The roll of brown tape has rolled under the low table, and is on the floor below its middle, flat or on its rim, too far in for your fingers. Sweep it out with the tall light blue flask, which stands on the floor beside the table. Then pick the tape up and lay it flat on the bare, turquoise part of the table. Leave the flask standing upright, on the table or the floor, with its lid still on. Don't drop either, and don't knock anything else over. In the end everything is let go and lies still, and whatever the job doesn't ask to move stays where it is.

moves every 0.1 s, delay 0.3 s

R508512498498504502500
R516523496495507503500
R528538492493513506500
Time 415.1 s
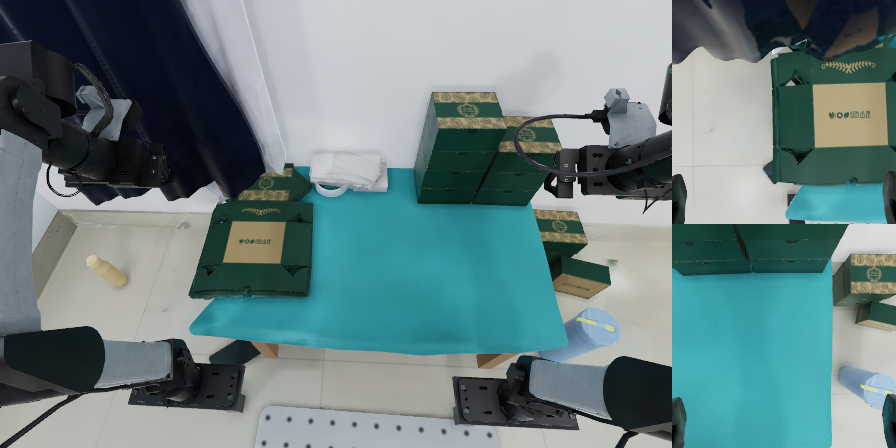C557 R594614335505588547600499492099 L417616346504590543600498495098

R536547491492516507500
R539555488491518509500
R539557488491519509500
R539559487491519509500
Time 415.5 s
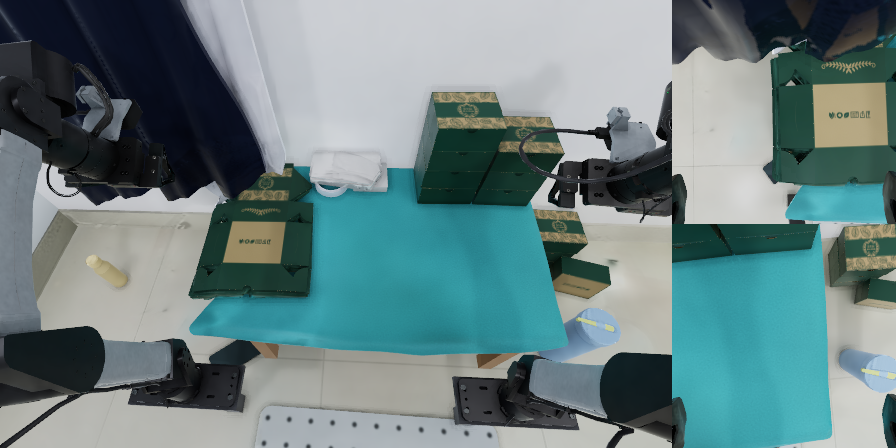C557 R603626332507592538598502479099 L417616346504590543600498495098

R539559487491519509500
R538560485492519509500
R539560485492520508500
R538560483492520507500
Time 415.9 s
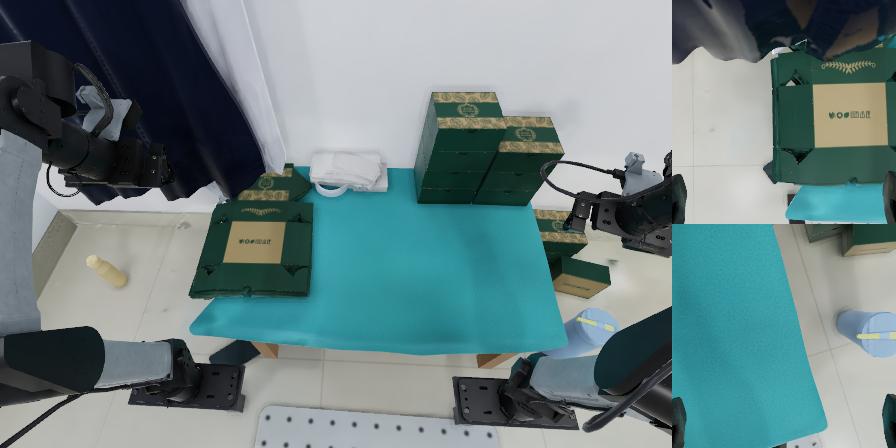C557 R617647328506597525590506458099 L417616346504590543600498495098

R539560482492520506500
R538561479491520505500
R539562478491520504500
R538561478491520503500
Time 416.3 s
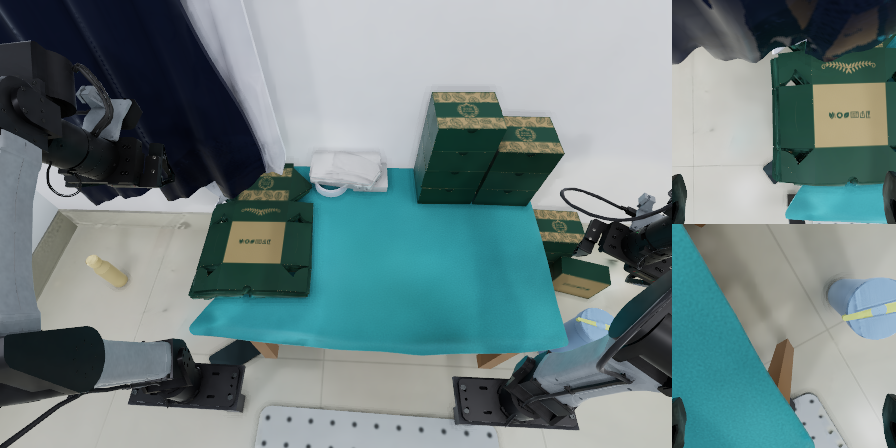C557 R630669323502599515579508439099 L417616346504590543600498495098

R536560477491520503500
R532553478492518502500
R529546480493516501500
R527534486495513499500
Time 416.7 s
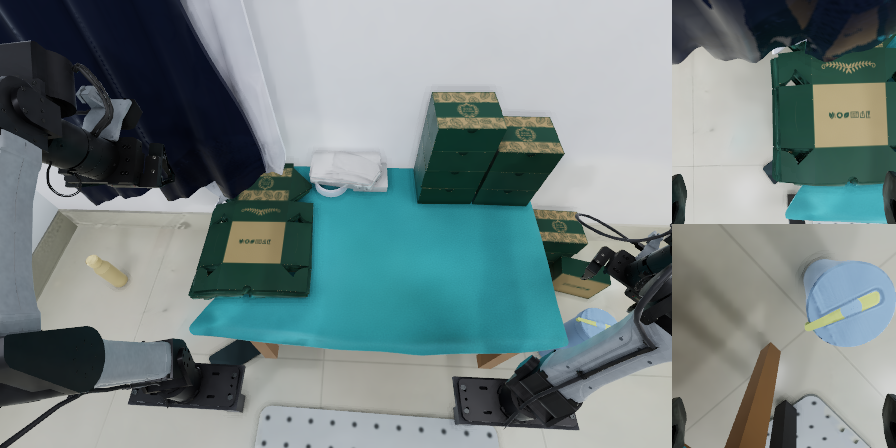C557 R643690316499600506564505423099 L417616346504590543600498495098

R526526491497511497500
R523511498499507496500
R519501501500504496500
R516496504501503496500
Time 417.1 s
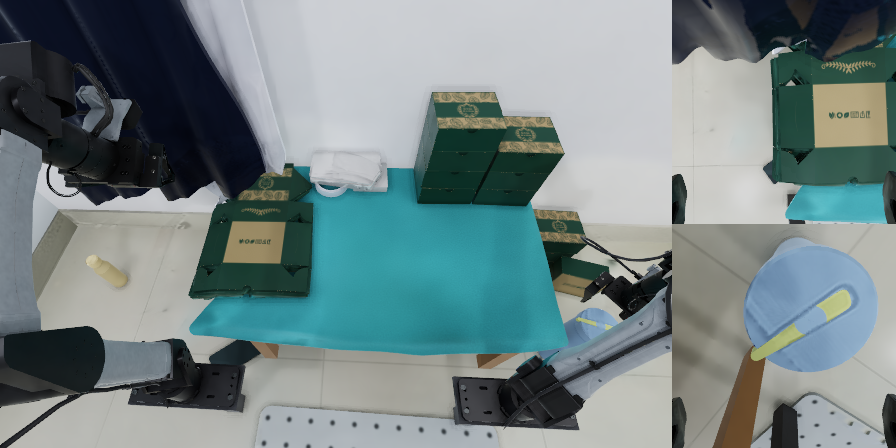C557 R648706309495600498553501415099 L417616346504590543600498495098

R515496504501502496500
R514497503501502496500
R514497503501502496500
R511497502501502497500
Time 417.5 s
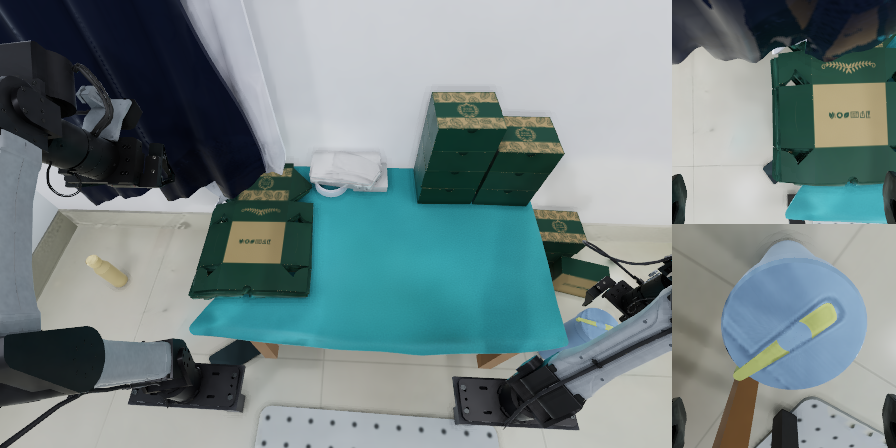C557 R649707309496600498551500414099 L417616346504590543600498495098

R507499501
R503500501
hold
hold
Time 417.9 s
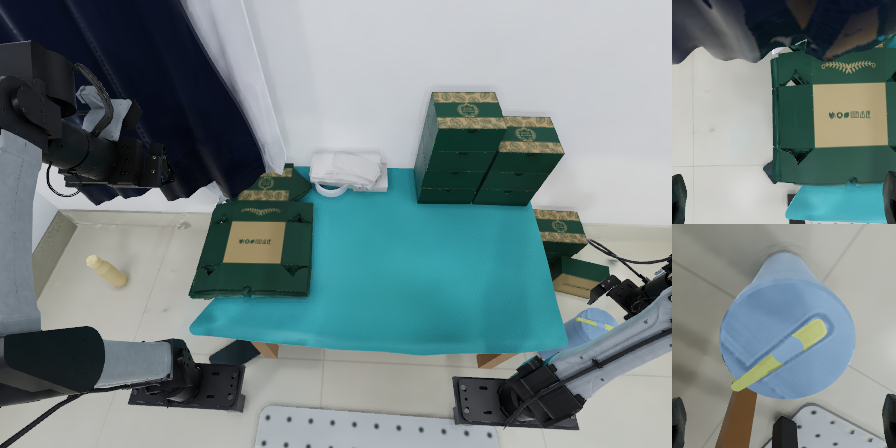C557 R652706310498600499550500413099 L417616346504590543600498495098

hold
R502507501
R503515501
R502522500
R500525498
R499524498
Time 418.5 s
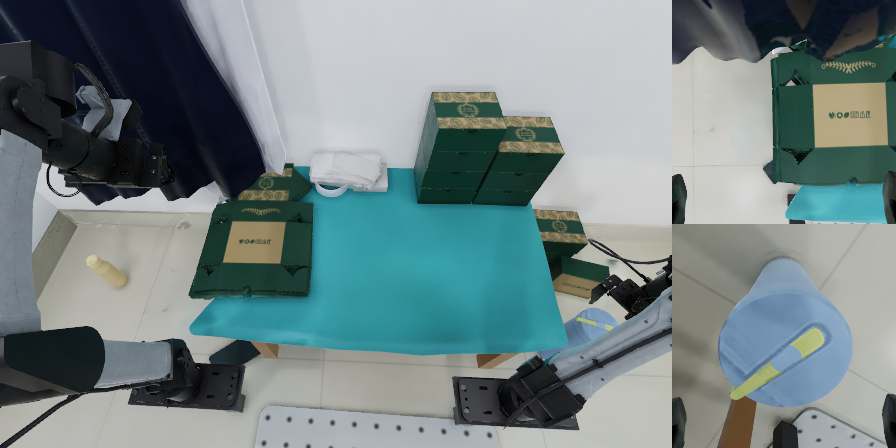C557 R654708310500600499549499413099 L417616346504590543600498495098

R497523497
R495523497
R494524497
R493523496498499502500
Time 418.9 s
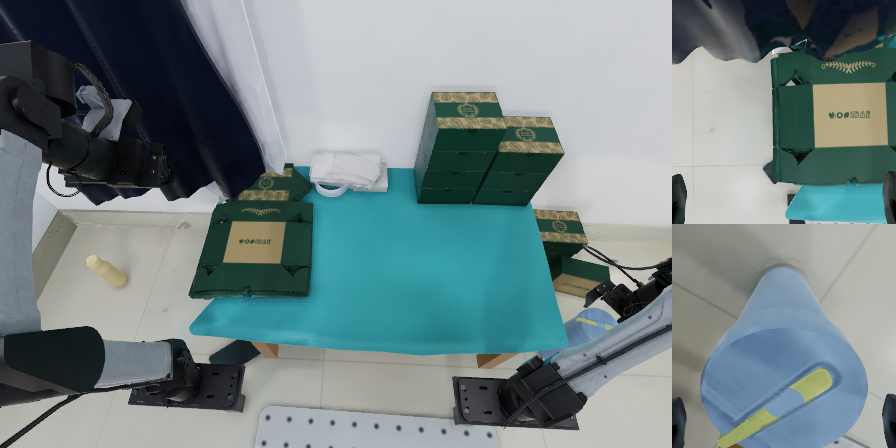C557 R655716311500600500549499413099 L417616346504590543600498495098

R491521495498499503500
R492512496
R494506497
R496502498
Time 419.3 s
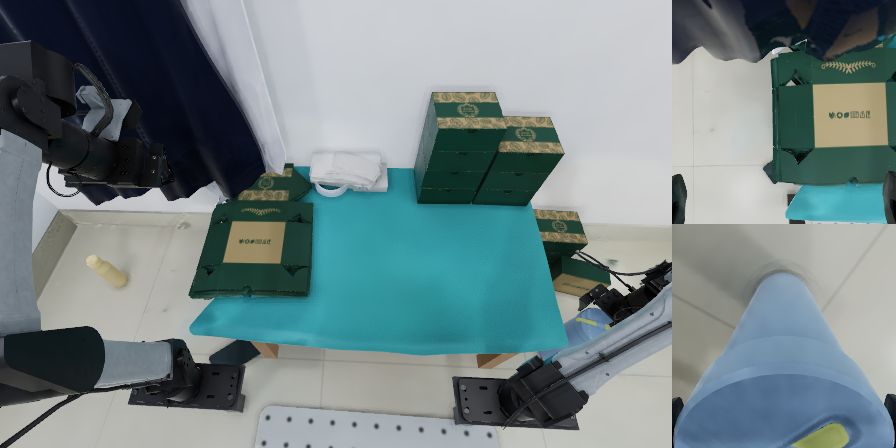C557 R655724311500600499549499413099 L417616346504590543600498495098

R496501498
R496501498
R496501498
R496501498
R496501498
R496501498
R496501498
R496501498
R496501498
R497501499
R498501499
hold
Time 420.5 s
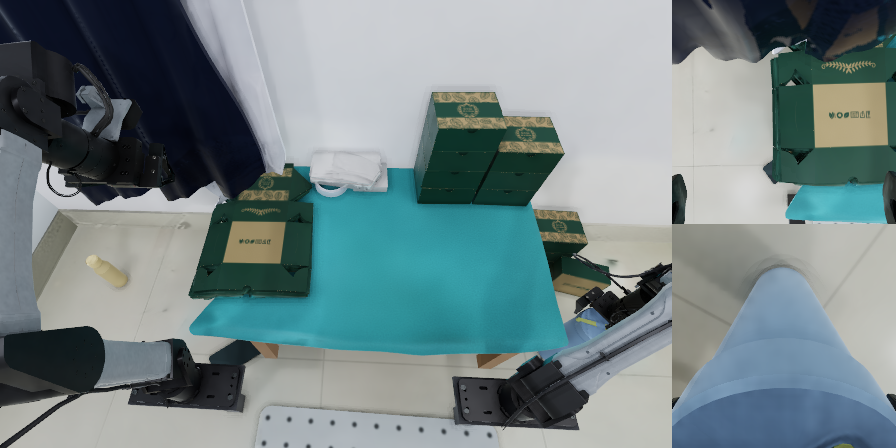C557 R654725310499600498549499413099 L417616346504590543600498495098

hold
hold
hold
R500500500500500500460
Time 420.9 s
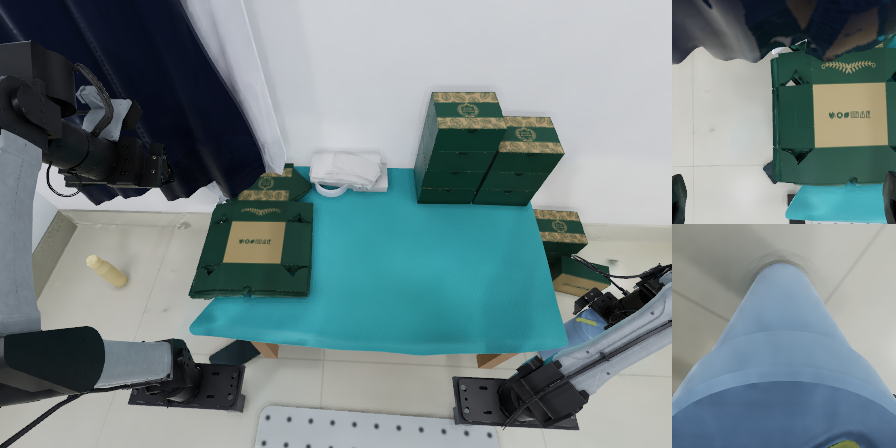C557 R654725310499600498550499413099 L417616346504590543600498495098

R500500500500500500460
R500500500500500500460
R500500501500500500460
R500500501500500500460
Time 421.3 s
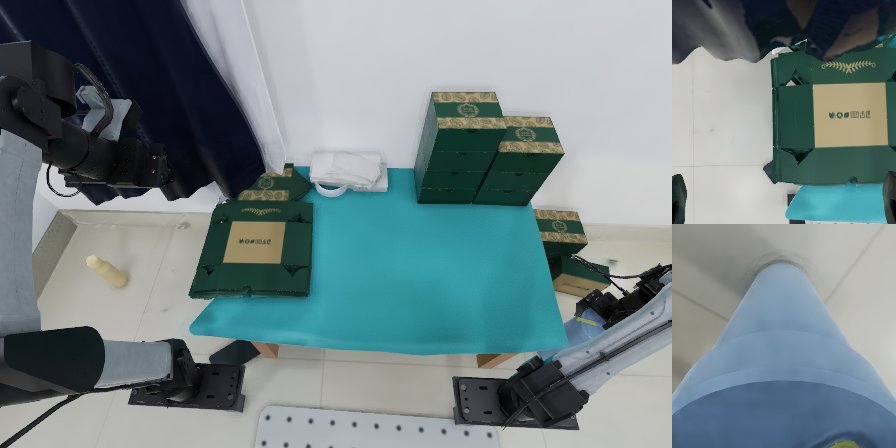C557 R654725310499600498550499413090 L417616346504590543600498495098

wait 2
R500484501
R500469500
R495444505500495497490
R497421513502491492490
R498406519504487488490
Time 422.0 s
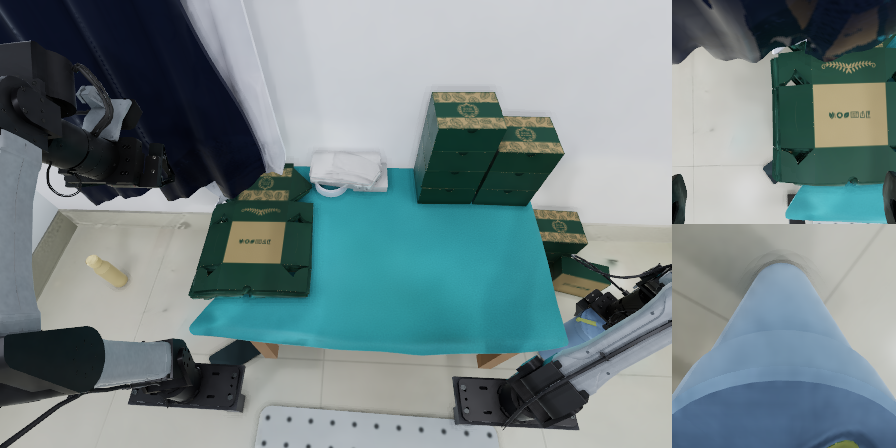C557 R651724308495600496550499413090 L417616346504590543600498495098

R494405521504484488490
R486410516503483489490
R483413513503482488490
R484411514504482486490
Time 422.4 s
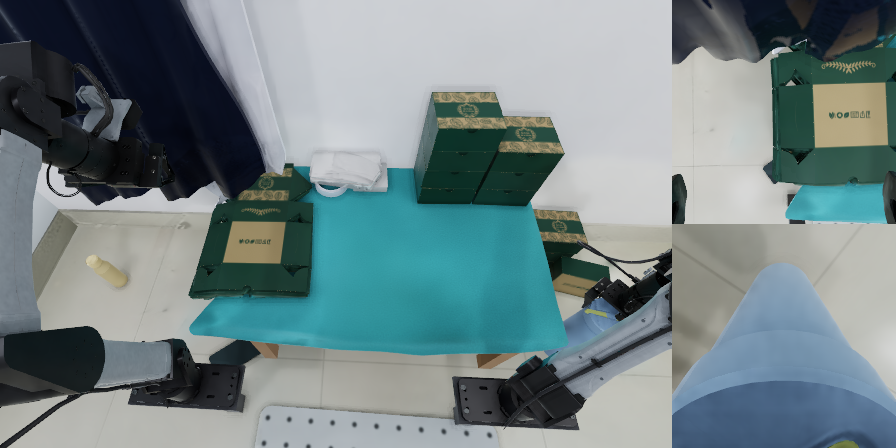C557 R647700311499600496558497419090 L417616346504590543600498495098

R484408514505481485490
R484407514507481483490
R482407513508480482490
R475408510509479482490
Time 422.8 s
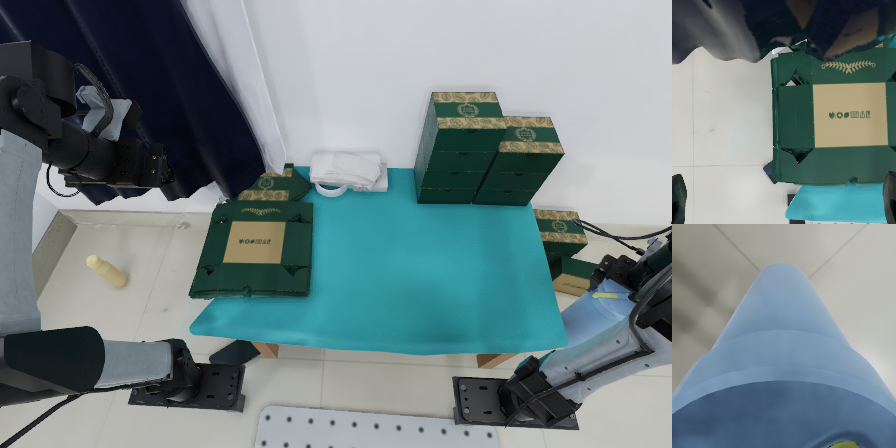C557 R636676312504600495572493431090 L417616346504590543600498495098

R471411507510478482490
R462417504511476484490
R454422501512474485490
R443438498513471490490
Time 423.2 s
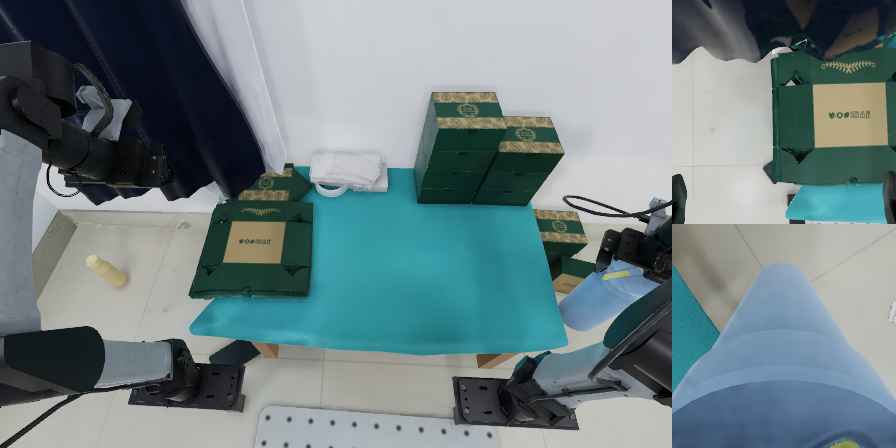C557 R626650314516599502585487448090 L417616346504590543600498495098

R435451495514468495490
R426469493513466502490
R424479492513465506490
R427489490512465509490
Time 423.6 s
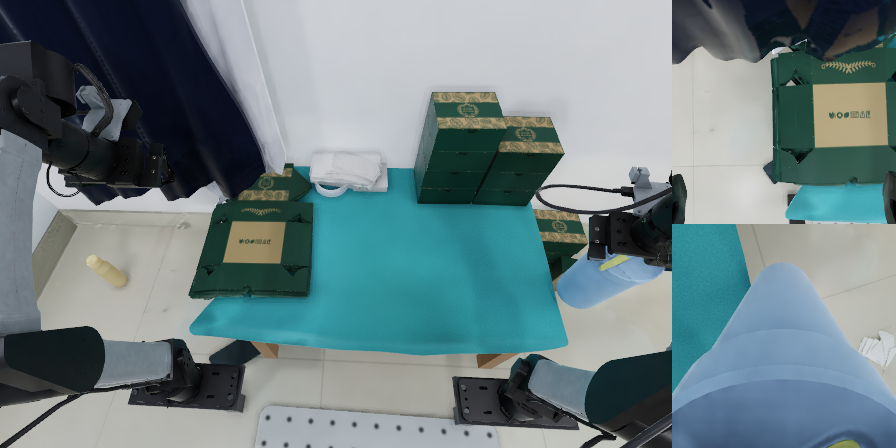C557 R607632311522596514595481476090 L417616346504590543600498495098

R428498484509466511490
R432502479506466512490
R435501476504467513490
R440499472502468513490
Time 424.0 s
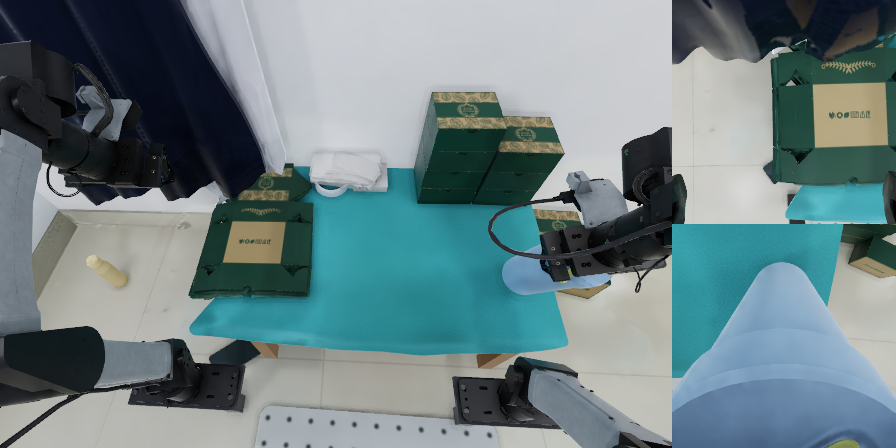C557 R584629309507595531598487516090 L417616346504590543600498495098

R442498469500468514490
R447498464497469514490
R450497461495469513490
R453497459494468513490
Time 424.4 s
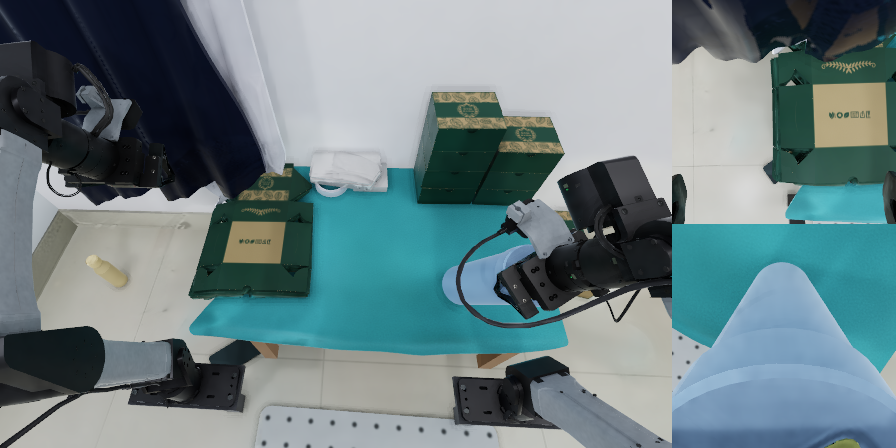C557 R564630302485594530584496554090 L417616346504590543600498495098

R455499458493468513490
R455506459493468512490
R454511459493467511490
R454526462494467507490
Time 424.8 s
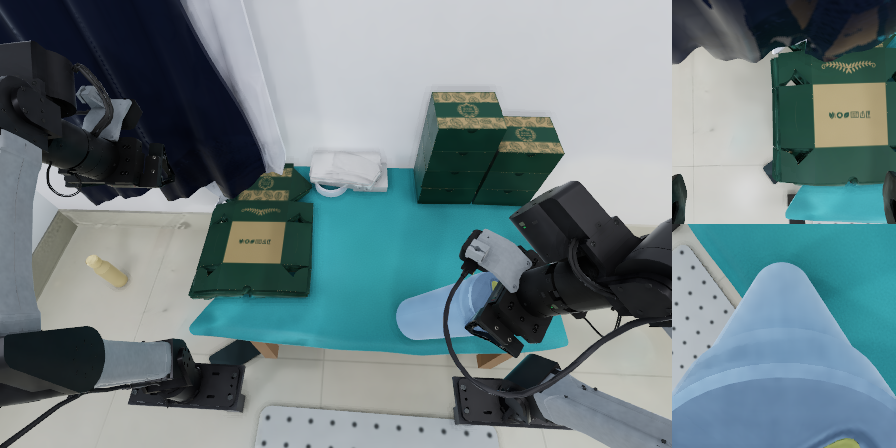C557 R548631290468594515557506582090 L417616346504590543600498495098

R455539465495467504490
R457553472498468500490
R461561477502469499490
R466564482506470498490
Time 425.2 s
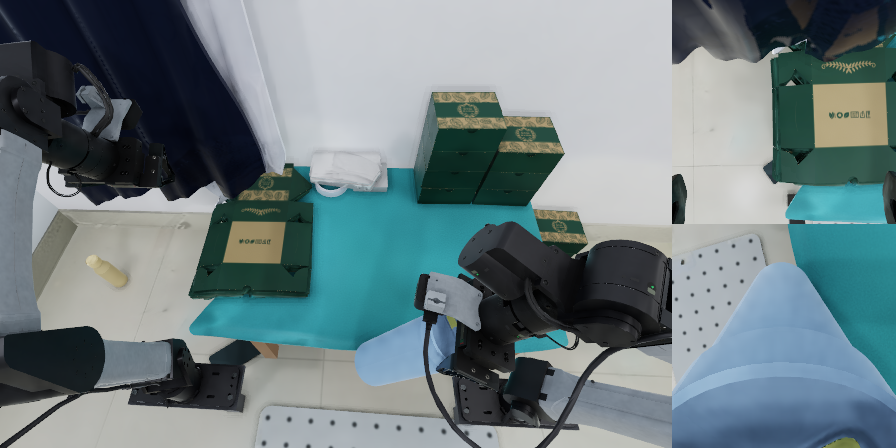C557 R532640280458591499522511597090 L417616346504590543600498495098

R470564485508471499490
R472567488512471498490
R474569490515471498490
R478567491519470498490
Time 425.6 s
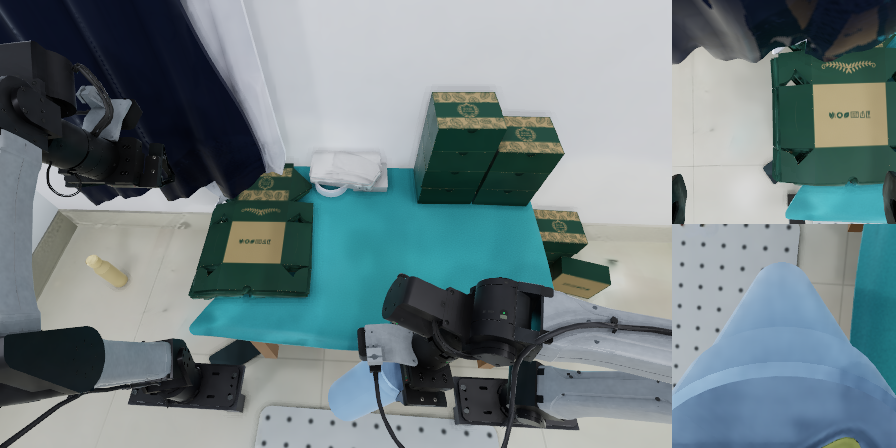C557 R518664275464593490490507599090 L417616346504590543600498495098

R481564493523470499490
R483556497526471500490
R485550502528472501490
R487544510531475501490
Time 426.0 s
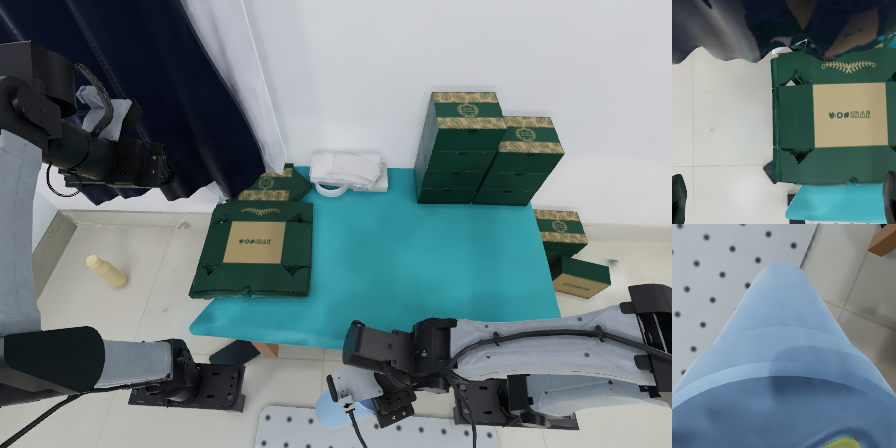C557 R508690272467594496460490591090 L417616346504590543600498495098

R487541516533476501490
R489538523535478500490
R490536527537480499490
R494534533540485499490
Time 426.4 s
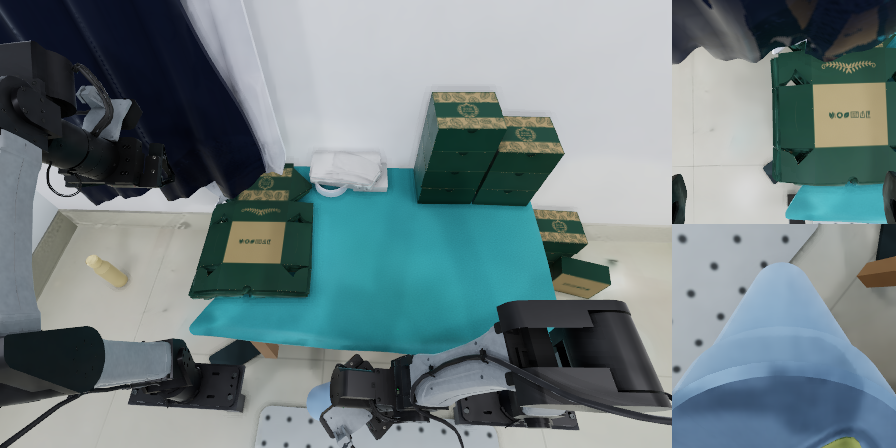C557 R502708272463592512438466571090 L417616346504590543600498495098

R496532537542489499490
R505530547540500500490
R510528554539509503490
R513517554533519509490
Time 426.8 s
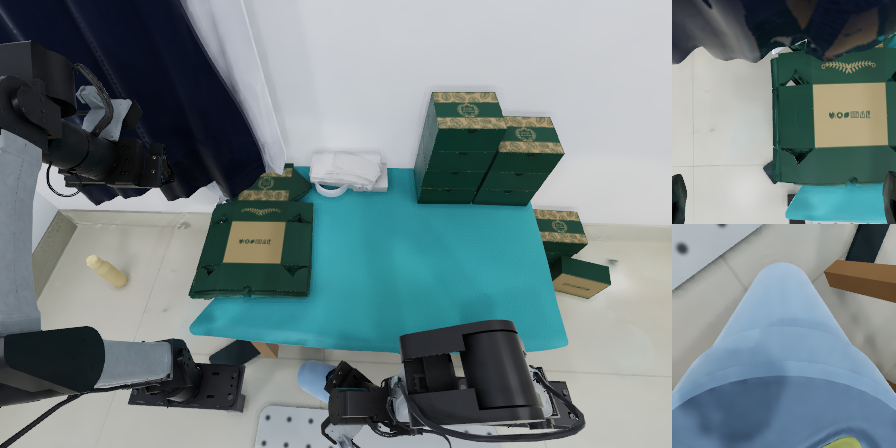C557 R498723280455582536429443542090 L417616346504590543600498495098

R514507552528526514490
R517495550522531519490
R518489547519534523490
R521486545516535525490
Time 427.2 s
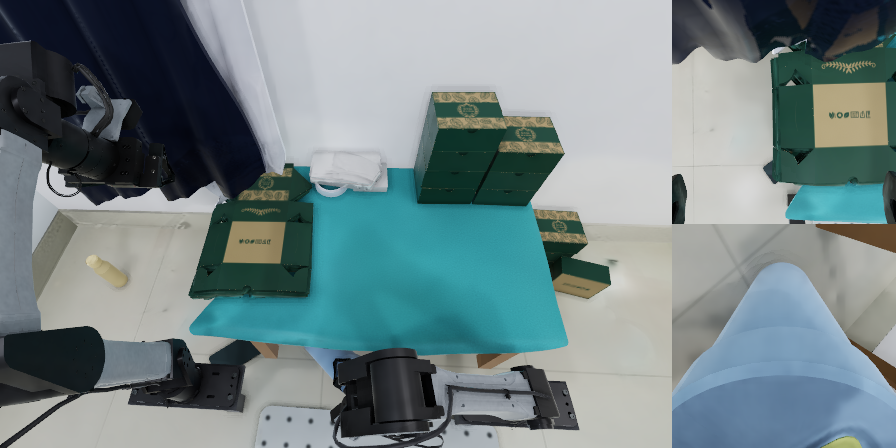C557 R503734293456564563436429528090 L417616346504590543600498495098

R521486543514534526490
R520487539512531525490
R519489535510528523490
R515490527509523520490
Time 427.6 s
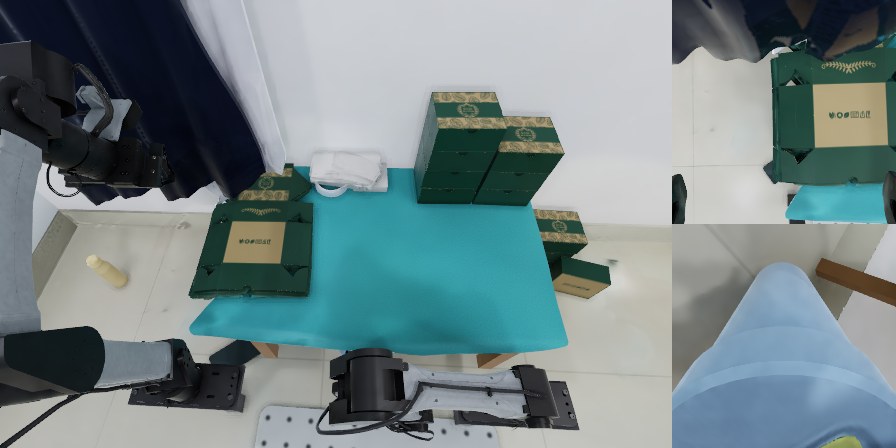C557 R510735305467546583460414532090 L417616346504590543600498495098

R512491522508520517490
R506491514507514513490
R503490510505510510490
R501491507505507507490
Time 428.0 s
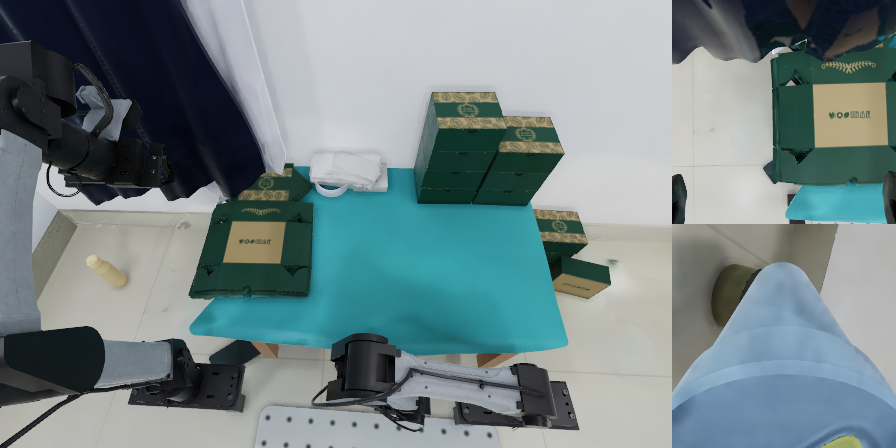C557 R515735313480536591482407533090 L417616346504590543600498495098

R501491506504506506490
R500491505504506505490
R500491505504506505490
R499492505504505505490
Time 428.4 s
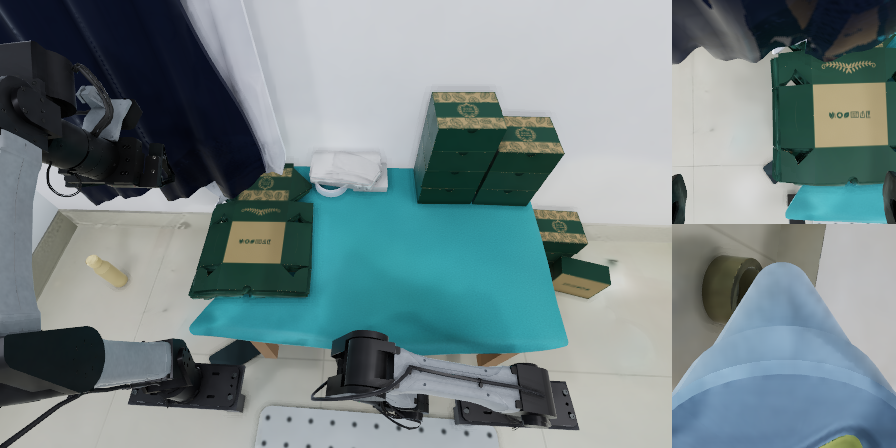C557 R516734315482535592487406533090 L417616346504590543600498495098

R498493504503503504490
R498495502502501502490
R498497501
R498499500
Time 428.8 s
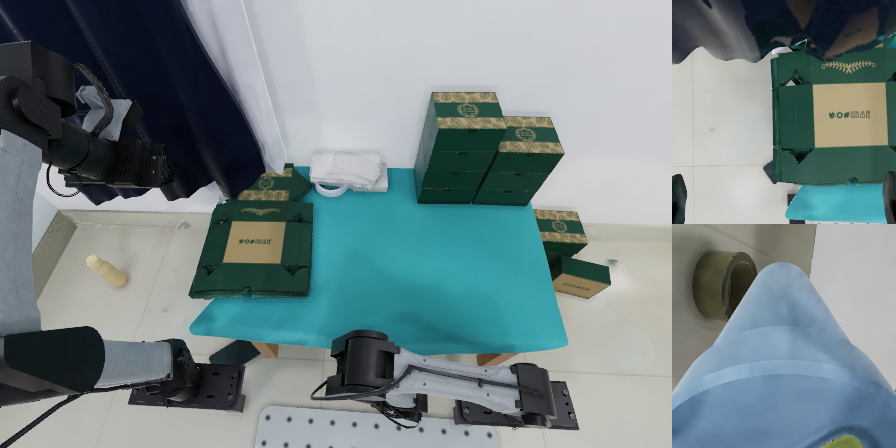C557 R516733316485531594492405530090 L417616346504590543600498495098

R498499500
R498500500
hold
hold
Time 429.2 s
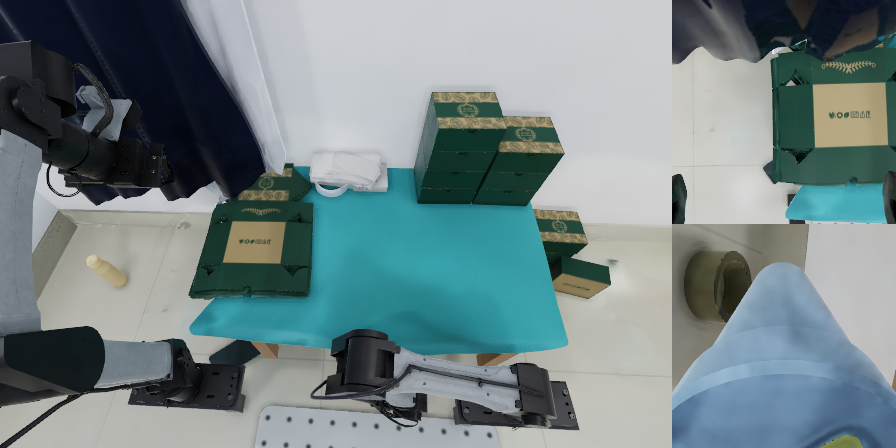C557 R516732316485530594493405529090 L417616346504590543600498495098

hold
hold
R500506501498500500490
R500512502
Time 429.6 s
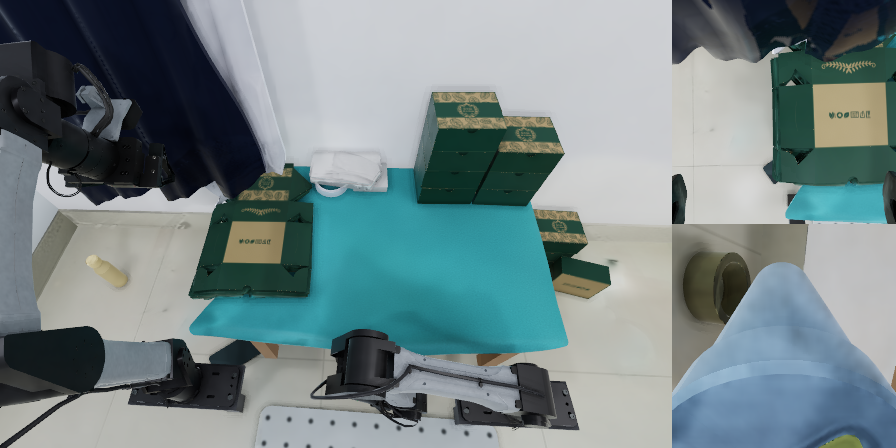C557 R516732316485530594493405529090 L417616346504590543600498495098

R500521504495500500490
R503530504493499498490
R506533504492499497490
R506532503492499497490
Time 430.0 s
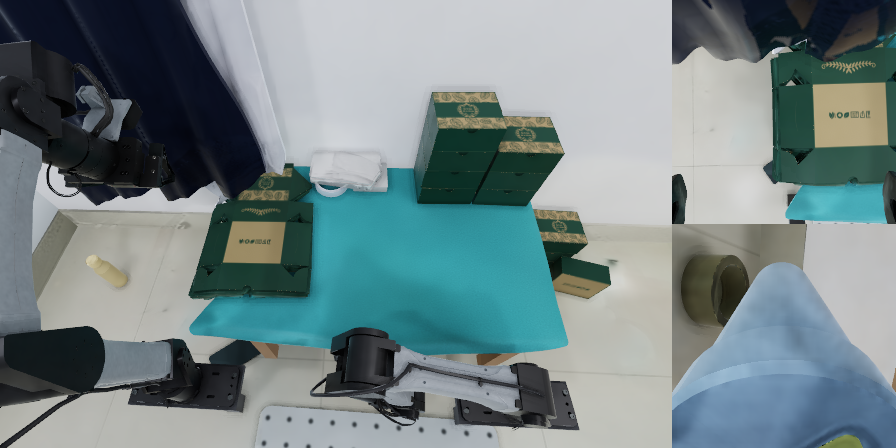C557 R514733317485530594495405529090 L417616346504590543600498495098

R504528501493498498490
R503525500494498499490
R501517494494496499490
R500512487493493498490
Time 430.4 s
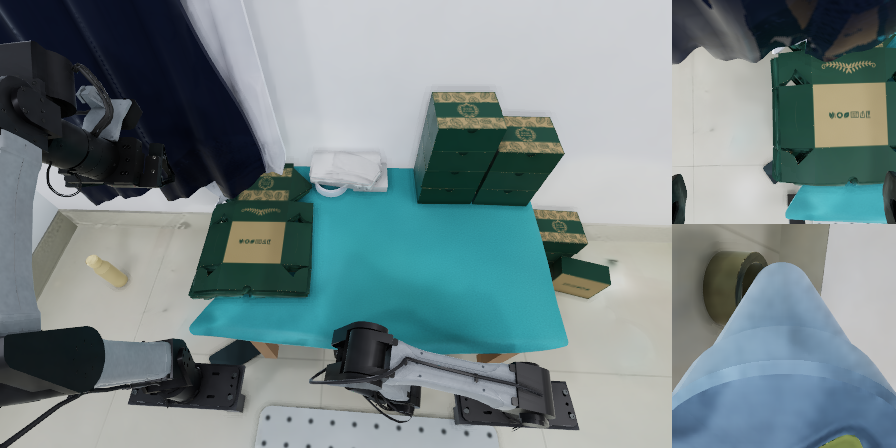C557 R515741320487535593493406535090 L417616346504590543600498495098

R499510481492491497490
R497508478491489498490
R494507474490487498490
R491505474490486498490
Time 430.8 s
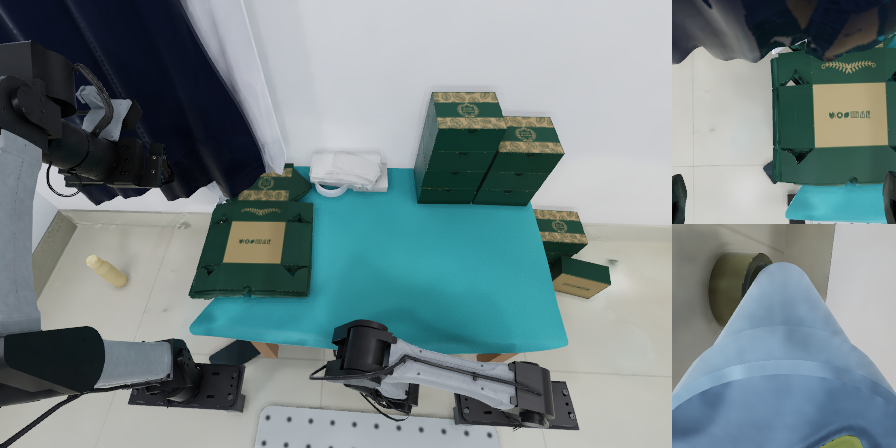C557 R515742320487535593494406535090 L417616346504590543600498495098

R487504473489486499490
R485504473489485500490
R482503469487483500490
R480502465487481500490
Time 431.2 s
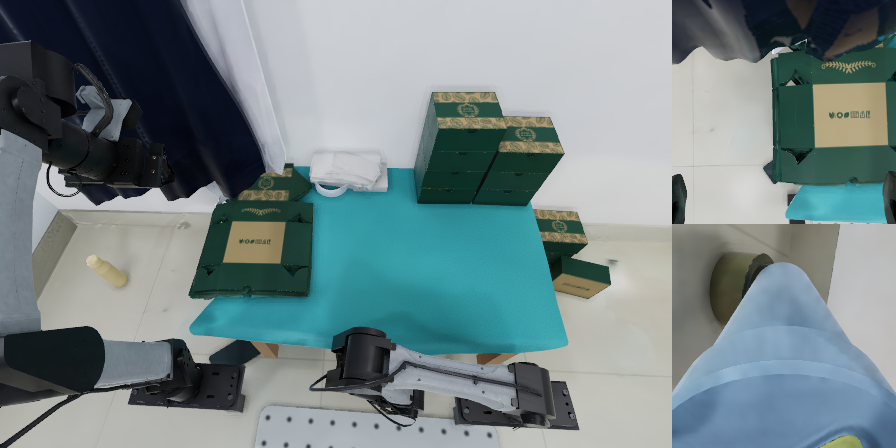C557 R516741316483537591489407535090 L417616346504590543600498495098

R477500459485478500490
R475499454484476499490
R475497451482474497490
R476496450482473496490
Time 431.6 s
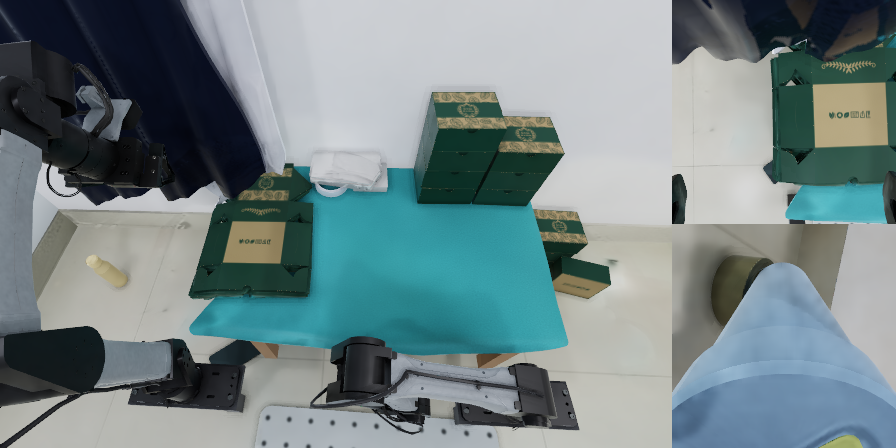C557 R514739310475541588482409538090 L417616346504590543600498495098

R478496451481472494490
R480496451481472491490
R482495452482471490490
R482495450481469489490
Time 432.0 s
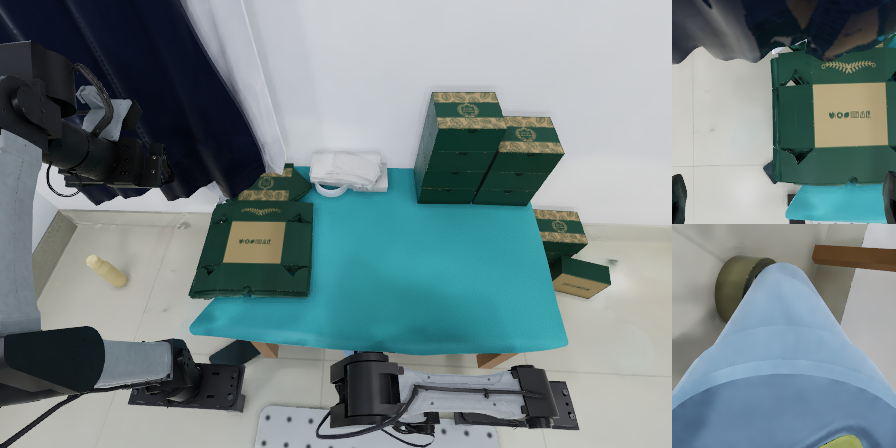C557 R509734299460550576473414542090 L417616346504590543600498495098

R484498448481467489490
R486498447482465489490
R489500446483465489490
R492500445485466490490
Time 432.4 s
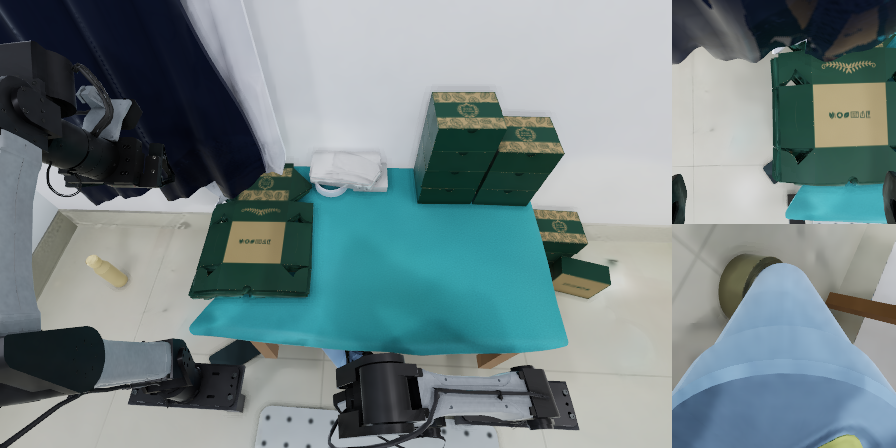C557 R505729292451561562456421544090 L417616346504590543600498495098

R494501447486469492490
R497501449488472493490
R500502456489477494490
R502502462490480495490
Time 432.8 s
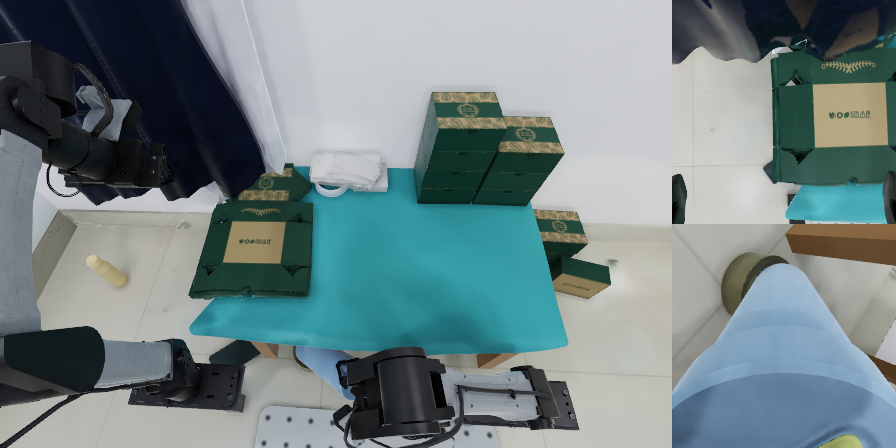C557 R502727283443569544441428537090 L417616346504590543600498495098

R503504470491485495490
R503505474492488496490
R503501476492490496490
R504497477492490497490
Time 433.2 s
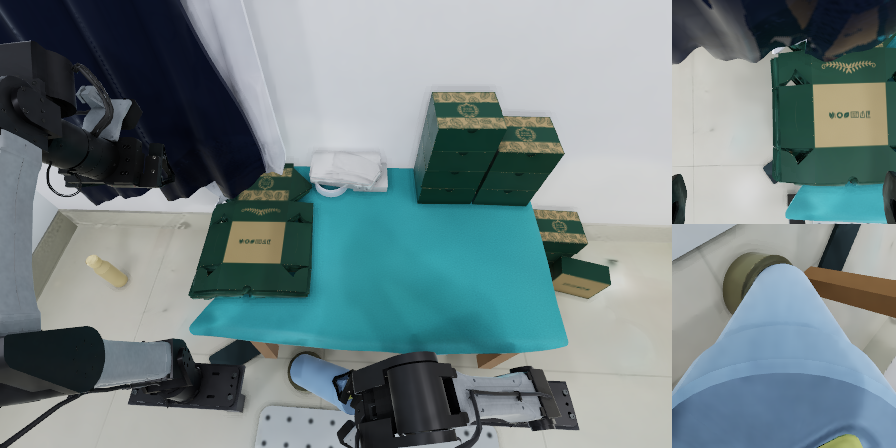C557 R501726277441572535434431531090 L417616346504590543600498495098

R504494477491490497490
R503492479492491498490
R501488481493492498490
R500485483494493499490
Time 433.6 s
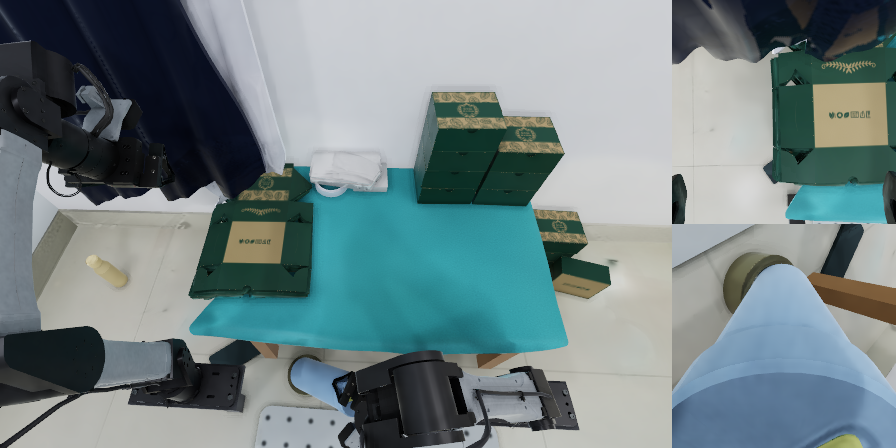C557 R502725276441574533432433530089 L417616346504590543600498495098

R500480484494494500490
R500477485494494500490
R500478487495494500490
R499479487495495501490
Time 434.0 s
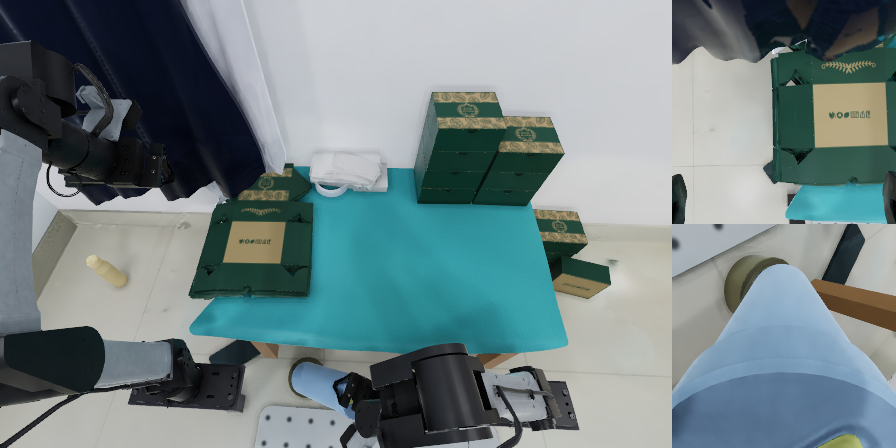C557 R502720274442576530431435530089 L417616346504590543600498495098

R500488488496495500490
R502495489496495500490
R503500489496495499490
R504501489496496499490
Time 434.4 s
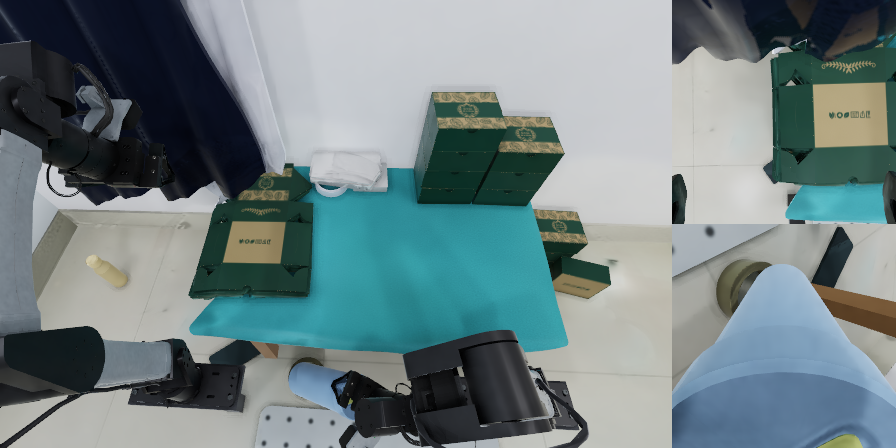C557 R501713274441575529431434530089 L417616346504590543600498495098

R503500489496496499490
R503500489496496499490
R501500490496496500490
R500500492497497500490
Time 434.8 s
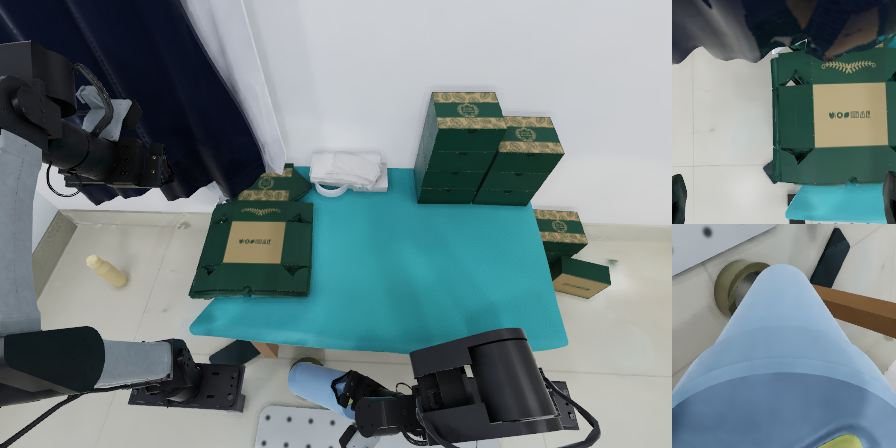C557 R502713274441576528430435530089 L417616346504590543600498495098

R500500495
R499499498
hold
hold
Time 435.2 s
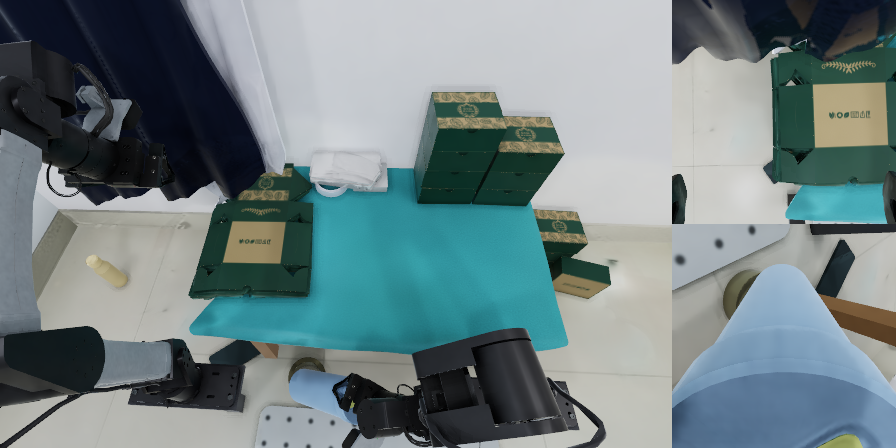C557 R502713271441577524429436530089 L417616346504590543600498495098

hold
hold
R502497501495504499490 L500500500500500500460
R503493501490508499490 L500500500500500500460
R502485500482515499490 L500500500500500500473
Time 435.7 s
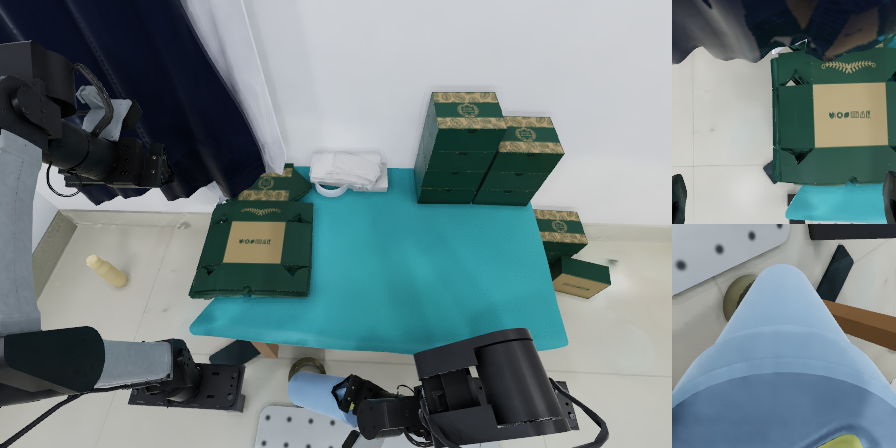C557 R502713271440577523429436530089 L417616346504590543600498495098

R501480500476520500490 L500500500500500500490
R498475499471524501490 L500500500500500500495
R493471497469526502490
R491467496468527502490
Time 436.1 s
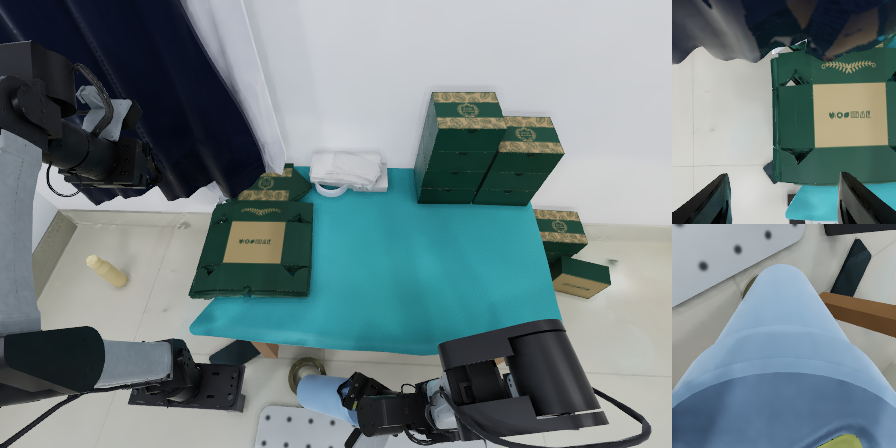C557 R507711271449584519428446543089 L417616346504590543600498495050

R490464495468527502490
R491456495468528502490
R493450495469528502490
R496436496471530503490
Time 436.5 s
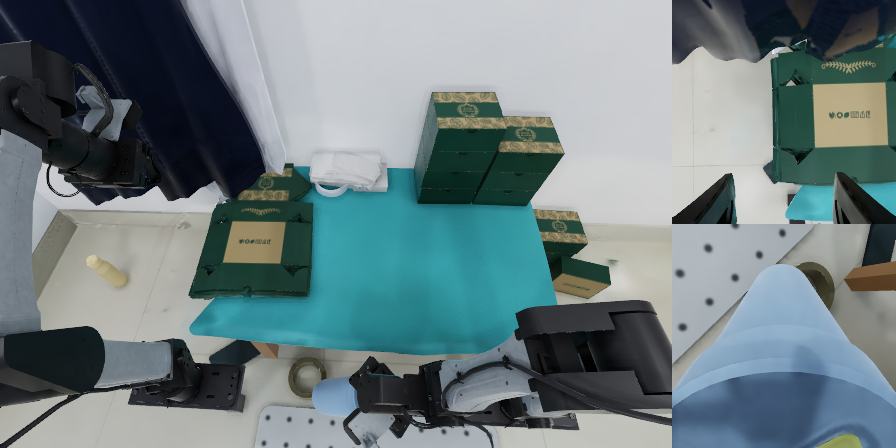C557 R511703272458590508441466574089 L417616346504590543600498495050

R498425498473531503490
R501417501477531505490
R503414504480530506490
R509416506483529507490
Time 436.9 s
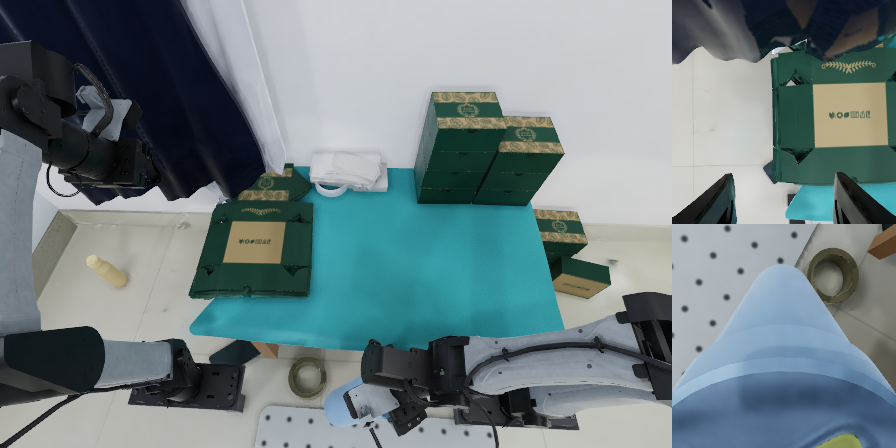C557 R517686271465594496466492594089 L417616346504590543600498495050

R512418507485528507490
R518420510487528507490
R521421513488529507490
R526429520492532507490
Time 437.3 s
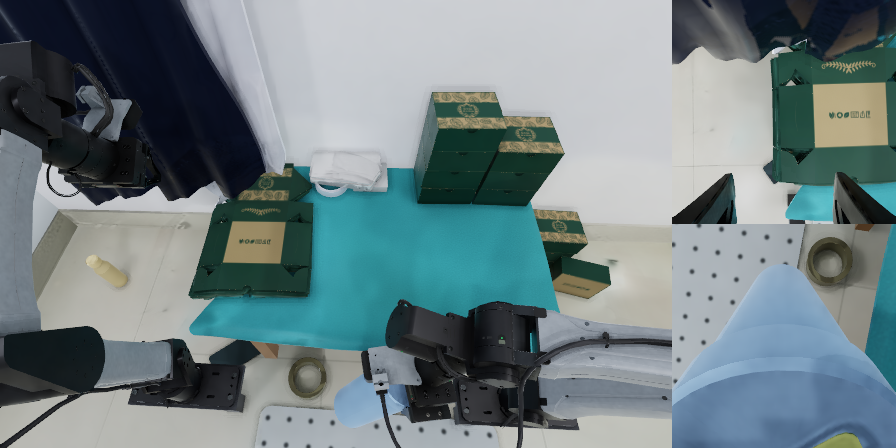C557 R525661273462592493496506600089 L417616346504590543600498495050

R529437525495534506490
R532453531499535503490
R532466534502534500490
R533478537503533497490 L508509492498504503500
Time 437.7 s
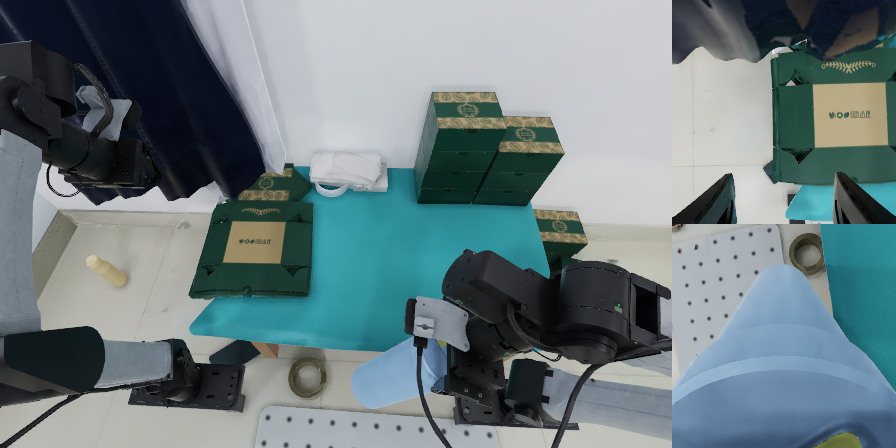C557 R538638279459591500531514594089 L417616346504590543600498495050

R536486539505533494490 L515518483495508505500
R539490540506533492490 L526532470492514509500
R542492539506532491490 L530538462491518512500
R547492537504532489490 L532544457490521514500
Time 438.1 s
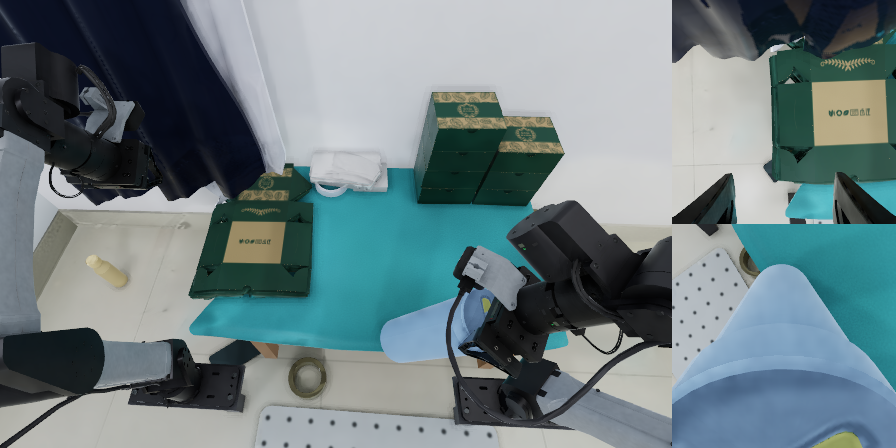C557 R550631290465592518566511574089 L420619344504591540600499492050

R551493535502531488490 L530546456490522515500
R555492532500531488490 L528549456490523514500
R559491529499531488490 L527549456491522513500
R563489526498531487490 L526550456492522512500
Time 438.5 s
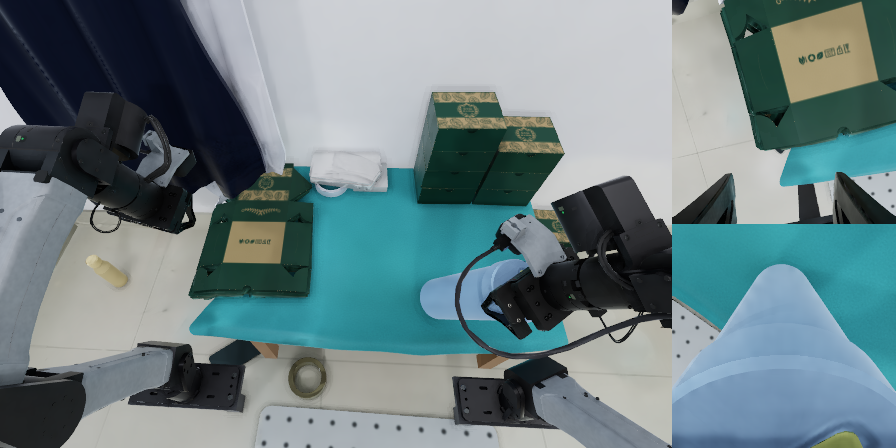C557 R565630300484593532590501543089 L434634329503596527593507465050

R567488523496531487490 L526550456492522510500
R573491520495531487490 L525550456492521509500
R578494519494531487490 L525551455493520508500
R580506516493531489490 L524551453494519508500
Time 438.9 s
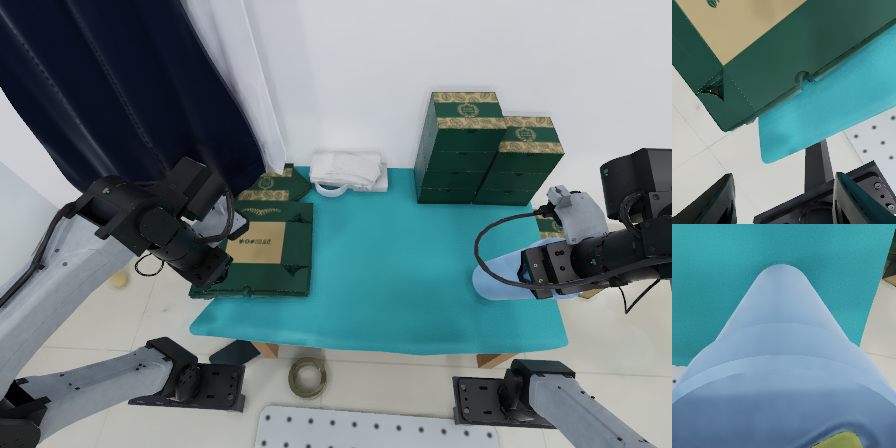C557 R584629308506595531599491506089 L445651312497599515575512435050

R580515513493530491490 L522552452494518508500
R573532509492528497490 L519554451494517508500
R565547505491527503490 L517554450495516508500
R553564500491525509490 L514556451495516507500
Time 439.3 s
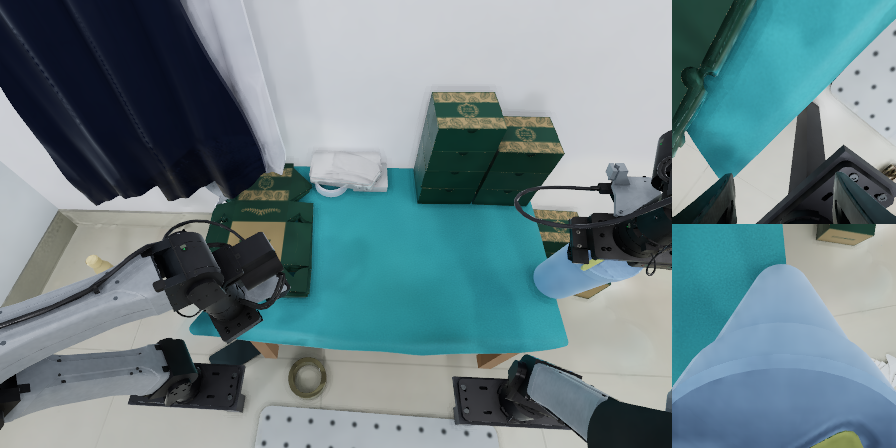C557 R609631314524595518594481472089 L455668296493599510550512414050

R545572497492524512490 L511558451496515507500
R538576495494522513490 L506562456496514507500
R533577495496521513490 L503565462497513507500
R528579494498520513490 L499569474497511506500
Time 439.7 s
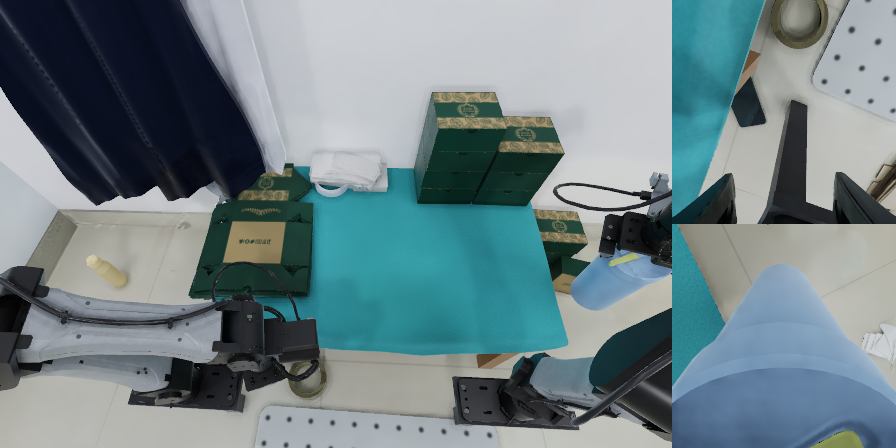C557 R629648316524597505584482449089 L464688280491599509525511404050

R526580492498520513490 L497572483498511505500
R523581490499520513490 L494573494498510505500
R521582489499519513490 L493573501497511504500
R518582488500519512490 L492570510496510503500
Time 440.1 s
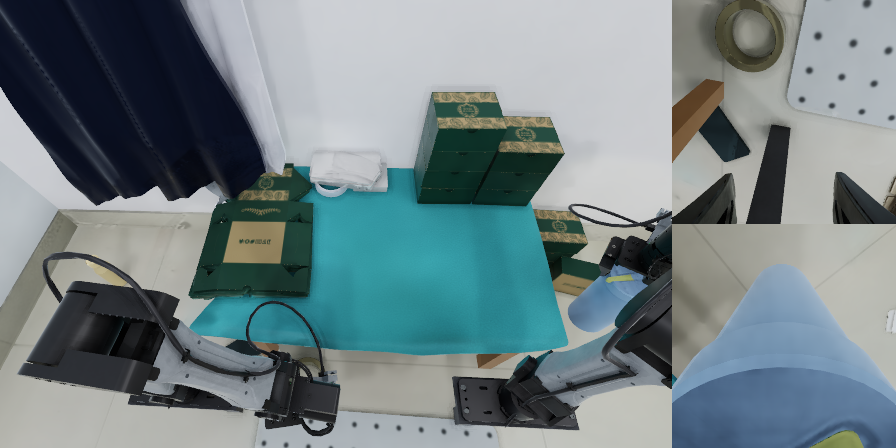C557 R642672315516599499573488433089 L471712270492599508511509401050

R517582487500518511490 L490568517495509502500
R512575487500516510490 L492559520495508500500
R507569487500515510490 L496552518495509499500
R503556492500510507490 L500540513495508498500
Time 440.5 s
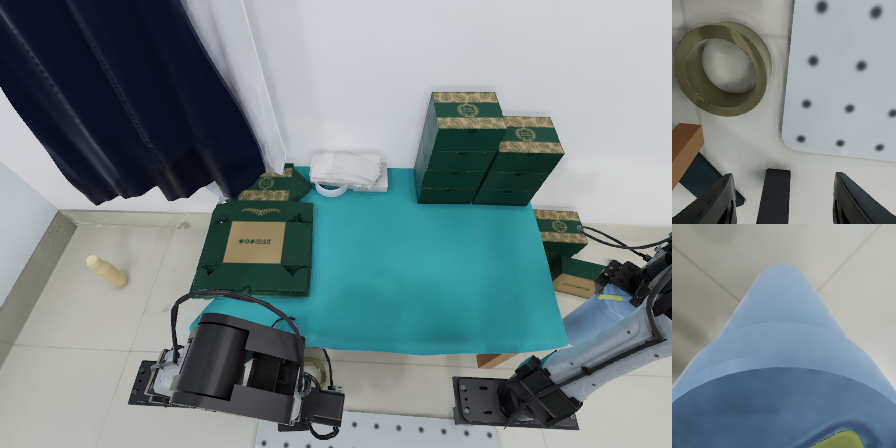C557 R651698313508600499560494420089 L472737272495600506503507400050

R501547496501507505490 L500533510496507498500
R501534498501504503490 L498519505496506499500
R499528497500503504490 L497509501497504500500
R498525496500503504490 L498503498498503500500
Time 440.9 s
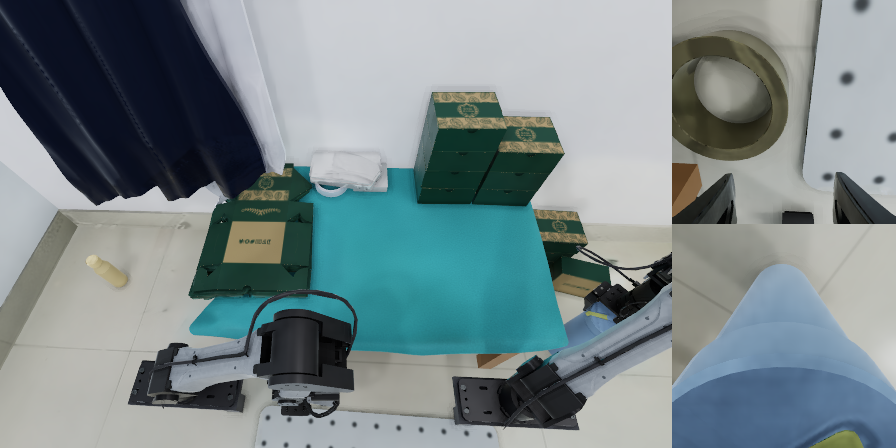C557 R653716310503600498552497415089 L472752278498600504498504400050

R498524496500503503490 L499502497
R500518497500503503490 L498502497
R498514496500503503490 L497502498
R498512496500503503490 L498502498
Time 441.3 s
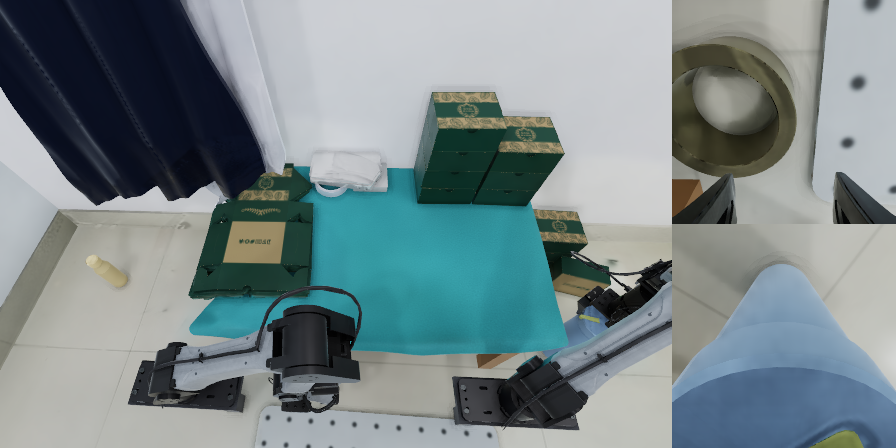C557 R654722310502600498552497415089 L472754279499600503495503400050

R498512496500503503490 L498501498
R498511496500503503490
R498511496499503503490
R498509496499503503490
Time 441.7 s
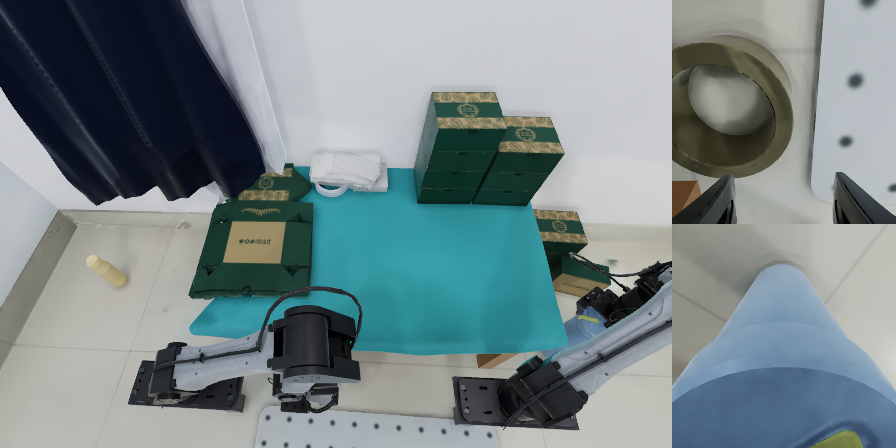C557 R654722310503600499552497415089 L471755278498600502494502400050

R501505499
R503501501
R502501501
R501501501
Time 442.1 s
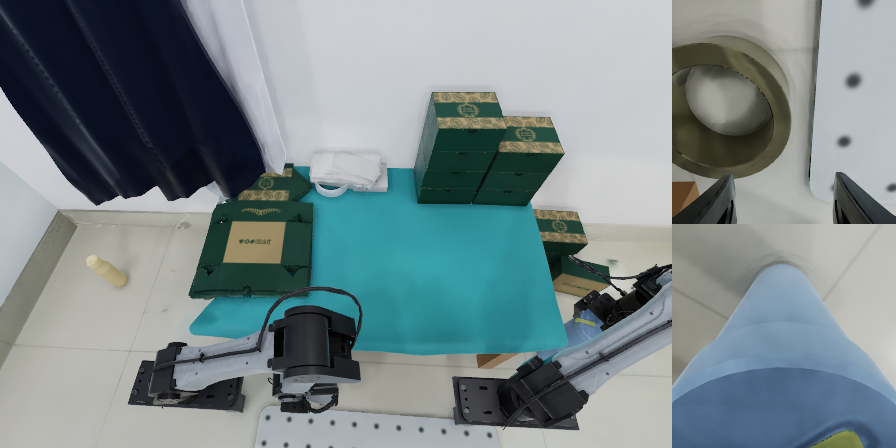C557 R653725309500600498550498413089 L471755278499600501494501400050

hold
hold
hold
hold
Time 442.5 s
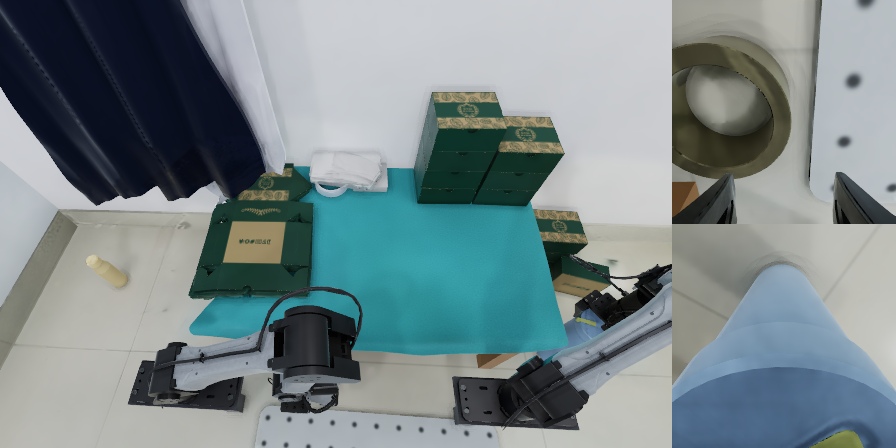C557 R653725309499600498549498413089 L471755278499600501494501400050

hold
R500501500500499500514 L502509500
R500501500500499500510 L503517500
R500501500500499500509 L504526500
R498499499 L505529499
R498489499 L504527500
R498481499 L502523500
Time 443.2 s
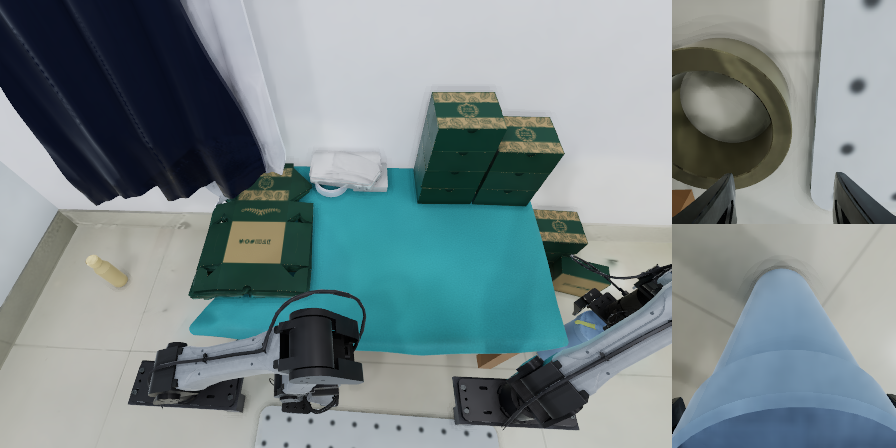C557 R653726309500600498549498413098 L472760278498600501494501400050

R500471500 L502520500
R504462502502500497500 L501519500
R508452505503500496500 L500517500
R507448504502500496500 L501516500
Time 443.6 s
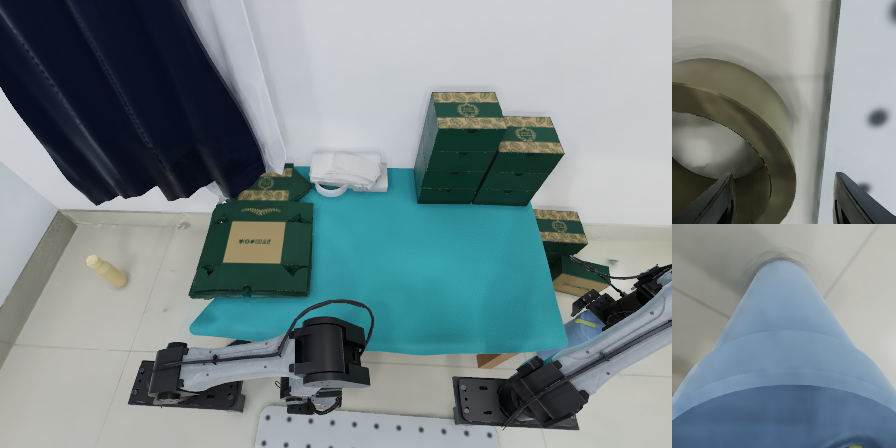C557 R651725308496600496549498413098 L473769278499600501494501400050

R507451504502500496500 L501509500
R510454505503500495500 L501504500
R509466505503499495500
R507477504503499496500
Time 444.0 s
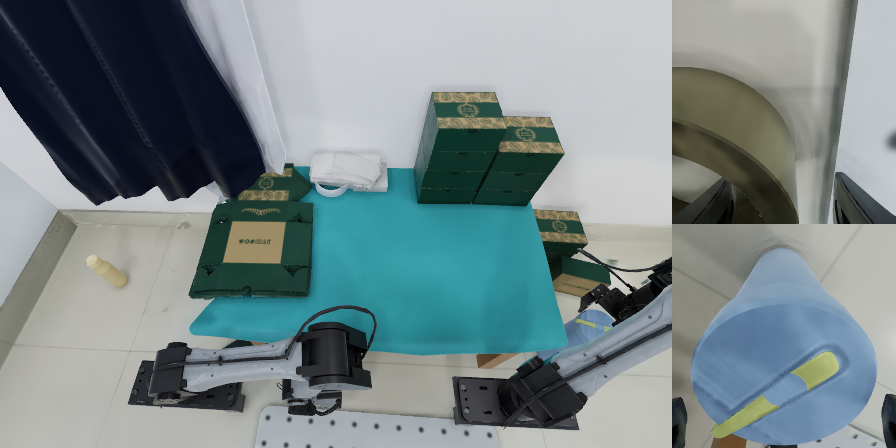C557 R651713308496600496549498413098 L473774278499600501494501400050

R505484503502500497500
R504486502502500497500
R505486502502500497500
R505486502502500497500
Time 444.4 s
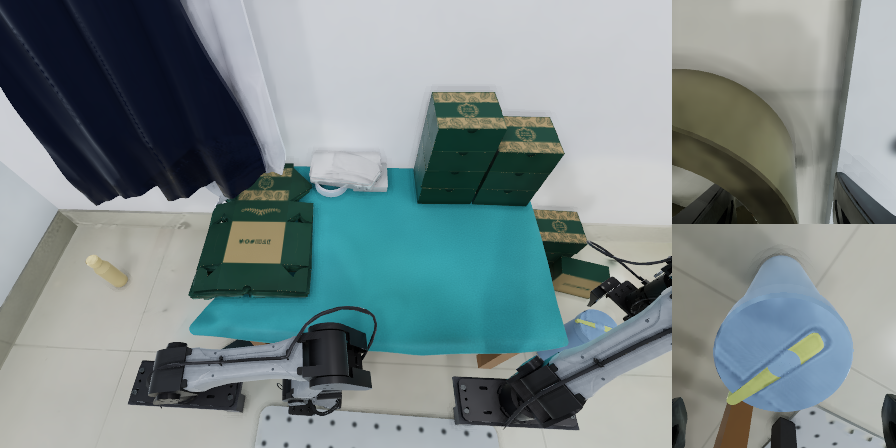C557 R652708309498600497549498413098 L473775278499600501494501400050

R504487502
R503492502
R501496501
hold
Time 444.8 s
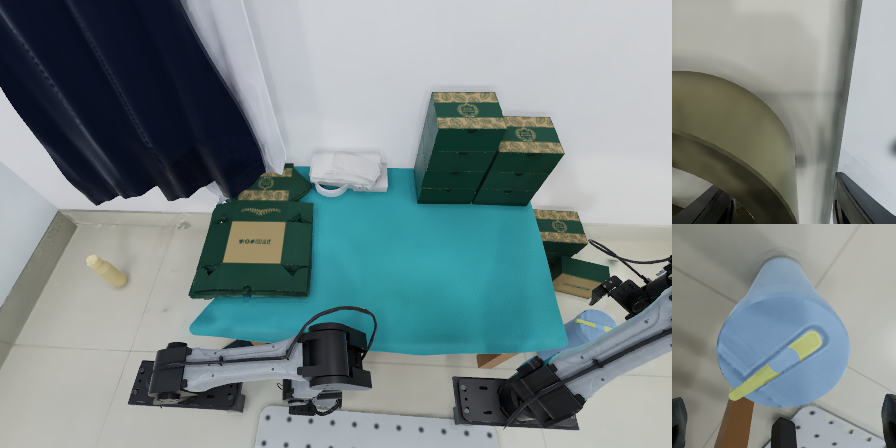C557 R653705309500600498549498413098 L473775278499600501495501400050

hold
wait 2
L500500500500500500460
L500500500500500500460
L500500500500500500473
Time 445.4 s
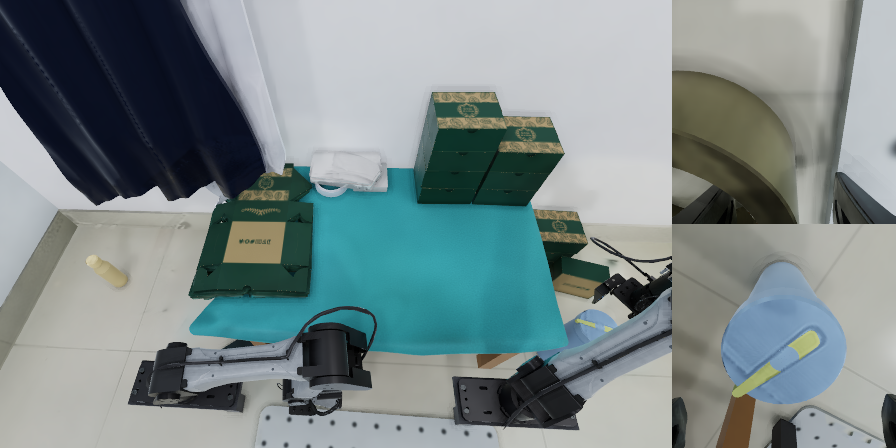C557 R653704310500600499549499413098 L473775278499600501495501400050

L500500500500500500484
L500500500500500500485
L500500500500500500485
hold
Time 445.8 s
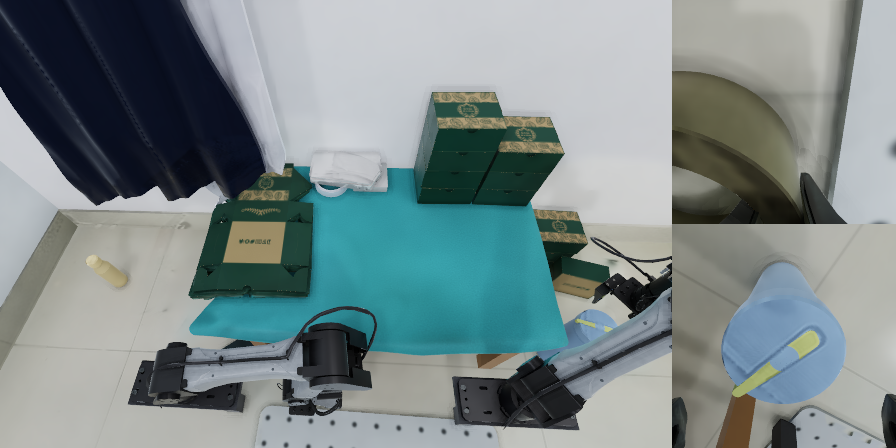C557 R654704310500600499549499413098 L473775278499600501495501400016

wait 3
L500486499
L501471498499500501490
L503448492498499502490
L513431486498498501490
L520423481497497498490
L520421479496496497490
L513422480496495498490
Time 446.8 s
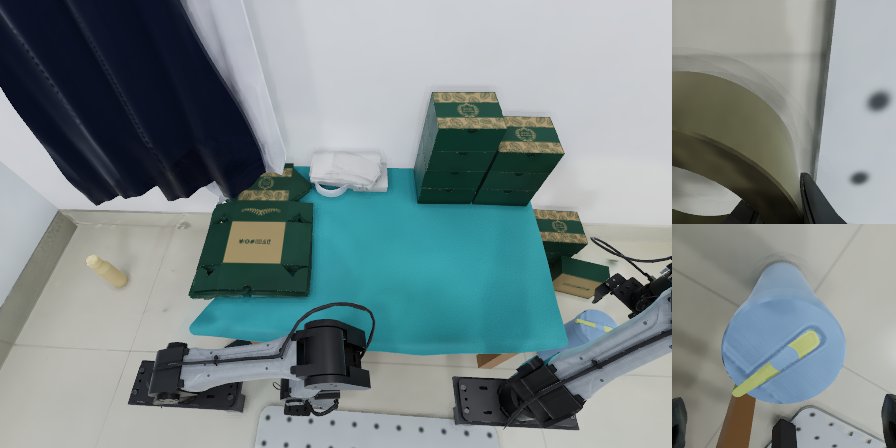C557 R654704310500600499549499413098 L471762276493600500495500400016

L510423479495495498490
L510423479495494496490
L509423479494494495490
L509422480494494493490
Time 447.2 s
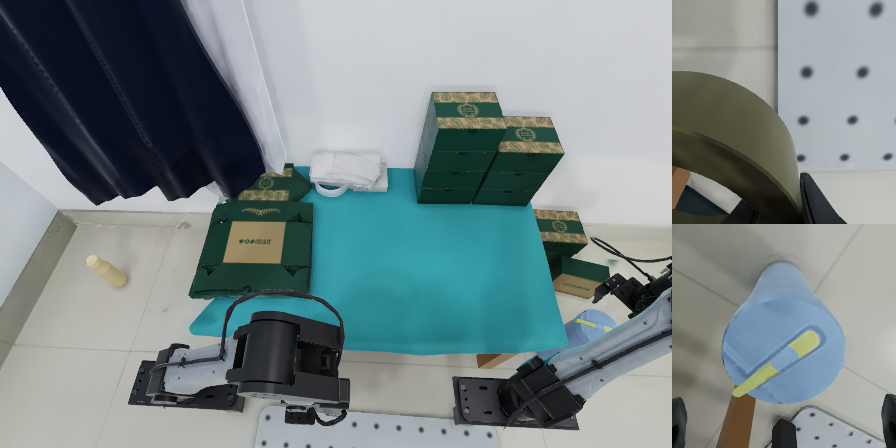C557 R654704310500600499549499413098 L474736269491600497497496400016

L507422481494494493490
L508422485495494493490
L513421488495493491490
L523422501498492489490
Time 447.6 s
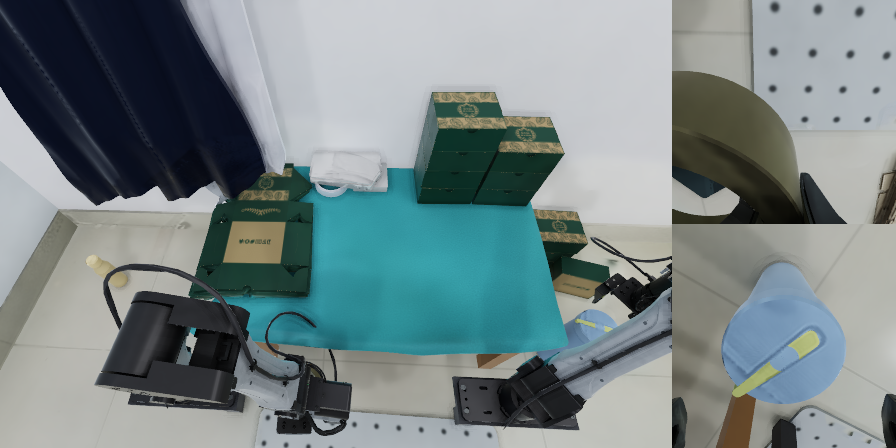C557 R654704310500600499549499413098 L473710263492599492501492400016

L525423513500490489490
L536441533503487492490
L545458551506484494490
L551476562507485497490
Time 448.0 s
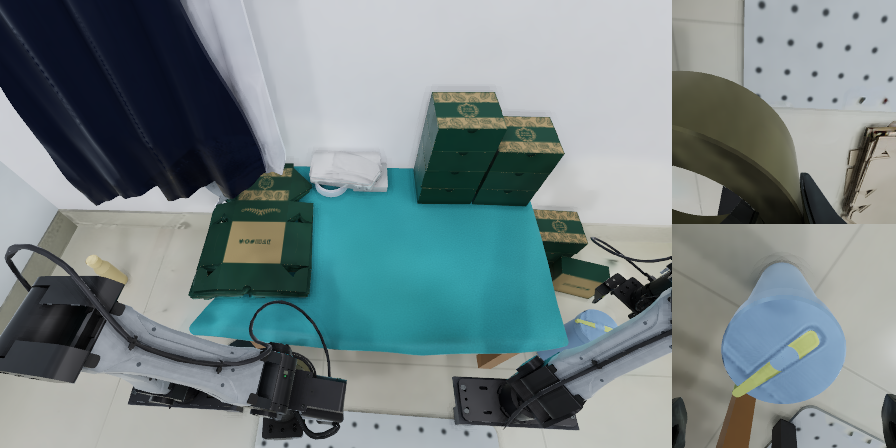C557 R654704310500600499549499413098 L475686262495599489507490401016

L549488565508487501490
L548494566507488502490
L549495567507488501490
L548496567507488500490
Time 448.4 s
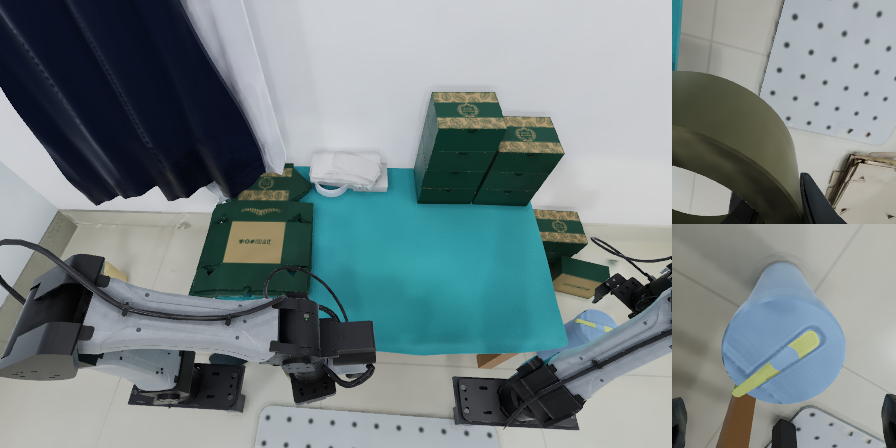C557 R654704310500600499549499413098 L491677279499600492528492404016

L546497566507488500490
L540497560506490500490
L535498555505490499490
L525501543505493499490
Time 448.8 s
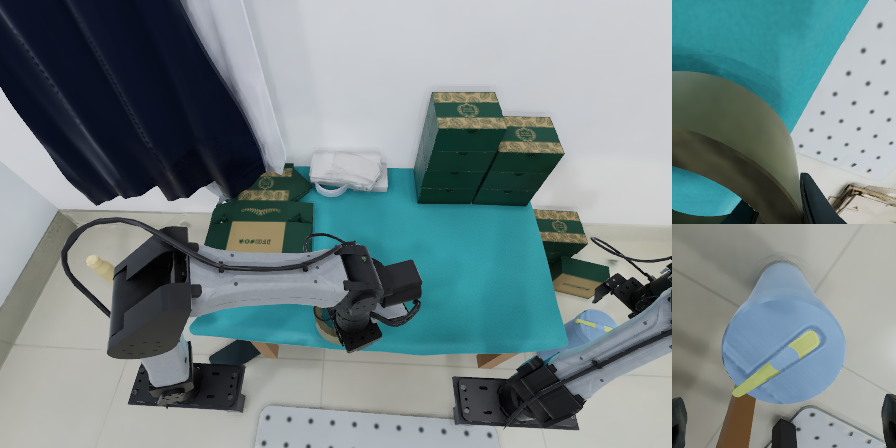C557 R654704310500600499549499413098 L508678299497600495543497410016

L518505534504494499490
L508507521504497499490
L504507515503498499490
L501505511503498499490
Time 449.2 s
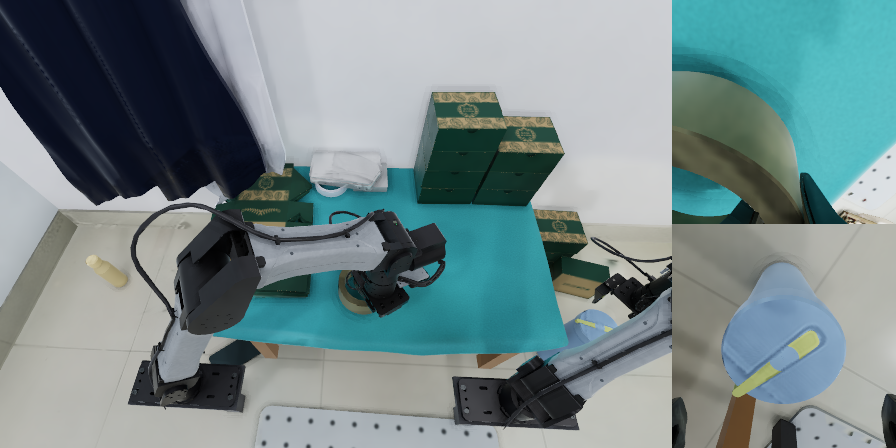C557 R654704310500600499549499413098 L518681312498600497551498414016

L498508509503498501490
L495507509502498501490
L493505508502499502490
L492502507502499502490
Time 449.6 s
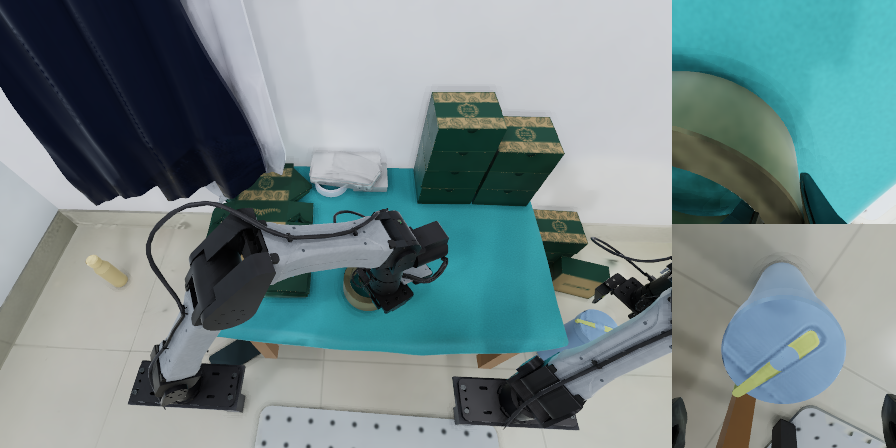C557 R654704310500600499549499413098 L520684314500600497551498414016

L492502507502499502490
L492502507502499502490
L492502507502499502490
L492502507502499502490
L493502507502499502490
L493502506502499502490
L493502506502499503490
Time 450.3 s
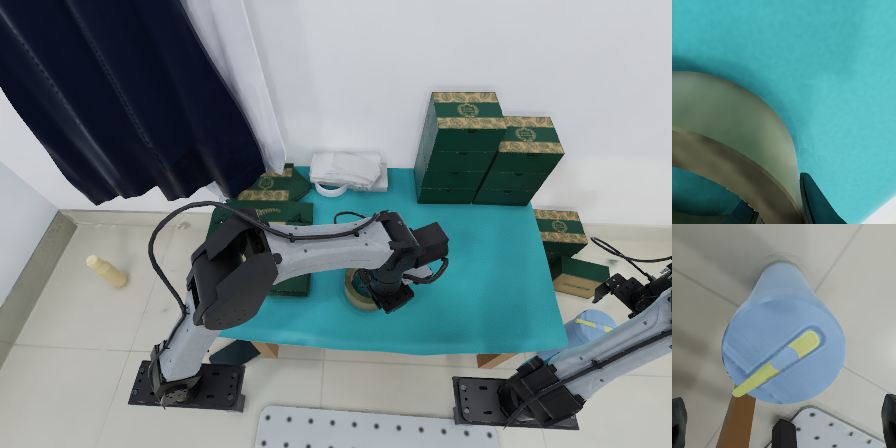C557 R654704310500600499549499413098 L521685314500600498551498414016

L494502504
L496501503
L496502503
L498501503
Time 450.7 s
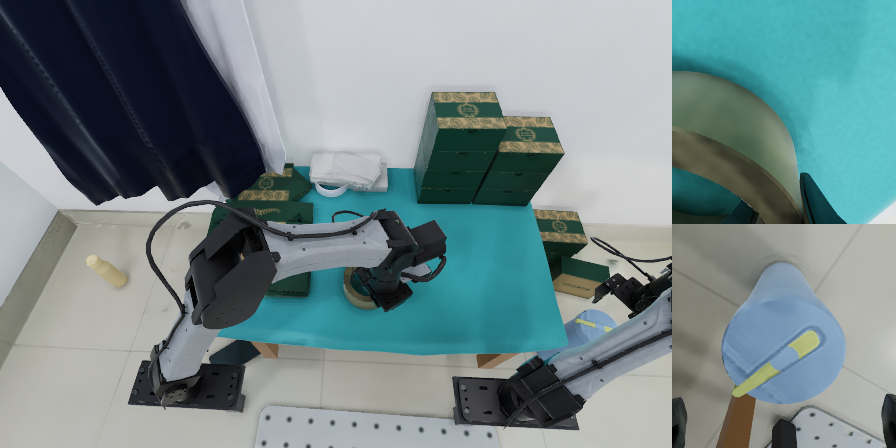C557 R654704310500600499549499413098 L520685315500600498552498415016

L497502503
L498501503
L498501503
L498501503
L498501502
L498501502
L498501502
L498501502
L498502502
L498502502501500501529
L498501502501500501529
L499501501500500501520
L507498494497501498500
L509498491497501497500
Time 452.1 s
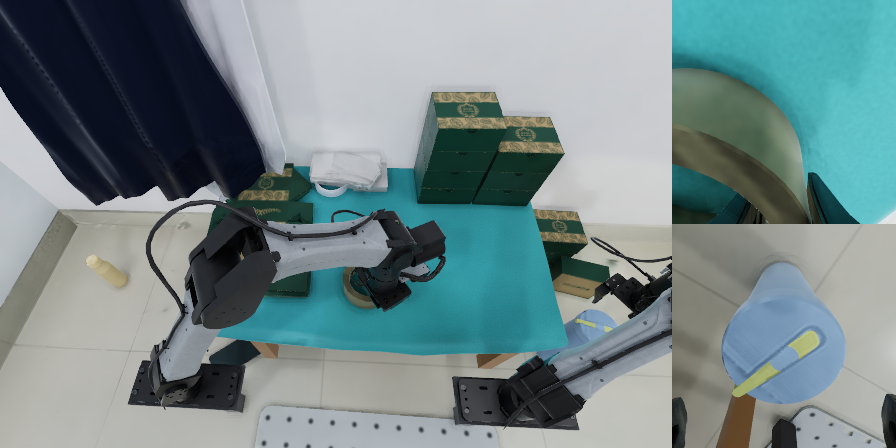C557 R654704310500600499549499413098 L517686317497600502553503415043

L510497492497501497500
L509496493497501497500
L508496495498501497500
L507487496498501497500
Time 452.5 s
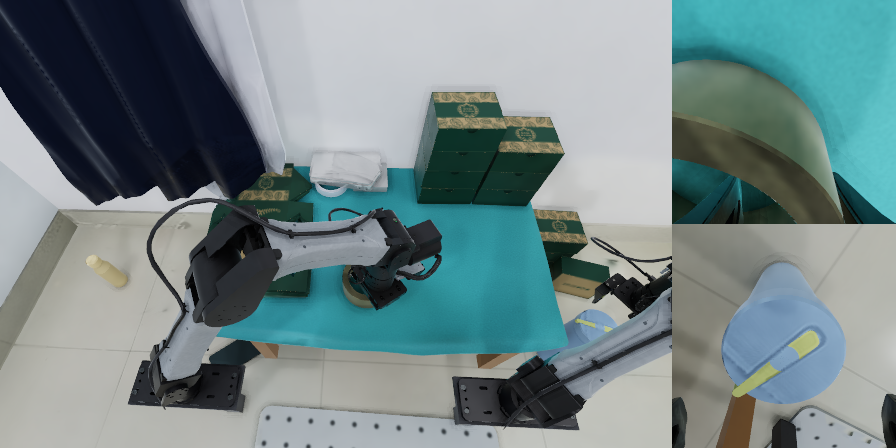C557 R654704310500600499549499413098 L517686318495600502553504415043

L506478497
L505469498
L505465500501500497500
L505456500501500496500
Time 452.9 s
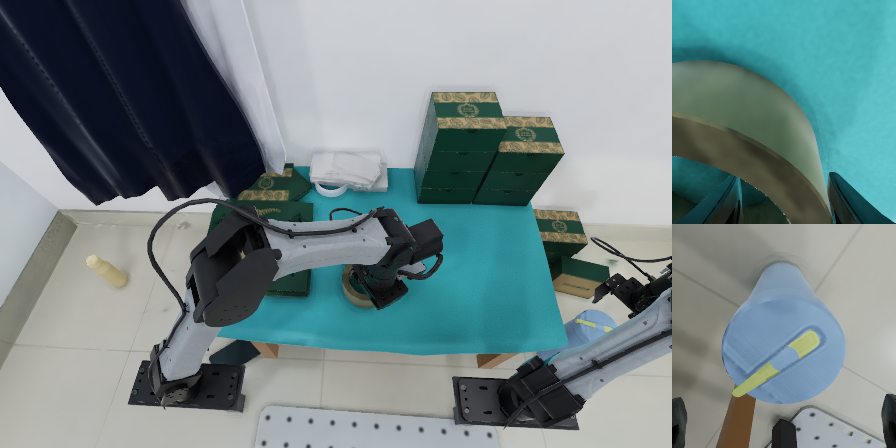C557 R654704310500600499549499413098 L517684317495600500553502415043

L506448500501500495500
L507447501502500494500
L507451501502500494500
L505465501502500495500
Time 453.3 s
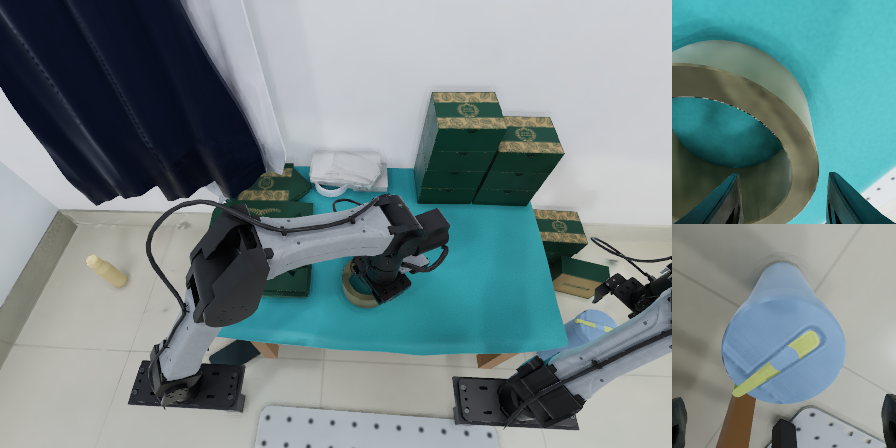C557 R654704310500600499549499413098 L517674316493600498553502415043

L505477500502500495500
L502487499501500496500
L501489499501500497500
L501489499501500497500
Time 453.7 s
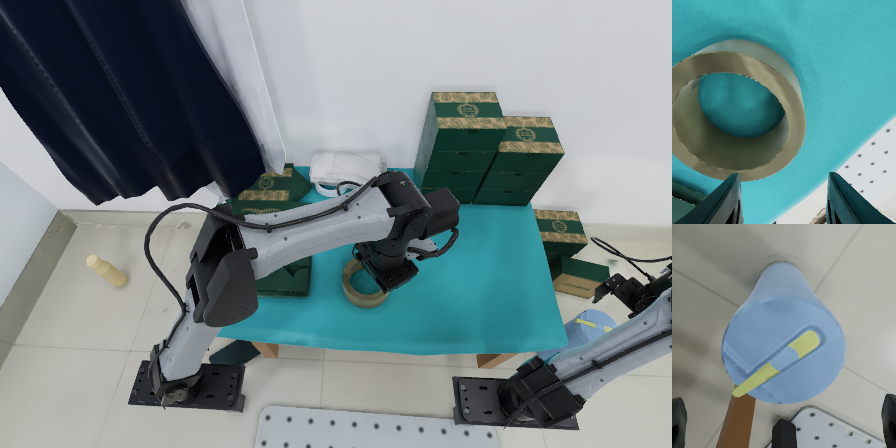C557 R654704310500600499549499413098 L519664317495600499553502415043

L501489499501500497500
L501489499501500497500
L501490499501500497500
L501491499
L500495500
hold
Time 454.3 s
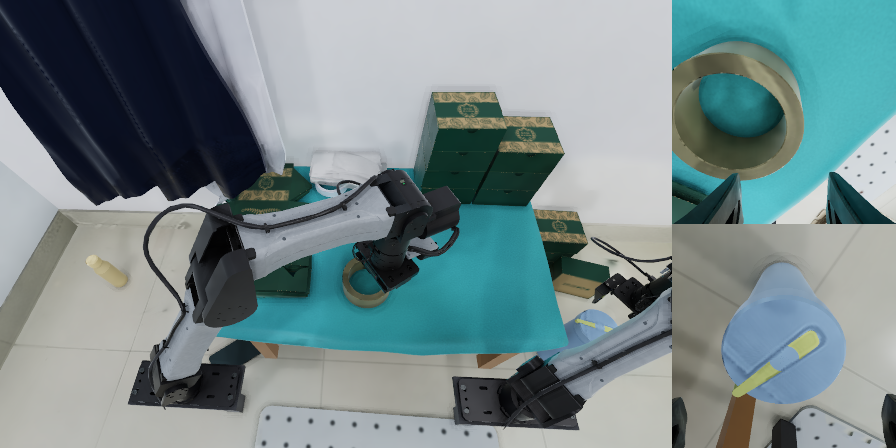C557 R654704310500600499549499413098 L519663317497600500553501415043

hold
hold
hold
hold
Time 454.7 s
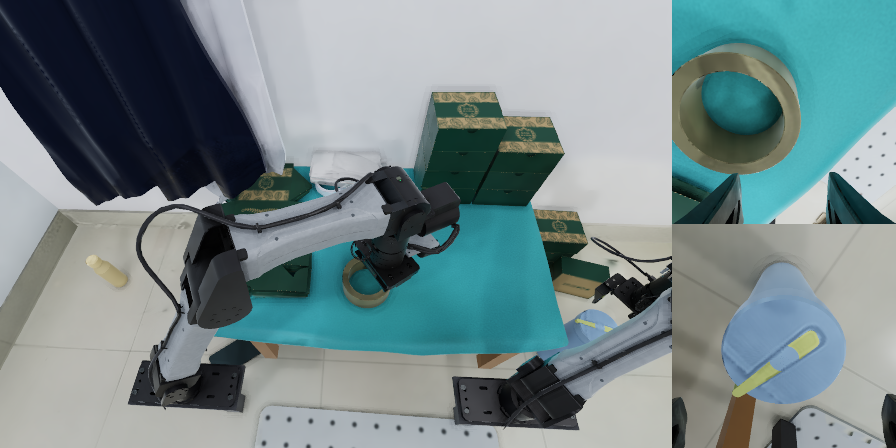C557 R654704310500600499549499413098 L519661317498600500553501415043

hold
hold
hold
hold
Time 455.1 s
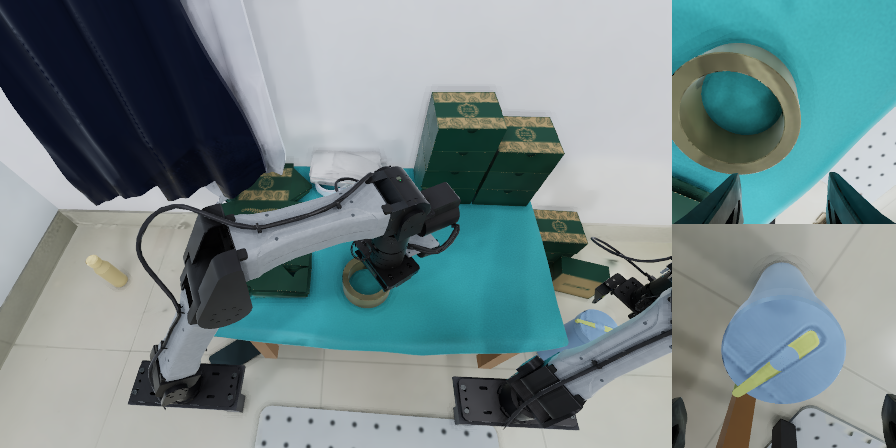C557 R654704310500600499549499413098 L519661317498600500553501415043

hold
hold
hold
hold
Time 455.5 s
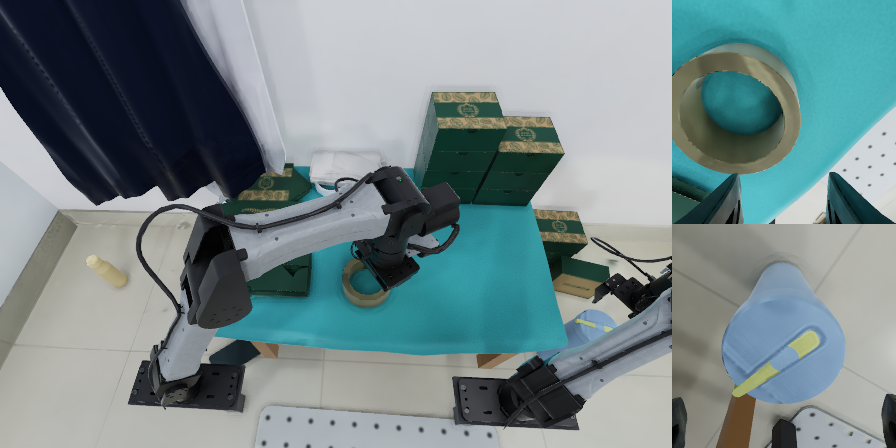C557 R654704310500600499549499413098 L519661317498600500553501415043

done
